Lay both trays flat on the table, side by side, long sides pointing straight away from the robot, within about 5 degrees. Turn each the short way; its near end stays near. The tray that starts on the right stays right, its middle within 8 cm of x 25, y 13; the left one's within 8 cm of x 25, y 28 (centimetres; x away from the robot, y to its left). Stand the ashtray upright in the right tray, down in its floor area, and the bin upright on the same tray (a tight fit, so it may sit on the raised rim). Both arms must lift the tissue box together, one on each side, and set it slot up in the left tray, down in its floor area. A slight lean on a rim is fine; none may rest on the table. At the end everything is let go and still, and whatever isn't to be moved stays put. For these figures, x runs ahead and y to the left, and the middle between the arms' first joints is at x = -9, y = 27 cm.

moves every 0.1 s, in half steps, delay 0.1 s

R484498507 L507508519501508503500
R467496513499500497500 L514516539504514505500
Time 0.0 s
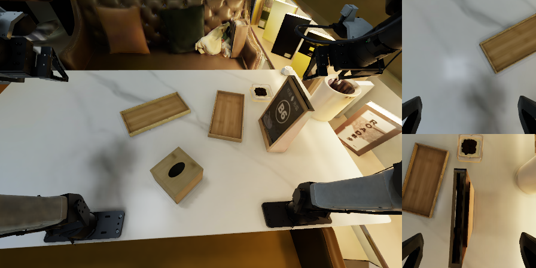C554 R582565345496589546600501507098 L406565335498588547600499505098

R447494522499502495500 L527534556501522505500
R439490531500506488500 L534548567499528506500
R443488533503512483500 L537554569499532506500
R447490533504516479500 L539552570500534507500
R457496532503520476500 L538552568500534507500
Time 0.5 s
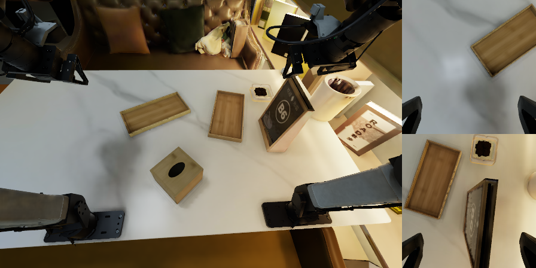C554 R568566350498590543599496513098 L412573344504590544600500491098

R465500535504524474500 L540552569503534507500
R469510532501524475489 L541554567501534505489
R472516530501524475489 L544556566500536504489
R472526530499522478484 L546556567500538504484
R472532530497522482490 L548558564499538502489
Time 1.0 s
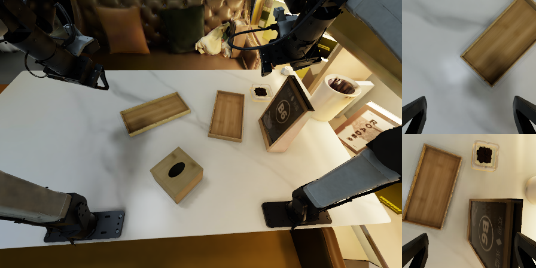C554 R556570357512590542598483508086 L420585355509592539596503473086

R472542530495520490485 L549556562499540502484
R472548530494518494489 L552554562497540501490
R478558529493516500484 L553552560497542501485
R476564532492514505490 L553544563500542500490
R479574531490514508486 L552536562501542498485
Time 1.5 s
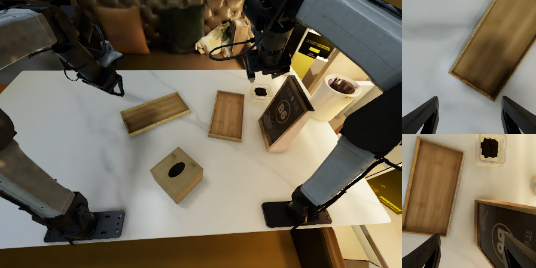C554 R549580363519592535598478502061 L427599365513595530588502453061

R480586530486514512490 L550536561500544500490
R483594525481516516485 L549538558498544499485
R485596524478516522490 L550540553496544500490
R494596522477520523494 L549542546494542499493
R494598517476520525500 L549544539491542499500
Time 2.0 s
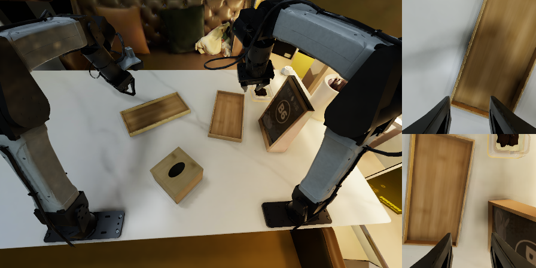C554 R546596368516596524599484498040 L434608377517595524576503435040

R496598514475520527500 L546546528488542500500
R497596510473520526500 L545546522486542501500
R496570507480516521500 L534536506487534499500
R497562505482514517500 L530532504488528497500
R498552503483512516500 L527528502488524497500
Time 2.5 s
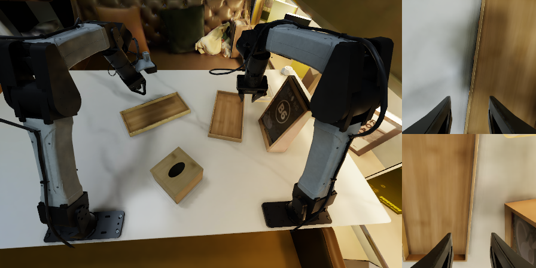C554 R547612371507599510599494488039 L440617387519596520561505421039

R500552504485512514500 L529526510490522497500
R503550502486512512500 L528526503490520497500
R503542499488510509500 L525528489489516495500
R502536492490508505500 L519526484487512494500
R503536488489508503500 L517524484489510495500
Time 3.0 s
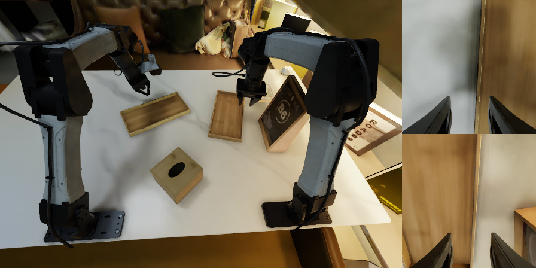C554 R548619373501600505599500484039 L443620391519596519555505416039

R504536486487506502500 L515526486489510495500
R506536487487506502500 L515526486489508495500
R508534486487506502500 L517528487489508495500
R508532486487506502500 L516524489490508494500
R506526487489506503500 L516520489491508495500
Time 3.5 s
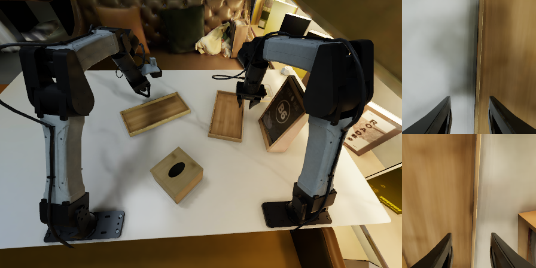C554 R548623373501600503599499483039 L443623391519597516554504416039

R504522486489506503500 L516514489491508495500
R502518485490504501500 L516512489492508493500
R501518487490504501500 L516512489494508494500
R503518488490504501500 L516512489494508494500
R503518488490506501500 L513510489493506496500
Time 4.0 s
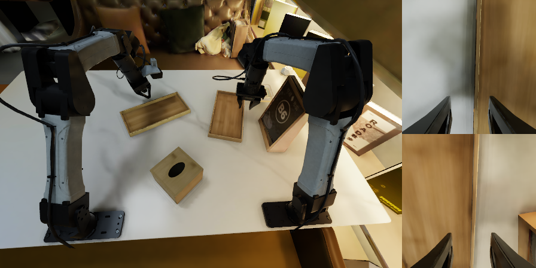C554 R549624373501600503598499482039 L443624391520597515553503415039

R503514488492504502500 L510510492493504496500
R503508488493504500500 L505506491494502499500
R502502489 L501498494
R501500494 L499492495
R501500494 L499494497
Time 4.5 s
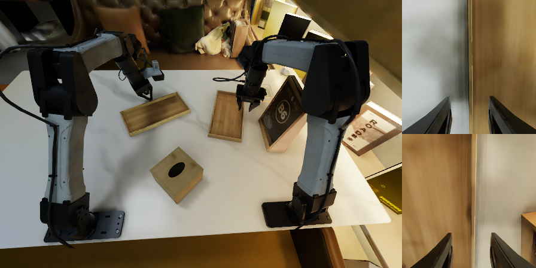C554 R549626373500600500598500480039 L445626390522597512550499414039

R501500494
R501498494
R500498496
hold
hold
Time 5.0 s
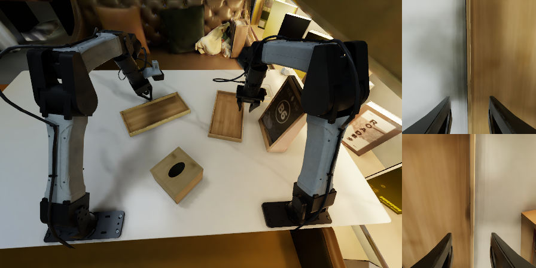C554 R549626372501600498598499480039 L445626389522597511550499414039

hold
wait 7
R499508509505498503500 L498508508504498500500
R499520518508498502500 L496518514507498500500
R499532518508498502500 L496530514507498500500
R498540515508498502500 L497538510507498500500
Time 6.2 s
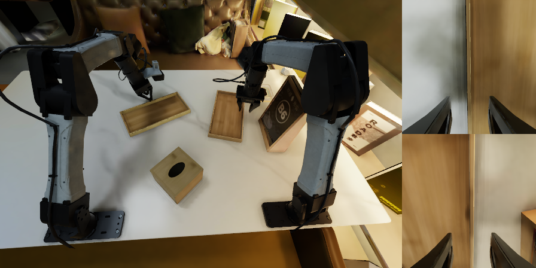C554 R549626372501600499598499480039 L445627389522597511550499414039

R500542512 L497534510507498500500
R501536510503498502500 L497526510505498499500
R499530509 L495516511507498500500
R501528505 L496516507504498500500
R502528501502498501500 L495522501
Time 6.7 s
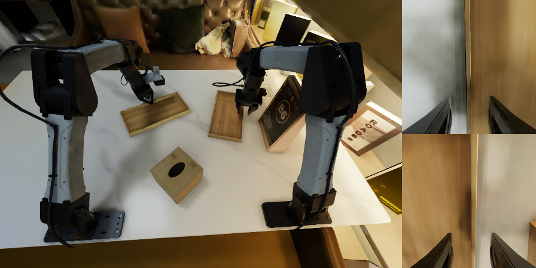C554 R549631372501600499598499480039 L445632389522597511550498414039

R502526501 L494522499500498500500
R502522504 L496520500
R502520504 L495516501
R501516505 L495516501
R500514507 L495514501
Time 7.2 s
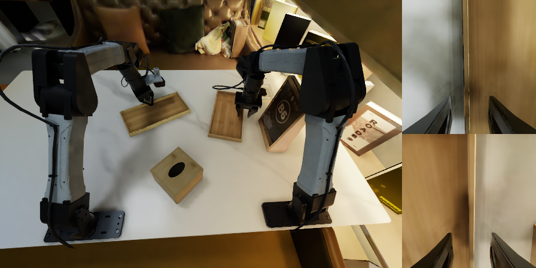C554 R549633371501600498598499480039 L445633388522597510550498414039

R501514505 L495512504
R501510505 L495512504
R501506505 L495512504
R501502505500498500461 L496510502502498501462
R499502502500498500461 L496504502502498501462
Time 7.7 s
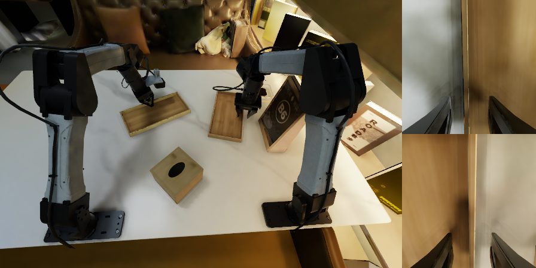C554 R549635372501600499598499480028 L445635388522597510550498414027

R500500500498498499484 L498500503502500501484
hold
hold
hold
hold
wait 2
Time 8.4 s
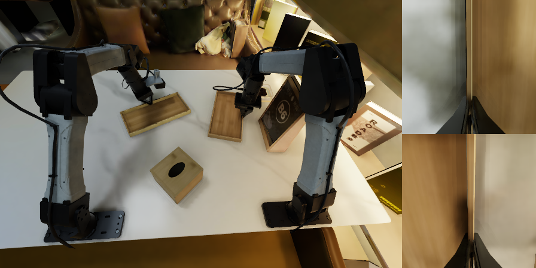C554 R549635372500600500598500481005 L445635388522597511551498414005

hold
R500500496
R500500496
R500500496
R502500497
R502500497
R502500497
R500500496
R500500496
R502500497
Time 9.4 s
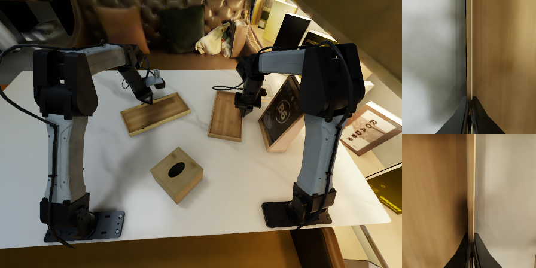C554 R549635372500600499598500481005 L445635389522597512551499414005

R502500497
R502500497
R502480497 L499480497
R502462497 L499462497
R499448495500498500496 L507448492501490498496
R493440496 L517436484501478498496
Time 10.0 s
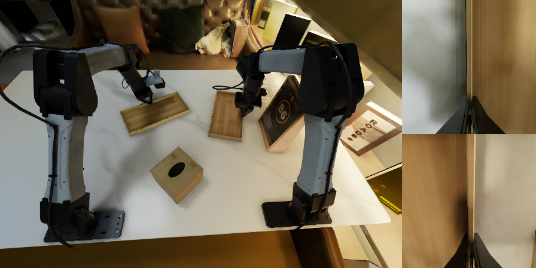C554 R549634371501600497598499481005 L445635389521597512551500414005

R487446502506494501496 L529440468499464497496
R484448507510490503496 L542440458502452497496
R480454506511488505496 L552444461505446496496
R478456505513486506496 L549448476510440495496
R480456506515486507496 L544454489515436495496
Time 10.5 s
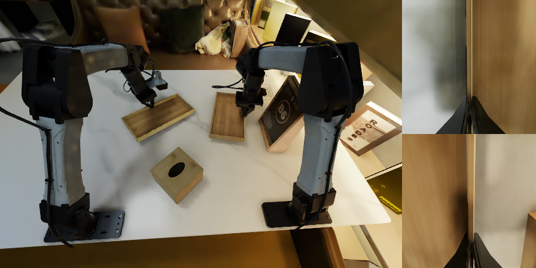C554 R549631368502600492599496484005 L449632380516598510566497425005

R481456507517486506496 L537456490515434495496
R484456504517486506496 L538456488515434495496
R486456501516484508496 L541454487516434493496
R487454499516484508496 L543454484516434493496
R488452500519484507496 L542456481516432493496
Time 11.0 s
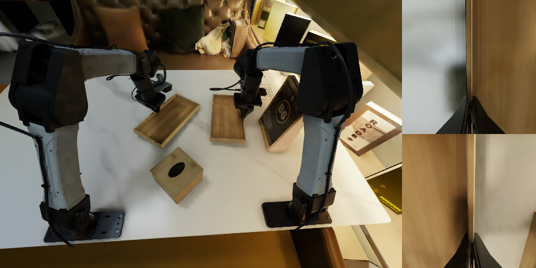C554 R548631367503600491600496491005 L456631372508599515587500451005

R488454500519484507496 L544456478515432495496
R489454498519482507496 L547458472515432495496
R492456505521482508496 L549458469515432495496
R494458506523482509496 L549460466515432495496
R494464513524486510496 L551462477519444493496
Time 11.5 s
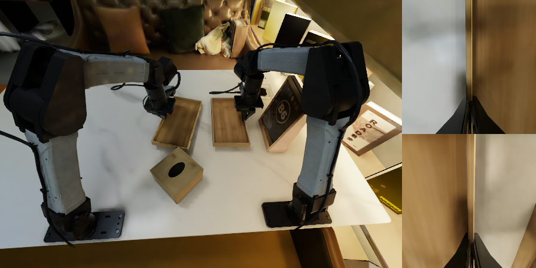C554 R548631363503599489600497499005 L466631363500598518599503483005

R495468520527488509496 L549464485519458493496
R492468525527492509496 L533466496517470491496
R491476527525494508496 L519474511517478491496
R491486527523496509496 L507484519517484491496
R492494525523498509496 L505492519516488493496
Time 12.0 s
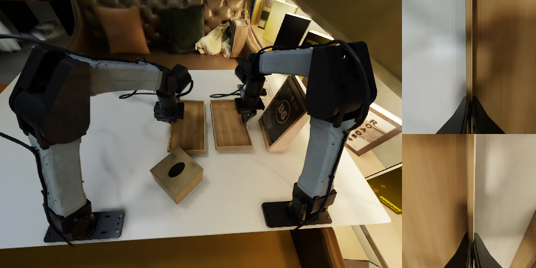C554 R548632362503600491600498504005 L473632357497598519600503500005

R493498524521498508496 L505494522516490493496
R491498518517498506496 L505492519513492494496
R493496512513500506496 L502494515511494497496
R496498507511500505496 L501496510508494498496
R499502502510500503496 L498500508507494500496
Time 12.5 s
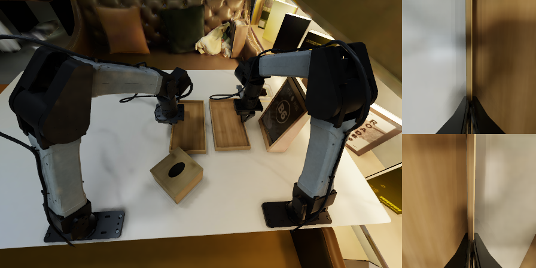C554 R548634364501600496600499505005 L473634358499597523600501502005

R500504500507500504496 L495504504504494500496
R501504494 L493504503503494502496
R502500492 L493502500502494501496
R502500492 L493500500502494501496
R501500494 L493500500502494501496
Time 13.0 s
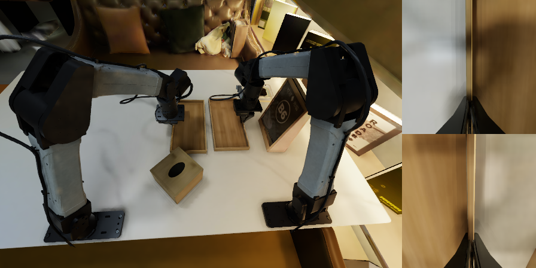C554 R547635364500600497600500505005 L474635359499597524600500502005

R501500494 L494500499501494503496
R500500493 L494500499501494503496
R501500494 L494500499501494503496
R500500496 L494500499501494503496
L494500499
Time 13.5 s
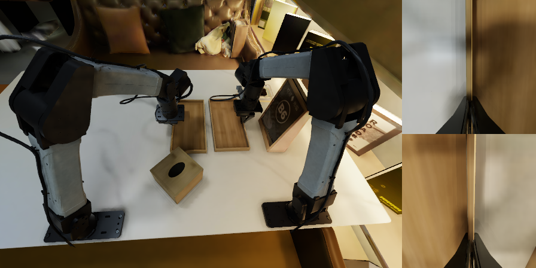C554 R547635363500600498600500505005 L474635359499597524600500503005

L494500499
L494500499
R498498503 L496500500
R498500503 L496500500
R497500505 L496500500
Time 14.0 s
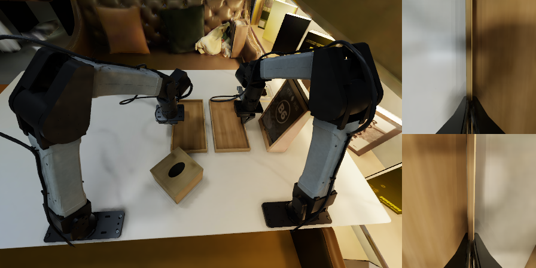C554 R548635362500600498600500505005 L473635359499597524600500505005

R497500505 L496500500
R497500505502500501520 L497500501502500501520
R497500505502500501520 L497500501502502501520
R496498507502500501516 L501498503500502500516
R494494513 L508494502
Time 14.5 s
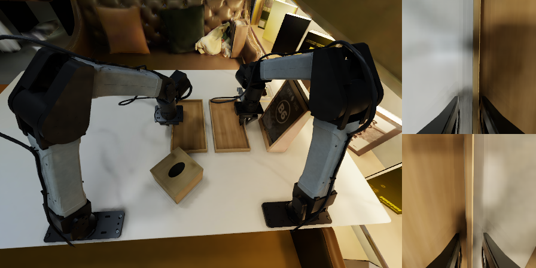C554 R548636362500600497600500505024 L472636359496597525600503506023

R494494513 L511494502499504495500
R496494514 L511494505500504496500
R497482512 L511478505500502496500
R497468512 L512464503500502496500
R497458510 L511450505501502494500
R499452502 L508440502
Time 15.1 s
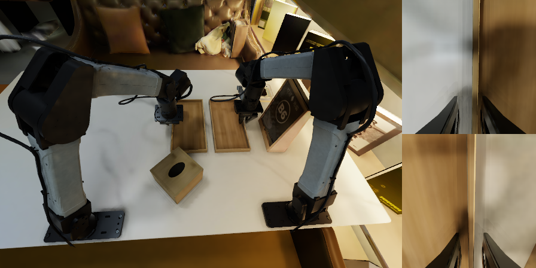C554 R548634363500600499600500505024 L472635359496597525600503506024

R502448492 L505434499
R503444488 L507430497
R489442472496494502500 L506434475495496492500
R475438457497490505500 L501440452490490489500
R461438441498484511500 L500446427485482486500
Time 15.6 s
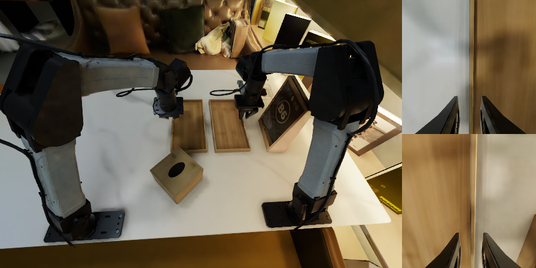C554 R547629365500600499600500506024 L472626359497596526600501507024

R445440429498478515500 L500454411483476482500
R438450418497476517500 L499468397480472483500
R440462414492474516500 L495478392476470485500
R441468415491474518510 L496478395479468485509
R442468418493476519509 L495476396479468485509
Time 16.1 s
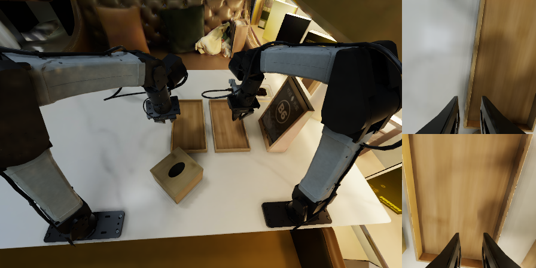C554 R536622355492600501598507519026 L472617346502598521598493521026

R443468416493476519510 L495476396482468484511
R439466419496476519506 L497476397483468482507
R438466421496474519509 L496478399484468483509
R437468422496474521506 L496480399484468483506
R439468423496474521509 L498482403487468483509
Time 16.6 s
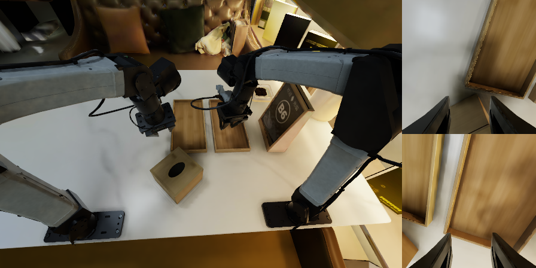C554 R524618342484599496592516535042 L471611330509598517591485538042

R438468425496474521506 L498486403487468483506
R436468428498474522509 L499490406488468481509
R435468430498474522506 L501492409487468478506
R436470428498476522506 L503496413488468477507
R432468431500476523500 L508500418489470475500
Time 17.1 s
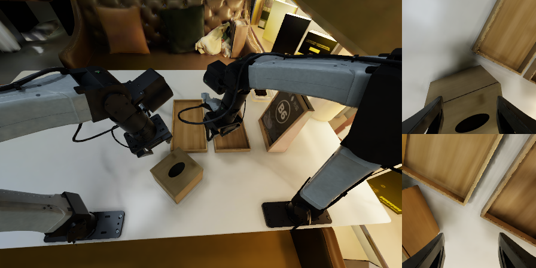C554 R513616329478597490584524549056 L471608313517597517582476552055

R432470431499476525500 L512504423491470473500
R432470435499478525500 L516508430493472473500
R453474455499486521500 L520504456496478476500
R456476461499488521500 L525506466496482476500
R458478465500490519500 L528508473498484476500
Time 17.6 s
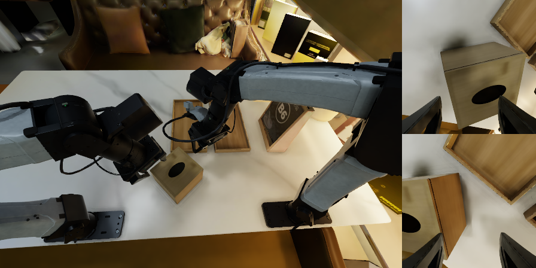C554 R502614318472595486573531562058 L470608299526595518571469563058

R456478464500490519500 L528512470498488476500
R461478465499492518500 L526506476499490478500
R473486472497496512500 L522508487499492486500
R482492480497498510500 L517512491498496492500
R486496480498498508500 L510516495
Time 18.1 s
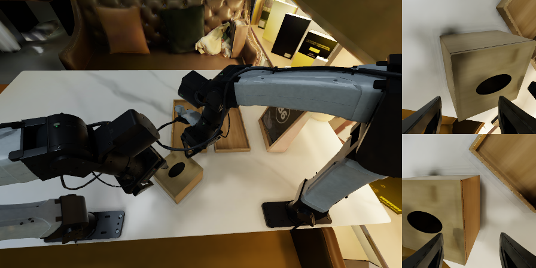C554 R496613314468594485567534566058 L473611294534592518564463567058

R489500479496498507500 L508516495499500497500
R489502479496500507500 L509518494
R489502479494500506500 L509518494499502497500
R489502479494500506500 L509516494
R489500484496500507500 L509510496
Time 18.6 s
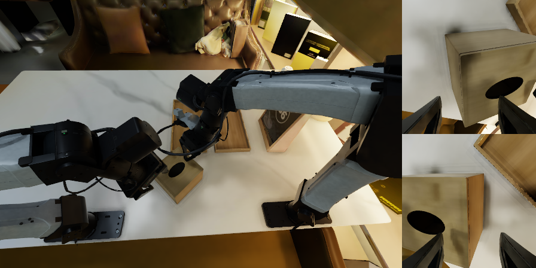C554 R495614312468593484566534567058 L472614292533593517565465567058

R490500485496500507500 L510506499
R491498488496500507500 L509502501
R493494489494500506500 L509502501
R493494489495500504500 L509502501
R493494489495500504500 L508502502
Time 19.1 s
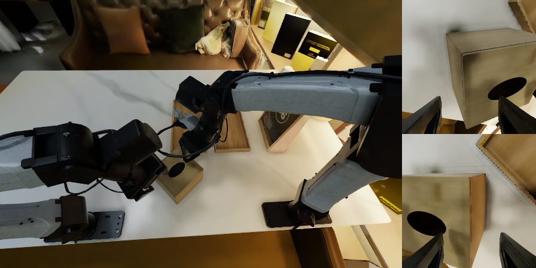C554 R495615311468593484566534567058 L473615292533593517565465567058

R495494490 L506502501
R495496492 L504500500
R498496496
hold
hold
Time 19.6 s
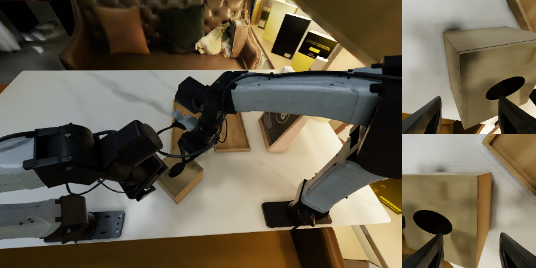C554 R494615310467592482565537566058 L474615292534592517564463567058

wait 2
R493502500502500504500 L511502502501500498500
R485504498504502505500 L523504505502500497500
R481510496504500505500 L527510505
R481514496 L524520507
R486518501 L516524508
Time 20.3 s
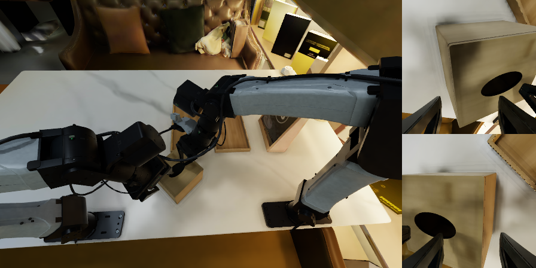C554 R492616309465592482564537567058 L476615292537591517564462567058

R489520503 L511524509
R490518505 L509520508
R492520505 L506520509
R496524502500502496500 L501520505500500504500
R501528498499500495500 L498524503499500506500
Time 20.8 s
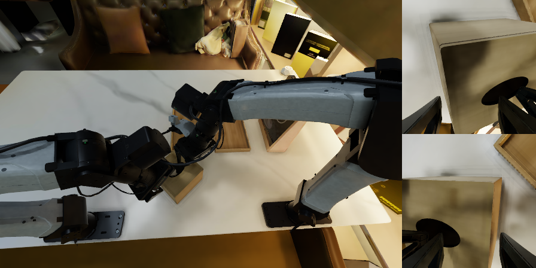C554 R491618308463591483564538567058 L478619292537591518564461567058

R501528498500500493500 L498522503499500506500
R500526500500500493500 L496516502
R501522503499500495500 L498510503
R501522505499502495500 L500508504
R501522505500502493500 L498508503
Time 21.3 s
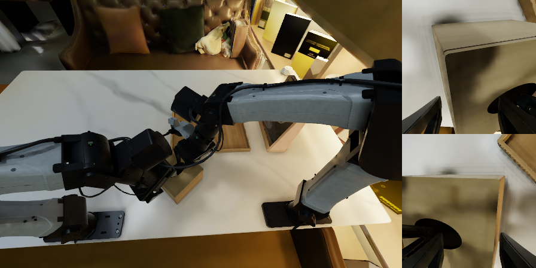C554 R490618307463591482563538567058 L478621292536592517564463567058

R501522505500502493500 L498508503
R503520507499502495500 L498506503
R501510505 L499504502
R501504505
R502502504
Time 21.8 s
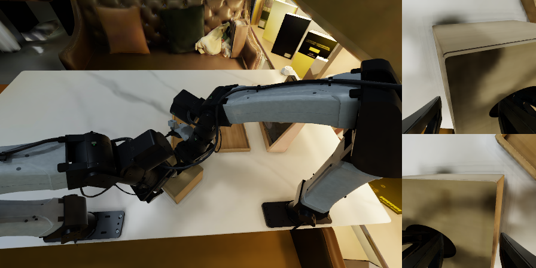C554 R490621307465592481564538566058 L478622292535592517564464567058

R502502504
R502502504
hold
R502502501501500498460 L499500502500500500460
R502500501501500498460 L499500502500500500460
R501496498502496501460 L498500499500502500460
R502496501502496501460 L499500497500502500460
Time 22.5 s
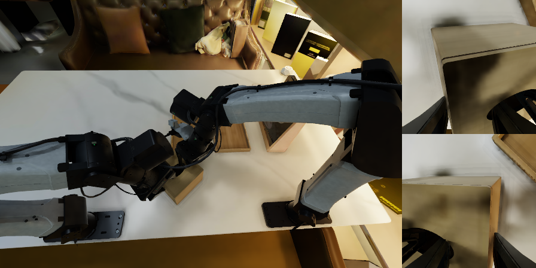C554 R490621307465592482566537565045 L478621293535592517564464568046

R502496501503496499460 L499500497500502500460
R501476498 L498482499
R501456498 L498462499
R505436499502506501490 L500440500500510500490
R509416496502514501490 L502420501500518500490
R518412497502526501490 L505418508501532498490
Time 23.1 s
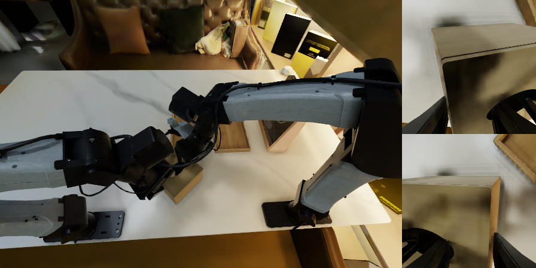C554 R490619307465592482566537565045 L477619293533593516565465567046

R529412499500538500490 L511418513500542496490
R532422510500544500490 L512430526499552495490
R533432522499546497490 L513438536499556495490
R530444535500542500490 L515448549498554492490
R527448540500538500490 L518454555501552491490
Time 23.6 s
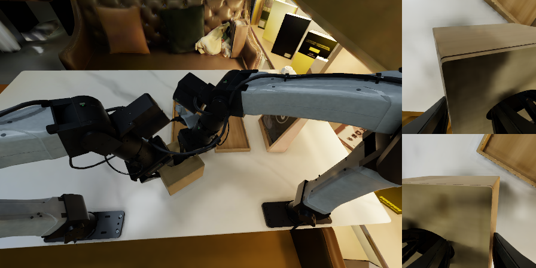C554 R493609310463592492579536549044 L477609299533594507580468551045

R526454546501532503490 L519460561502548489490
R523456551501528503490 L519464561502544489490
R519460554501524503490 L518468563500540488490
R515464556501520503490 L515472560500536488490
R509470555500518504490 L511478558497532489490
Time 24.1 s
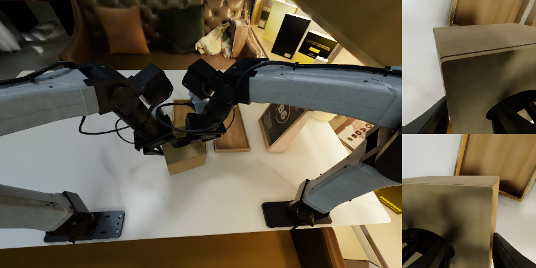C554 R497607321463593501589535530044 L479607313535594500589467532045

R506476553500514504490 L509480559496528491490
R505478554499514506490 L509482559496528491490
R503480558501514505490 L508484561496526491490
R503482558501514505490 L506486560495526492490
R500482561503516507490 L503488560495526492490
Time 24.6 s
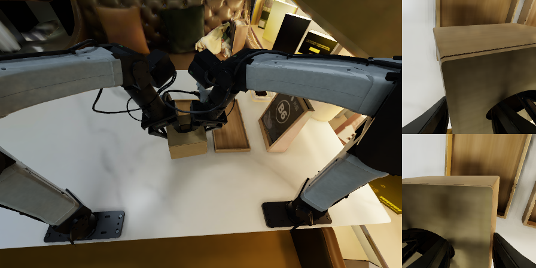C554 R499607332464593505592534517044 L480608328535594494592467519045

R499484563503516507490 L505488561498526492490
R496484561505516508490 L505490561498526492490
R494480545505510508490 L504488540498520492490
R491482534506506509490 L508488533499514490490
R488482523506502509490 L509490527502508489490
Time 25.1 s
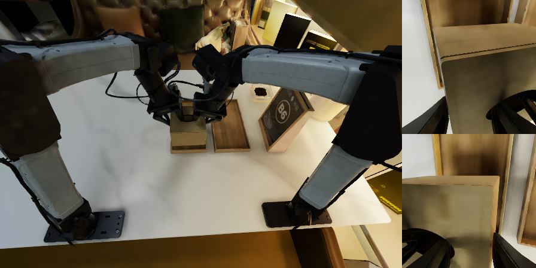C554 R501610343465593510594534505044 L481610340534594490594467507045

R487482525506500509490 L513490533503506488490
R487482522505498510490 L513490529503504488490
R487488513504496509490 L511494521500502488490
R489490507505496508490 L508494510499500490490
R491494504503494507490 L509498505496500491490
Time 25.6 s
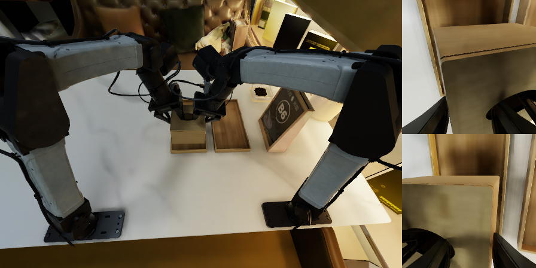C554 R501611345466593511594534503044 L481611343534594490594467504045

R492498502501494505490 L507504504495500492490
R496504500501494505490 L506508501494500491490
R497506498500494504490 L505510499494500491490
R496506495500494504490 L505510496494500491490
R496500495500494504490 L505504496494498491490
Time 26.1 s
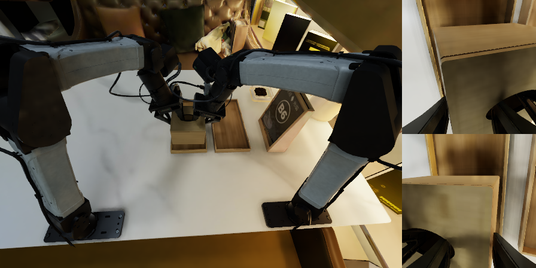C554 R501613345465593512594535502044 L481613343533594489594467503045

R495496497500494504490 L505500496494498491490
R497494498500494504490 L505496496494498491490
R497492498500494504490 L505496496494498491490
R497492498500494504490 L505496496494498491490
R496492495500494504490 L505496496494498491490
R496492495500494504490 L505496496494498491490
R495492497500494504490 L505496496494498491490
R497494498500494504490 L504496498495498492490
R497494498500494504490 L505496499497500493490
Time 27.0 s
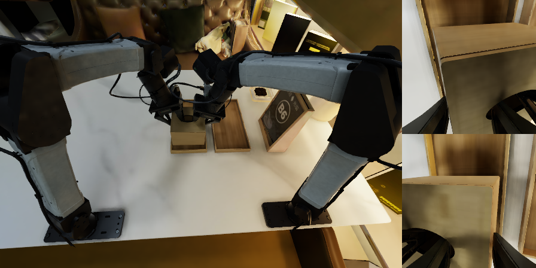C554 R501613345465593512594535503044 L481614343534593488594466504045

R497494498 L505496499
R496494495 L504494500
R496494495 L504494500
R496494495 L504494500
R498496496 L504496500
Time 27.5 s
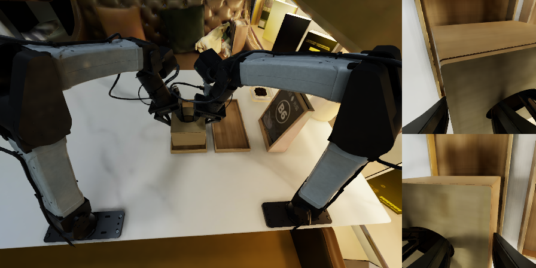C554 R501613345464593510593536505043 L481614343536592486593464506045

R497496498 L504496500
R497496498 L503496502
R492502505502502501490 L505504510
R491508511504502505490 L507510519507502497490
R490508513504502505490 L507510519507502497490
R492514514505502503490 L507518519507502497490
R491516511 L507520519507502497490
R491516511 L509520517508502498490
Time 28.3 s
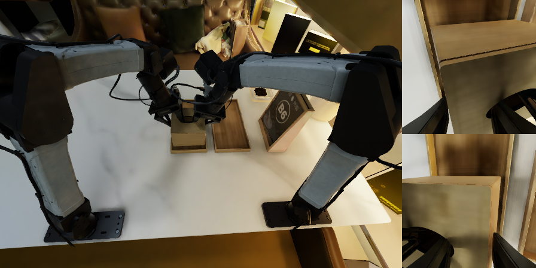C554 R501614345463592510593536505043 L481615343536592486593464506045

R492518509503502502490 L507522516507502497490
R495518509502502501490 L504522512505500499490
R496520507500502500490 L504522509
R497522505 L502524508503500499490
R494518506 L501520510
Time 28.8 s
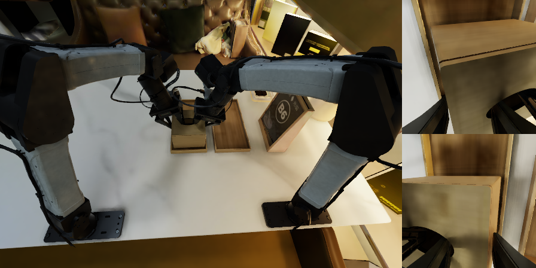C554 R501617345463592510593536505043 L481618343537592485593464505045

R494516506 L500516512
R493512508 L500512512
R495512509 L500512512
R495512509 L500512512
R493510508 L500512512
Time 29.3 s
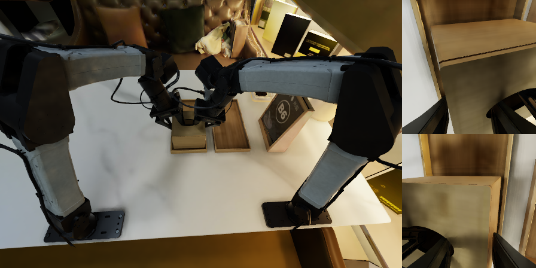C554 R501618345463592510593537505043 L481618342537592485593464506045

R493510508 L500510512
R495508509 L500508512
R498504508 L502504508
R497500505 L503500507
R498500503 L501500505
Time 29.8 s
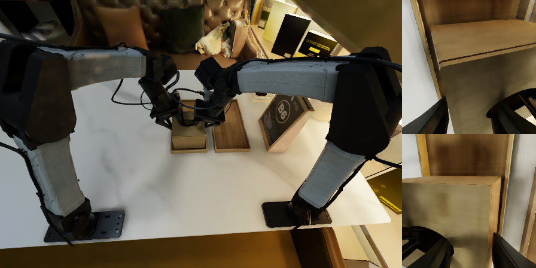C554 R501619345463592510593536505043 L481620343537592485593463506045

R498500503 L501500505
R500500504 L501500505
R500500504 L501500505
R500500504 L501500505
R500500504 L501500505
R498500503 L501500505
L501500505
L501500505
R500500504501502498516 L501500505503500502515
R500500504501502498516 L500500504503500502515
R500500504501502498515 L499500506503500502513
R507502497 L488502486493498508500
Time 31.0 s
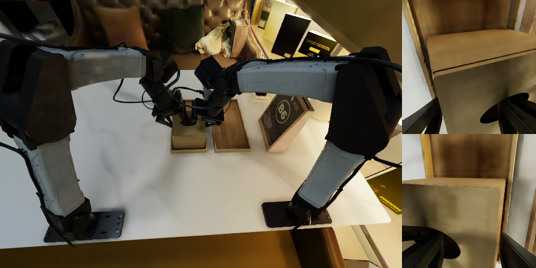C554 R500619347461591512592538504058 L483620346539591490592461503058

R509502494497500493500 L486502477489498507500
R509502494497500493500 L486502477489498507500
R509486494497500493500 L486486477489498507500
R509470494 L486472480491498506500
R510458492 L490456482491500506500
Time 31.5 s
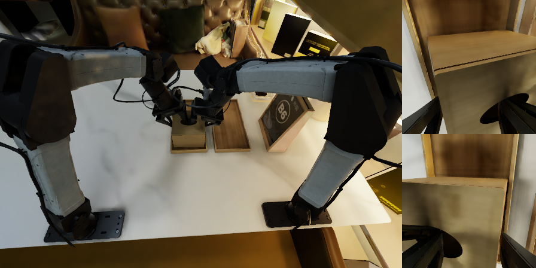C554 R499618347461591512592538504058 L482620347539592491592461503058

R511456490 L491444480491500504500
R517454491497500493500 L491440480493500503500
R519452495497500493500 L490442478493502503500
R538460514499504490500 L489448484507506504500
R560470529498508485500 L487452494517512506500
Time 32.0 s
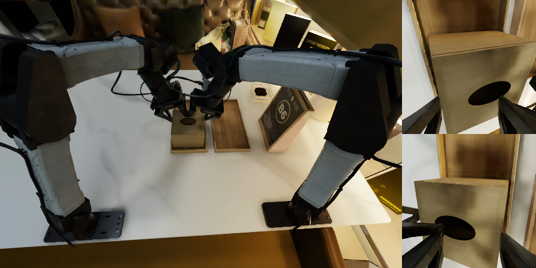C554 R498609349461591512592538504058 L482613348537592492593463503058

R578486540497510477500 L484458500528518508500
R592496549496510472500 L486460508537524508500
R595504548495508469500 L487464513541526509500
R597506545495508469500 L487470518543528510500
R596504542495506469500 L489474519543528510500
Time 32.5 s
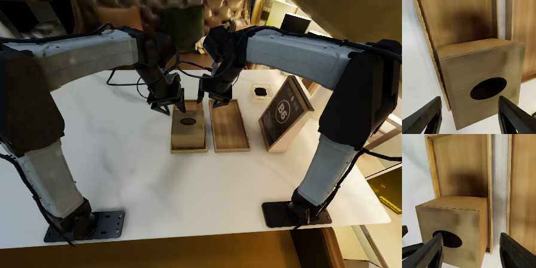C554 R507604359467593516594534497058 L480608351533594505594468489058

R596502542497506470500 L489474522543528510500
R595502544496506472500 L492472521541528509505
R596504542496506472500 L494470522541528509505
R596504542497506475493 L494472522540528508506
R596504539497504475493 L494472522537530508500
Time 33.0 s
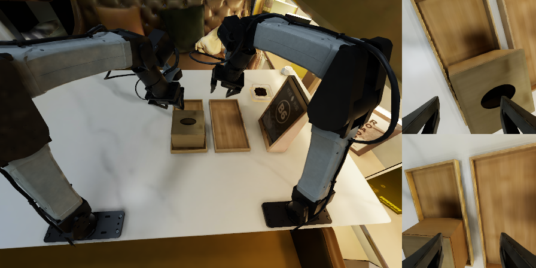C554 R520603372477595519596525491057 L478606355530593520593477470063

R597502537496502476494 L495470523536530506505
R595502536496502476500 L495470523535532505500
R596506535497502477500 L494470522531532503505
R597508533496500479500 L494468522529532501500
R597510533498500480494 L493468524529534499506
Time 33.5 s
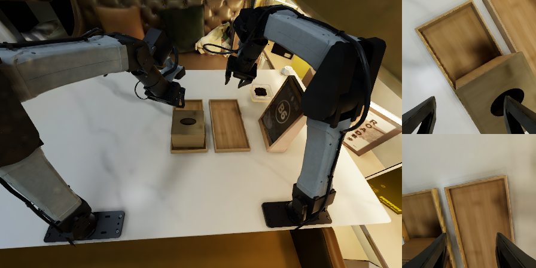C554 R534602383484596523597520486050 L478605358531590530587487452070

R596510535500498481494 L488468523528534496500
R597512533500496484494 L492466521524536491506
R594512534502494485500 L499464518522540487500
R594514534504494486495 L502464515520544482505
R591514534506492487500 L505464515520546479500
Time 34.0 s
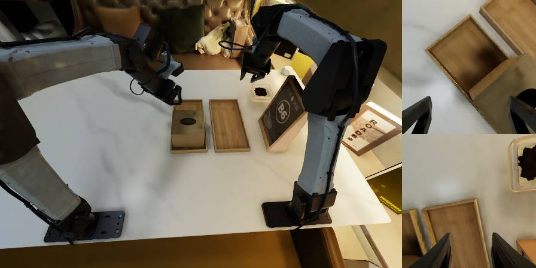C554 R549603392488596526598516485041 L475603364537586534577492437079

R588516539511490490495 L507464516519546476506
R587516546516488493500 L509464517517548473500
R584522546518486494500 L510466518516550470500
R582532543516484496500 L512466523516552465500
R577544535514482499500 L511468525516552463500
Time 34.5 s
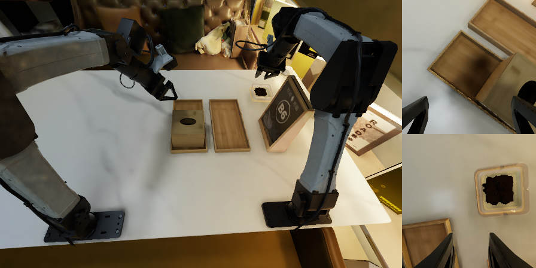C554 R566605400491594533598513488036 L473600368554578531560489421085

R573548535515480502500 L511470525518552459500
R567552531512480503500 L509468524520550459500
R559550526511480505500 L508468521521548461500
R540542519510484503500 L511468513518540466500
R530540511505486503500 L508470514519534472500
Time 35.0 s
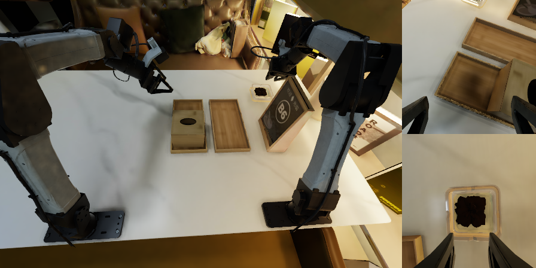C554 R581612406487591540599516495036 L471597376573564523539489408085

R524538507503488502500 L504476509519528476500
R523538505503490502500 L500480512518524478500
R526538499501494503500 L497484512516522482500
R520532498 L501484510512518484500
R514530497 L501486505510514487500
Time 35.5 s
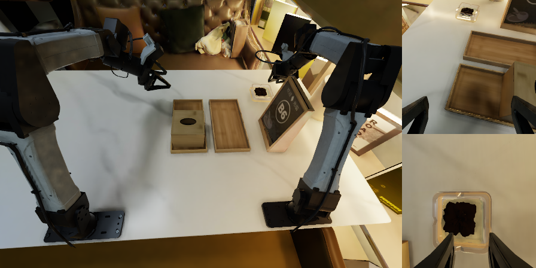C554 R585616408485589542598517499036 L470595380581555521527496404085

R507532492497496501500 L503488499505510489500
R506536490496496500500 L500492500502508489500
R507538488495496501500 L498494503502506489500
R507538488495496501500 L496494507502506489500
R507534488495496501500 L497492505502506489500
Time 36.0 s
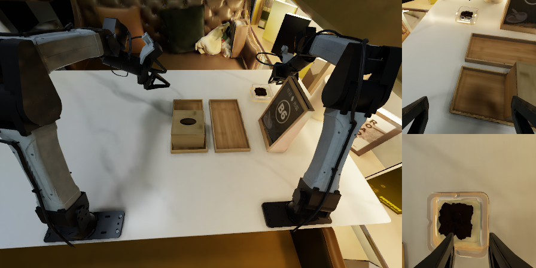C554 R585618408484589542598518499036 L470595381582553520525499403085

R509530489 L501490503502506489500
R509524489 L503490499501506491500
R509522489 L503490499501506491500
R509522489 L503490499501506491500
R508522491 L503490499501506491500
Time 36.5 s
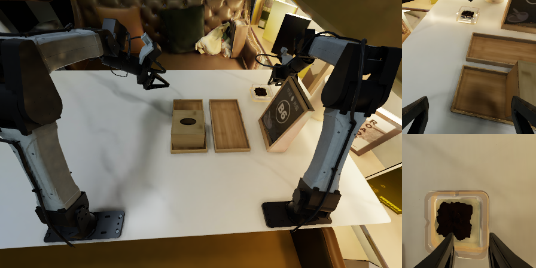C554 R586619408484590541598518500036 L469595382582553520525499403085

R507518492 L503492499501506491500
R503512495 L502496497499504495500
R499506497 L502498497
L502500497
L500500496
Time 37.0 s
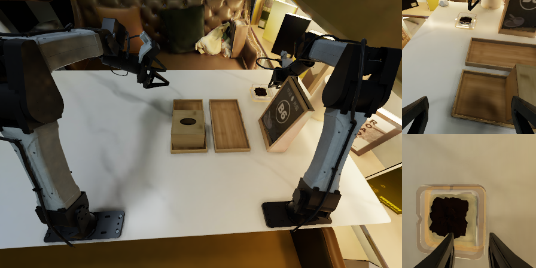C554 R587622407483590540598518500036 L470594382585549519522499403085

L500504496
L500504496
L499504497
L499504497
hold
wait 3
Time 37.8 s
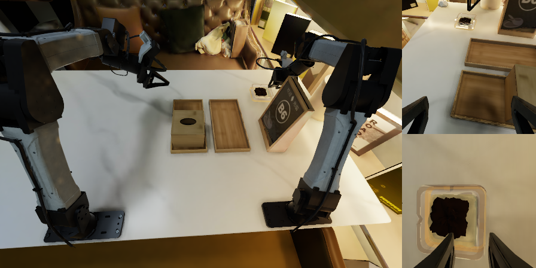C554 R587622407483590540598518501036 L470594382585549519522499402085

R506508509503504499500
R512516514505508499500
R512532514505508499500
R512544507503506499500
R510554499498506499500
R509554494496506500500
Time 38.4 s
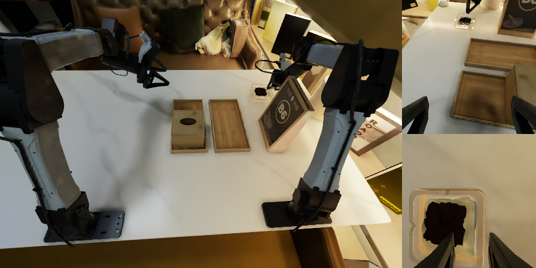C554 R587626408483589542598518501036 L470594382585549519522498403085

R509536494496506500500
R508518498498506499500
R509506501501506498500
R510506499498506499500
R509506496498506499483
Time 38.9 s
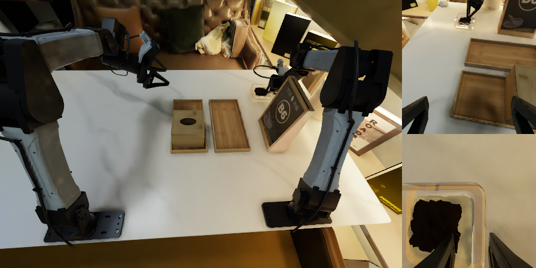C554 R587631407483590541598518500036 L470594382585549519522498403085

R509506496498506499483
R508506495498506499491
R505504499
R504500500
R504498500
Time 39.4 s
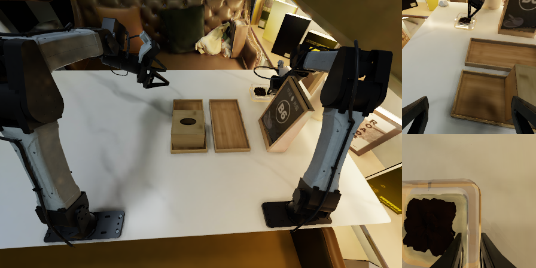C554 R587632407483590540598519498019 L470594382585549519522499403085

R504498500
hold
R503498499501500498481
R502498501501500498481
R500498500500498500489
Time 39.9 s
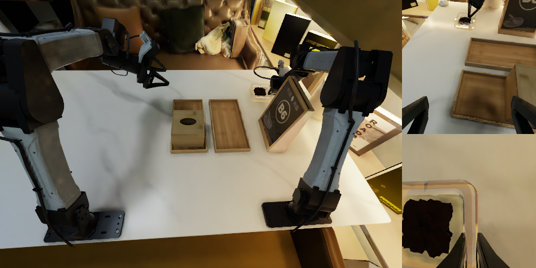C554 R588632407485590541598518497013 L470594382585549519522499403085

R500498500500498500489
R500498500500498500489
R500484500
R500468500
R500452500
R500434500
R499422502
R497412510506498501490
R495418516511498502490
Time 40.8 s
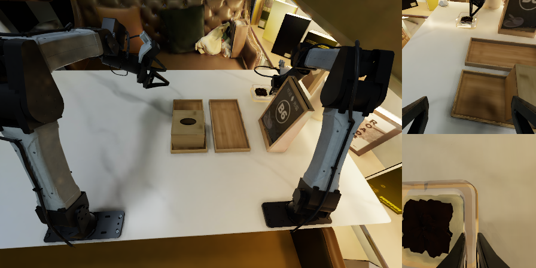C554 R588631405486592536598517496013 L470594382585549519522499403085

R494426517512498503490
R494434517512498503490
R494436517512496503490
R494434522515496502490
R493434524517496503490
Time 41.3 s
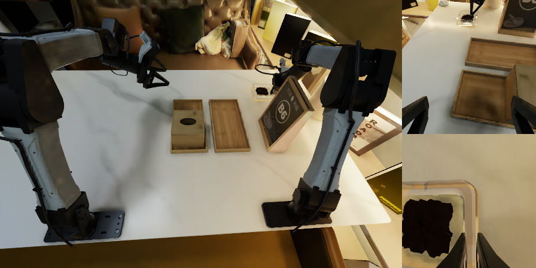C554 R589629404486593534599516495013 L470594382585549519522499403085

R494442522515496502490
R493452515512498503490
R492462509510498503490
R491470504507498504490
R492472502507498504490
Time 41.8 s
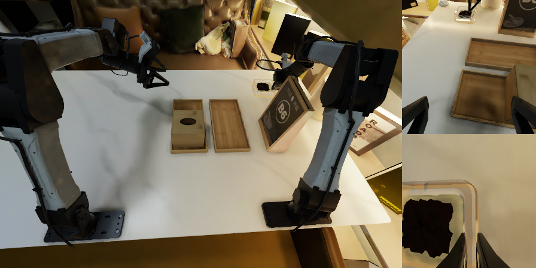C554 R589624407487592538599516496013 L470594382585549519522499403085

R493476503505498503490
R496484502
R499496502
R500504500
R500506500
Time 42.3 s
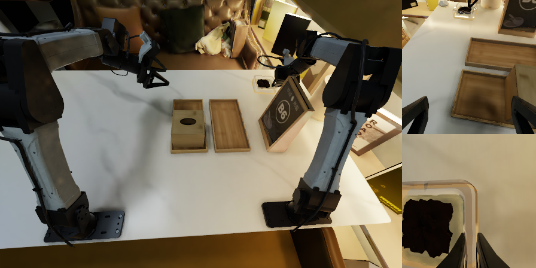C554 R588620407485590540598518497013 L470594382585549519522499403085

R500506500
R502506501
R502506501
R502506501
R502504501
R502506501
R500506500
R500506500
R501508498
R485498498
R469490497499500497490
R447478496499498497490
R430464493500498496490
R414454488500498493490
R412440487502500492490
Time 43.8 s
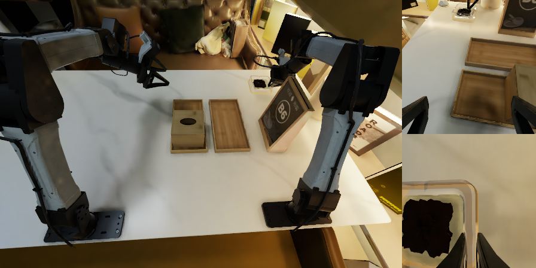C554 R581620407483591538598518500013 L470594382585549519522499403085

R422434483502504492490
R433436480503508490490
R441444474503510490490
R443452468503512488490
R442462460505510489490
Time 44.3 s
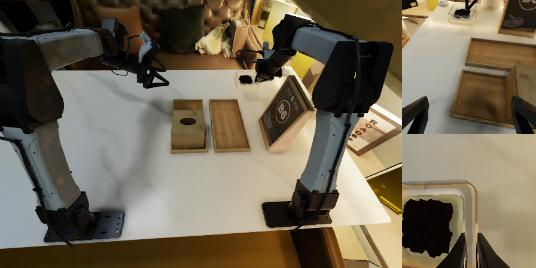C554 R563612404483591538599516504013 L470594382585549519522499403085

R443474451505510489490
R448492438502510489490
R456500438503510490490
R465506439506510490490
R471504440510510492490
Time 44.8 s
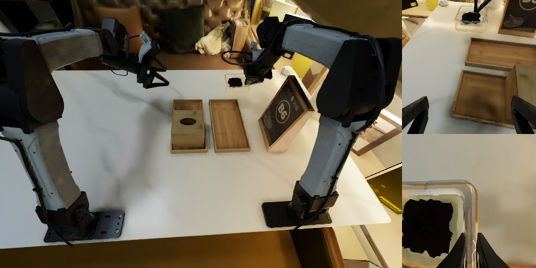C554 R550608392486592536599513506013 L470594382585549519522499403085

R480504441512510491490
R484506441514510492490
R490510440514508492490
R492514439512508491490
R496518437512508491490
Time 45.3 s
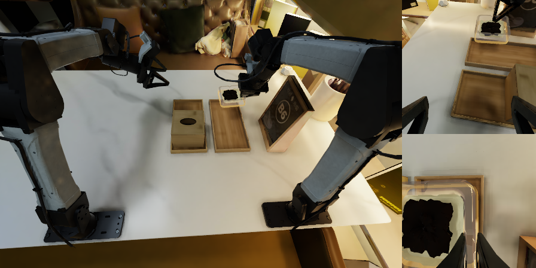C554 R544611375487593535599512507013 L470594382585549519522499403085

R501520437512510491490
R506522436511510493490
R508524437511510493490
R512524437511510493490
R513526436511510490490
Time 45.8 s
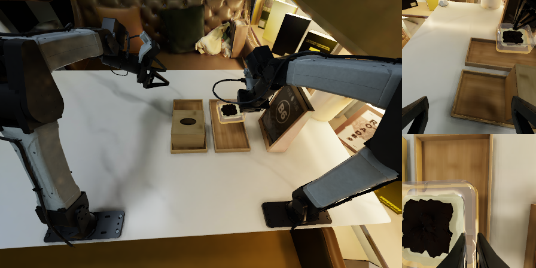C554 R542614358487593534599511508013 L470594382585549519522499403085

R514526438512508491490
R515526441514508492490
R515520467513508494490
R512526488513510494490
R508532507515508495490
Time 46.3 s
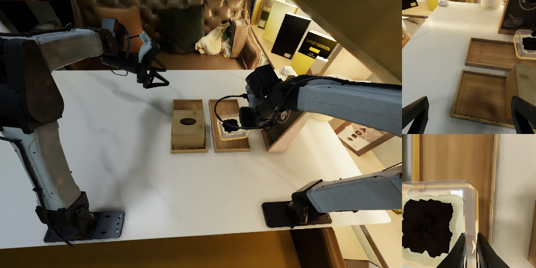C554 R542617344487593535599510510013 L470594382585549519522499403085

R508548510515508495490
R510550511513508494490
R510540515513508494490
R509532517511508493490
R511532513510508492490
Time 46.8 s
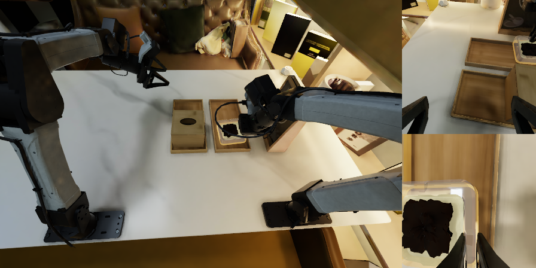C554 R542623343486592537599511510013 L470594382585549519522499403085

R515538507506508490490
R518544501503508488490
R519546500503508488490
R518546501501508487490
R518544501501508487490
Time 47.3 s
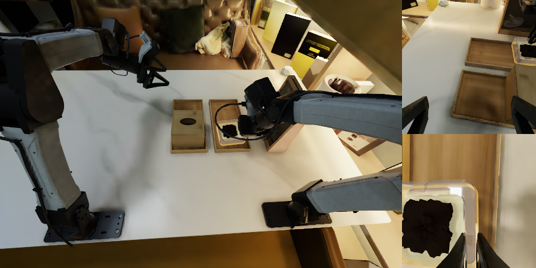C554 R542625343486592537599511510013 L470594382585549519522499403085

R517540503503508488490
R515534502503508488490
R517532503505508489490
R517530503502508489490
R517530503502508489490
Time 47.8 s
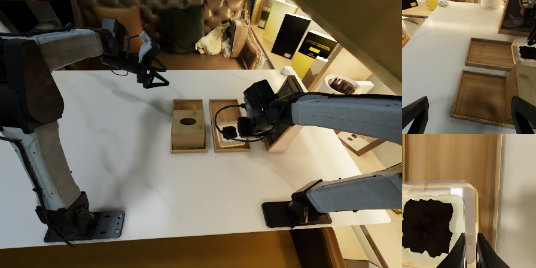C554 R542627342486592537599511510013 L470594382585549519522499403085

R517530503502508489490
R515526502502508489490
R512516503502506492490
R511510502502504492490
R511508497500504493490
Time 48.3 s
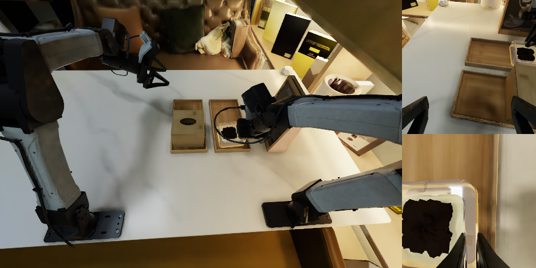C554 R543629343489592539599509508013 L470594382585549519522499403085

R512508496499502495490
R510508495497500493490
R510508495497500493490
R510508495497500493490
R510508495497500493490
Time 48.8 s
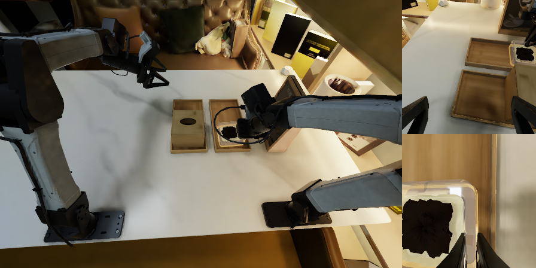C554 R543629344490591540599508507013 L470594382585549519522499403085

R509508494
R510508492
R510506492
R508506491498500496517
R507506492497500498517
R505504491497500498514
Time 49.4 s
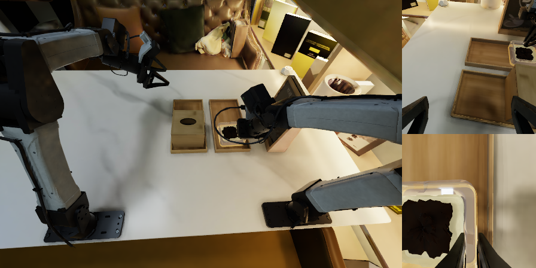C554 R544630344492591540600506506021 L470594382585549519522499403085

R494500494495496504500
R491498492495496504500
R491498492496496507500
R488482493496496507500
R489466495498498508500
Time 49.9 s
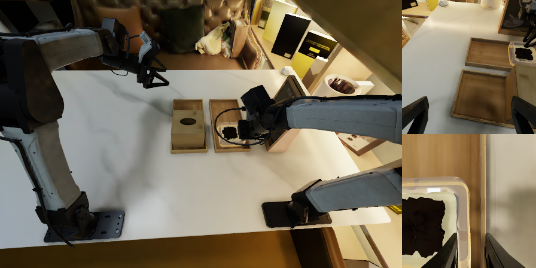C554 R546631343495592540600503506028 L470594382585549519522499403085

R488450500499498506500
R487434506503498507500
R486420519507498504500
R488416528509498501500
R493414538508500495500
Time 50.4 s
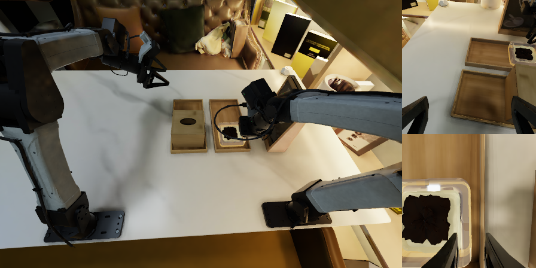C554 R545624343495593538600503506028 L470594382585549519522499403085

R499414544507500488500
R509420547507502481500
R515428549504502474500
R523434547503502472500
R527432549504502470500
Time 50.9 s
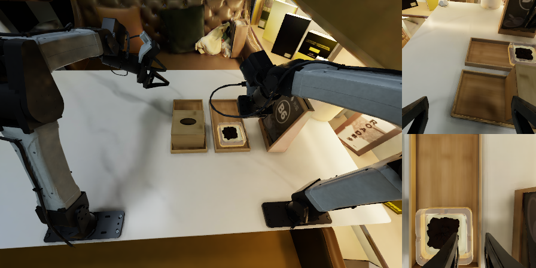C554 R543609353500591542600496507028 L470594382585549519522499403085

R528430550504502470500
R529428553506502471500
R532428555505504473500
R537430555505504473500
R540432557504506474500
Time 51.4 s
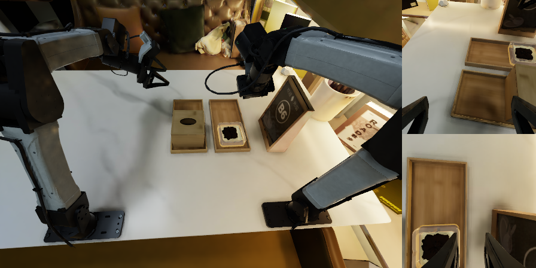C554 R545596364513588545598482507028 L470594382585549519522499403085

R541434555504504474500
R547436554503506476506
R550438553500506477506
R555442552499506478507
R561446551499506478500
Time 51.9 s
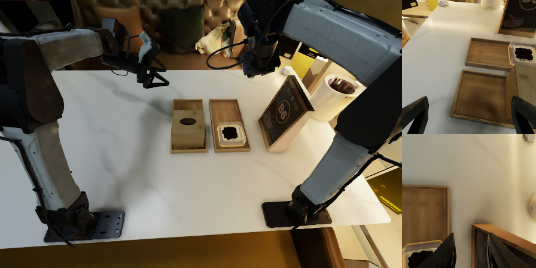C554 R550584376523585547596471505035 L470594382585549519522499403085

R567456543497508482505
R572460544498508485500
R577468539497508489500
R579474539495508492500
R583482534495510497505
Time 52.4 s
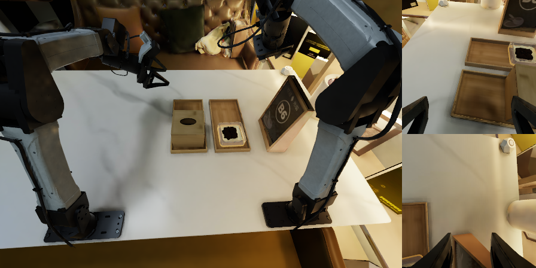C554 R562576387531583546594465500040 L470594382585549519522499403085

R580488530496510502505
R578500522496508507506
R575504520495506511500
R573508518498506515500
R572510520500506519500
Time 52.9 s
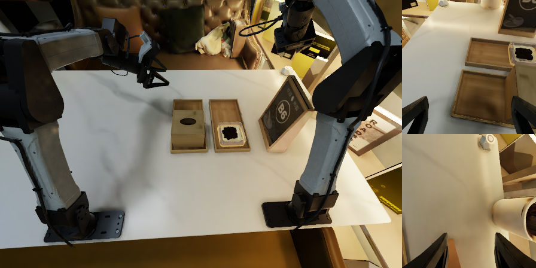C554 R580574392535584541593465492048 L470594382585549519522499403085

R570516516501506522505
R569516518504504521505
R567518520507504523500
R566520522509504524500
R567526524511504525500
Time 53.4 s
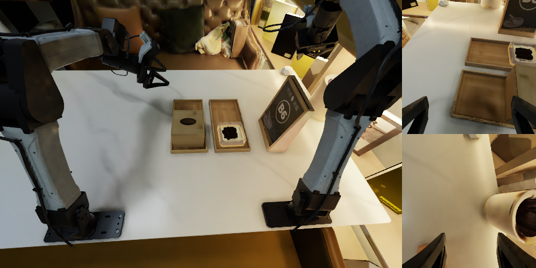C554 R597577391529588536596474486052 L470594382585549519522499403085

R569526525515504525500
R568530527516504524500
R568526527519502526500
R567516529525502524500
R567514529526502523500
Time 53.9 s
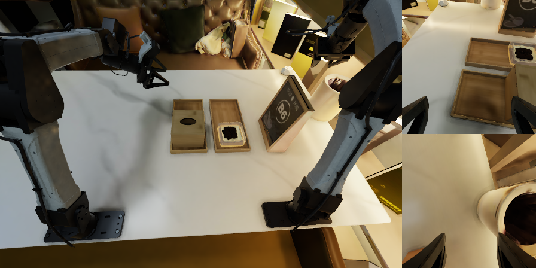C554 R613584390520592535597487478052 L470594382585549519522499403085

R543506529523500516500
R535500531525500513500
R531502530524500510500
R533504527523500509500
R531492526522500506500
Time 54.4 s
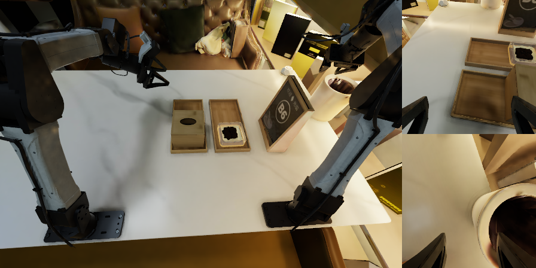C554 R623590390513591538596497473052 L470594382585549519522499403085

R526488523520500505500
R512494519517500503500
R505500515512498503500
R504498512512498503500
R506486513515500502500
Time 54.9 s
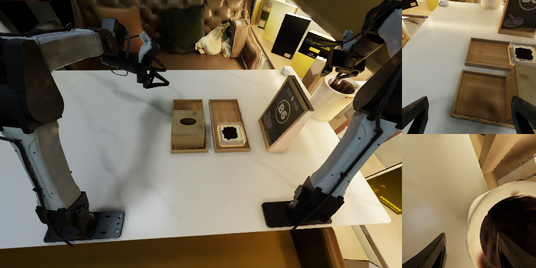C554 R627595389511592538596500471052 L470594382585549519522499403085

R509484512515500502500
R508484510513500501500
R506476513516500500500
R505474515516500500500
R504468516516498500500
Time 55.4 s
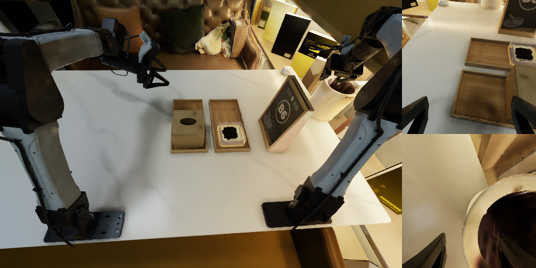C554 R628598388511592537595501470052 L470594382585549519522499403085

R504464516517498499500
R504464516517498499500
R503464518517498499500
R502466515516500500500
R501468510513500498500
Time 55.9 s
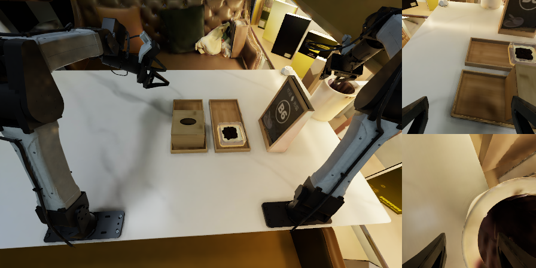C554 R628598389510592539596502471052 L470594382585549519522499403085

R500474507510500499500
R500482504505500499500
R501494503
hold
hold
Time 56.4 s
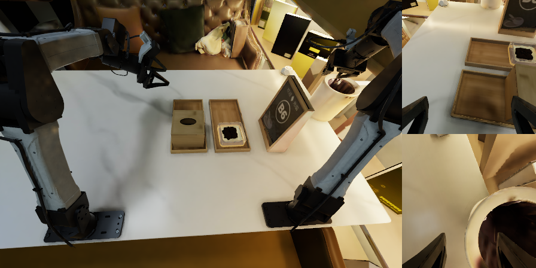C554 R628593390510589544596503471052 L470594382585549519522499403085

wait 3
R501504498
R501508498
R499510497
R499510497
R505516503501500498500
R509522508504500498500
R509536508
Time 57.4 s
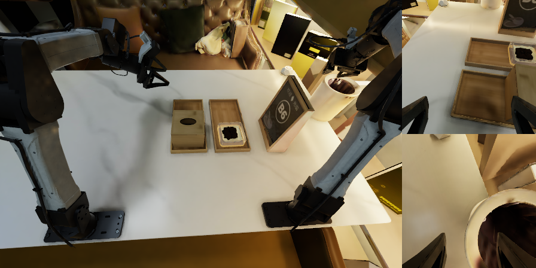C554 R628593391511589545596503471052 L470594382585549519522499403085

R507540504
R505538503
R502532504
R498530499504500498500
R495530492501500498500
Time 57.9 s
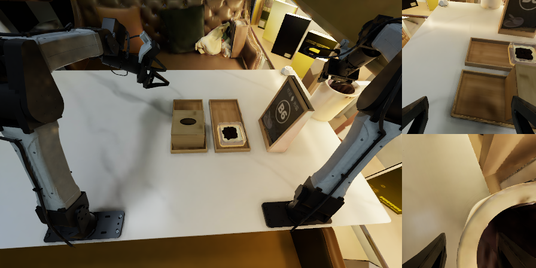C554 R629603390510590542596503471052 L470594382585549519522499403085

R495512492
R498496496
R500482500507500497500
R500480500507500497500
R498484499507500497500
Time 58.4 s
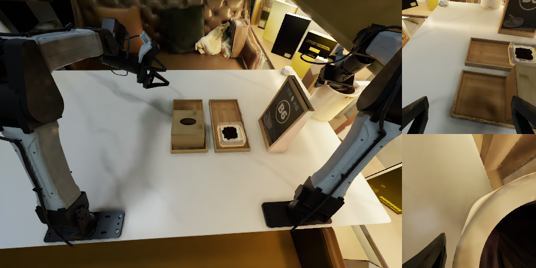C554 R629608390509591541596504471052 L470594382585549519522499403085

R498484499
R498486499504500498460
R500492500503500499460
R498502499500500500467
R497506498499500502479
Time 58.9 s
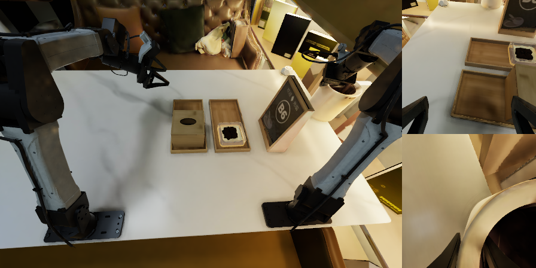C554 R629605390511589544596503471023 L470594382585549519522499403085

R498504499499500502479
R498504499499500502479
R498488499
R498474499
R497454501
R499438502
R502432504
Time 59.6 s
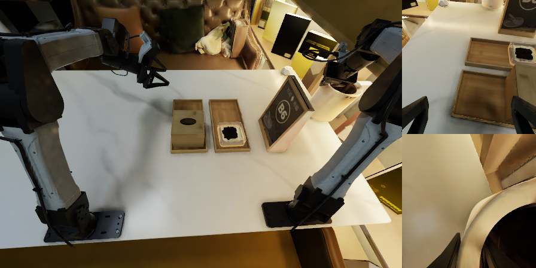C554 R628602389510589543596503471022 L470594382585549519522499403085

R500444500
R498474496493500503490
R497498493491500504490
R498516496491500504490
R500520500491500504490
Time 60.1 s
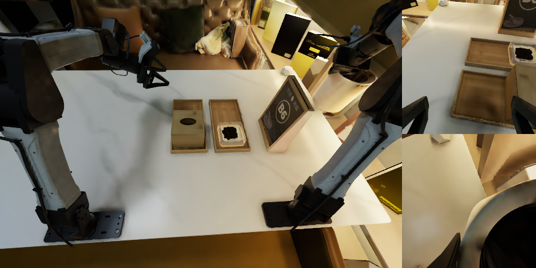C554 R629591390512588546596503471022 L470594382585549519522499403085

R502518504493500503490
R501516505495500501490
R501514505
R501508503
hold
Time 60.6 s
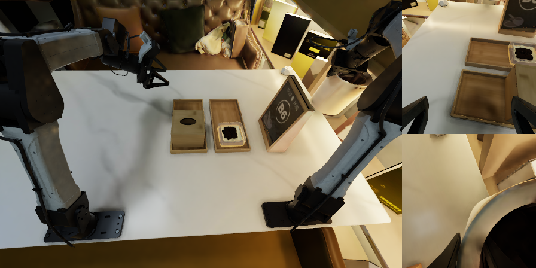C554 R628594389510589543596503471022 L470594382585549519522499403085

R502496501
R502496501
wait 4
R488504509500498500490
R472506516501496498490
R451512524500492500490
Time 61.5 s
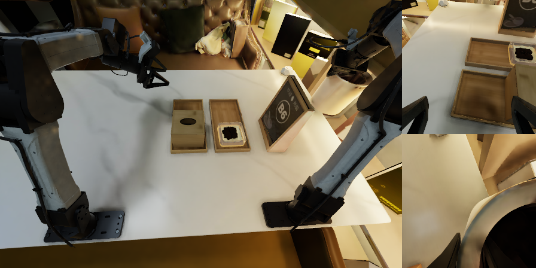C554 R628593390510589544596503471022 L470594382585549519522499403085

R426518533498488499490
R414522534498486499490
R413526532497488501490
R421528527496488500490
R426524525497490498490
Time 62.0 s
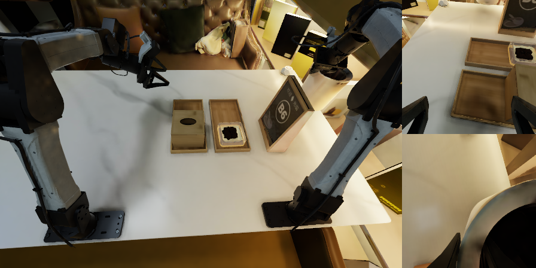C554 R612594395504590544598505481022 L470594382585549519522499403085

R425524523497490498490
R424522522497490498490
R421518518497488498490
R421514515497488498490
R421508511497488498490
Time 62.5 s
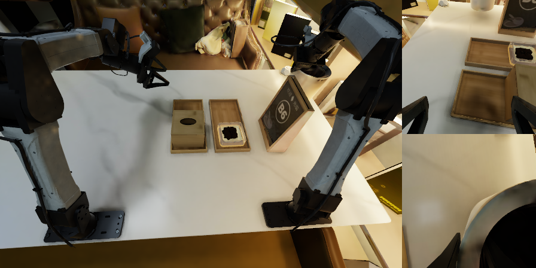C554 R595596399499591542600505492022 L470594382585549519522499403085

R420502508497488498490
R419496502498488496490
R419492495496488495490
R420492489495488497490
R420490485495488497490
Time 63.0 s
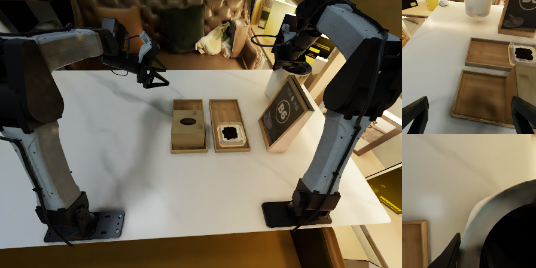C554 R577595401494591542600505503022 L470594382585549519522499403085

R423492481495490497490
R423492477495490497490
R423490472495490497490
R424486471497488498490
R426482467499490497490
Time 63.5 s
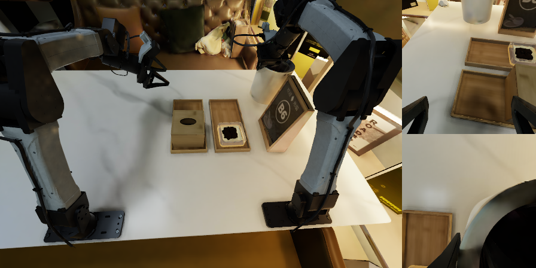C554 R559594398490592539599505514022 L470594382585549519522499403085

R427480463499490497490
R427476458501490498490
R429474452501490498490
R432474450503490499490
R434472443503490499490
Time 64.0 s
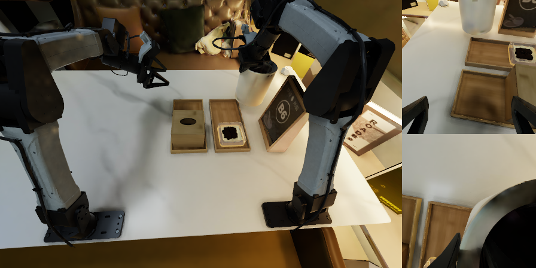C554 R541594394485592536597506524022 L470594382585549519522499403085

R437472438504492498490
R437470441505492499490
R437474441507492500490
R442478446507492500490
R463478464509496501490
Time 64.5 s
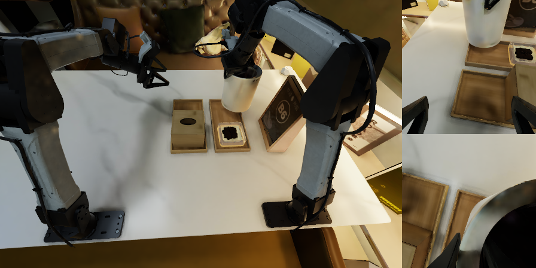C554 R525594383482593532594507534022 L470594382585549519522499403085

R468476476512498503490
R474478482514498504490
R474476482516498505490
R476474485516498505490
R486478489514500504490
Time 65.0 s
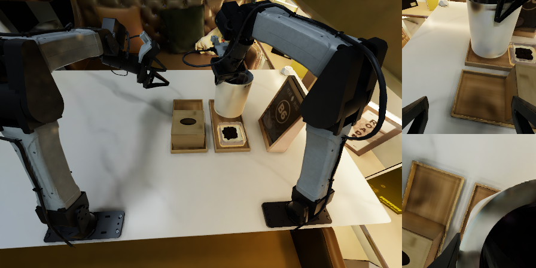C554 R518596377480593530592507538022 L470594382585549519522499403085

R497482493512502503490
R508486495509502501490
R510488495509502501490
R509486494509502501490
R510490492509502501490
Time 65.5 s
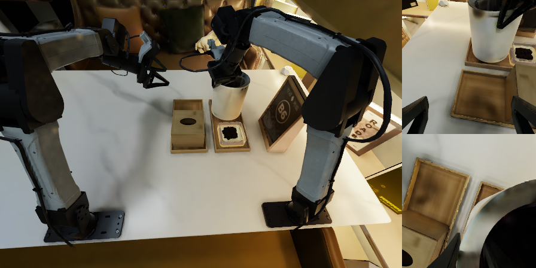C554 R516599376480593529592507539022 L470594382585549519522499403085

R510486492509502501490
R508480495511502502490
R507472497512502500490
R507472497512502500490
R507472497511502502490
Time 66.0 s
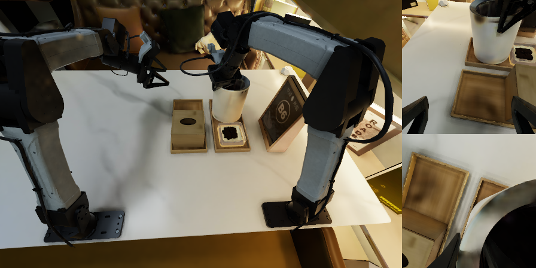C554 R516601375481594528592507539022 L470594382585549519522498403085

R507472497511502502490
R507472497511502502490
R505472499511502502490
R504482500509502501490
R501494503
R499506502
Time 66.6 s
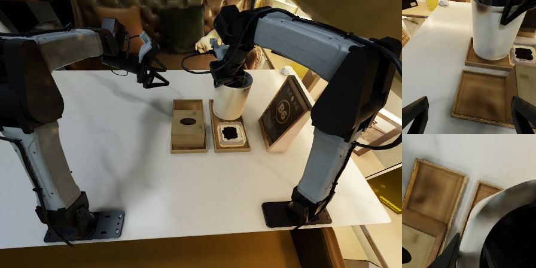C554 R517596375480592534592506538022 L470594382585549519522498403085

R499508502
R497508501
R497506501
R497506501
R500506500
R500506500
R500506500
R500506500
R497500512504502500490
R494496525512504500490
R493502512508502498490
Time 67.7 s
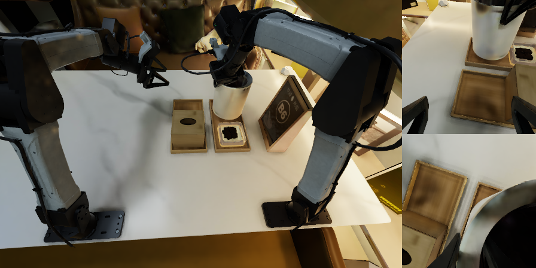C554 R517596375480592535592505538022 L470594382585549519522498403085

R490512497505500496490
R491516483499498497490
R495510485
R499494497
R501484503
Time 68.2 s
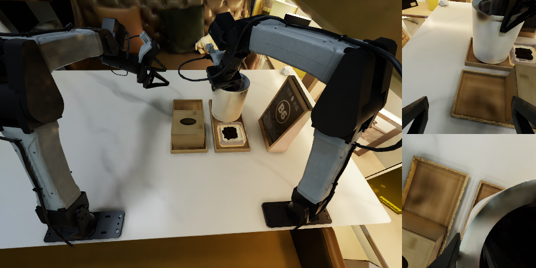C554 R516600374482592535592503539022 L470594382585549519522498403085

R501484503
R501484503
R502484501
R501490505506500501490
R497494510508500502490
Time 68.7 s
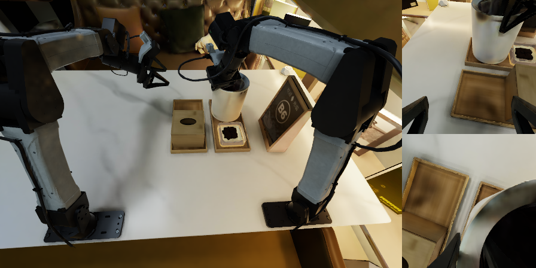C554 R515600374482592536592503539022 L470594382585549519522498403085

R498496508508500502490
R500500504503500502490
R503504499
R502510497500500500490
R504514493498500499490
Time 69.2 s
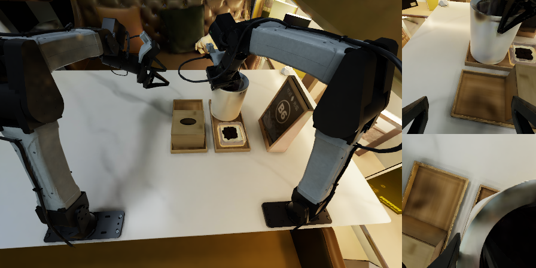C554 R515600375481590538592503539022 L470594382585549519522498403085

R503514495
R505514496
R503514495
R503514495
R503514495
R503514495
R503514495
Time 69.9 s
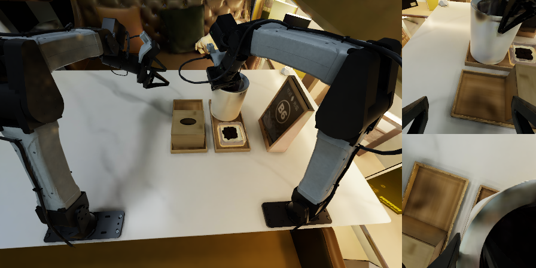C554 R515600375480590539592503539022 L470594382585549519522498403085

R503514495
R503512495
R502512497
R502512497
R502512497
R502512497
R502512497
R502512497
R502510497
R502510497
R502510497
R502510497
R502510497
R502510497
R502510497
R502510497
R502510497
R502510497
R502510497497500498525
R502508497497500498525
R501508498497500498521
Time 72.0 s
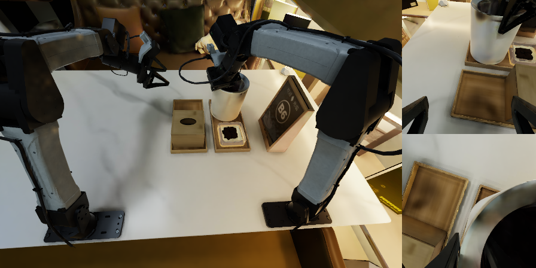C554 R516602375482591538592502538035 L470594382585549519522498403085

R496488502
R491472504506498509500
R490470505506498509500
R491456506506498509500
R491440506508498507500
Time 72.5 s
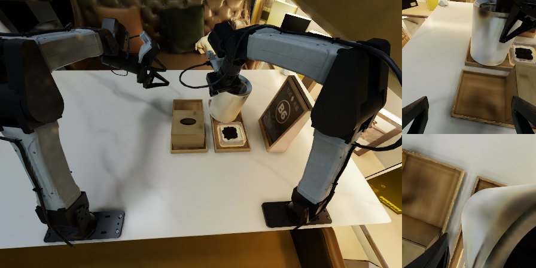C554 R517605374485593535593501538046 L470594382585549519522498403085

R491426506508498507500
R492422505506498506500
R497430501
R499438497
R499446495
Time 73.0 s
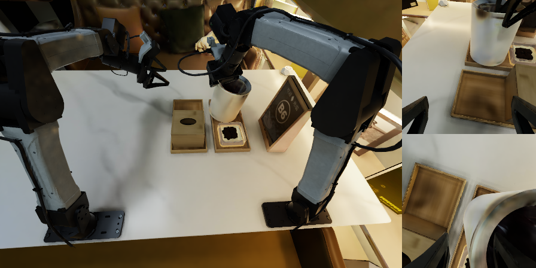C554 R516594375483591538592501538046 L470594382585549519522498403085

R501456491
R505462489494498499500
R504462486492498498500
R510460471494498499500
R520458456
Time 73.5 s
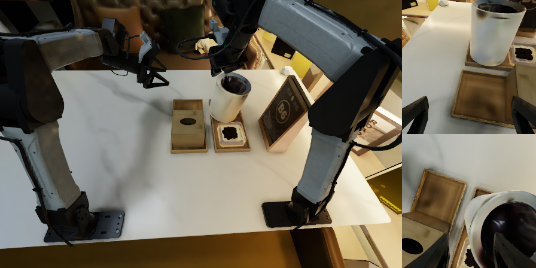C554 R517583374482590539592502538046 L470594382585549519522498403085

R524462442
R524448437501498503500
R518448450506498506500
R512460465506500506500
R504476481
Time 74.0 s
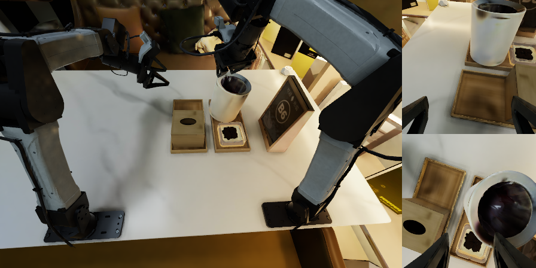C554 R520578367483592537592501539046 L470594382585549519522498403085

R500490488
R499490490
R499490490
R500488493
R501488494
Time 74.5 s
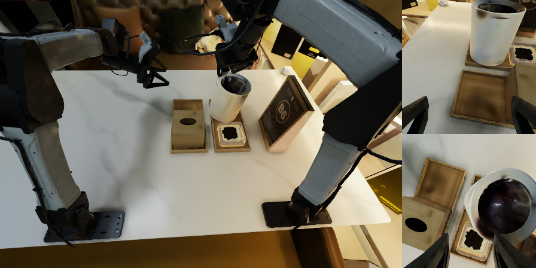C554 R520578366483591537592502538046 L470594382585549519522498403085

R500488496
R499492497
hold
hold
hold
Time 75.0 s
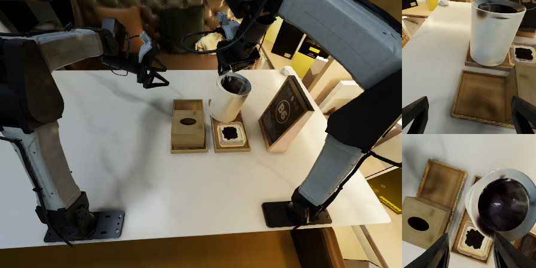C554 R521576365482591538592502538046 L470594382585549519522498403085

hold
hold
hold
hold
hold
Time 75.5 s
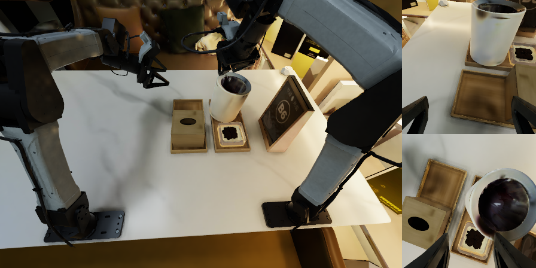C554 R521576365482591538592502538046 L470594382585549519522498403085

hold
hold
hold
hold
hold
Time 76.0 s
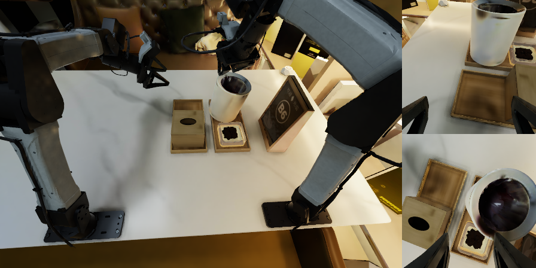C554 R521576365482591538592502538046 L470594382585549519522498403085

done
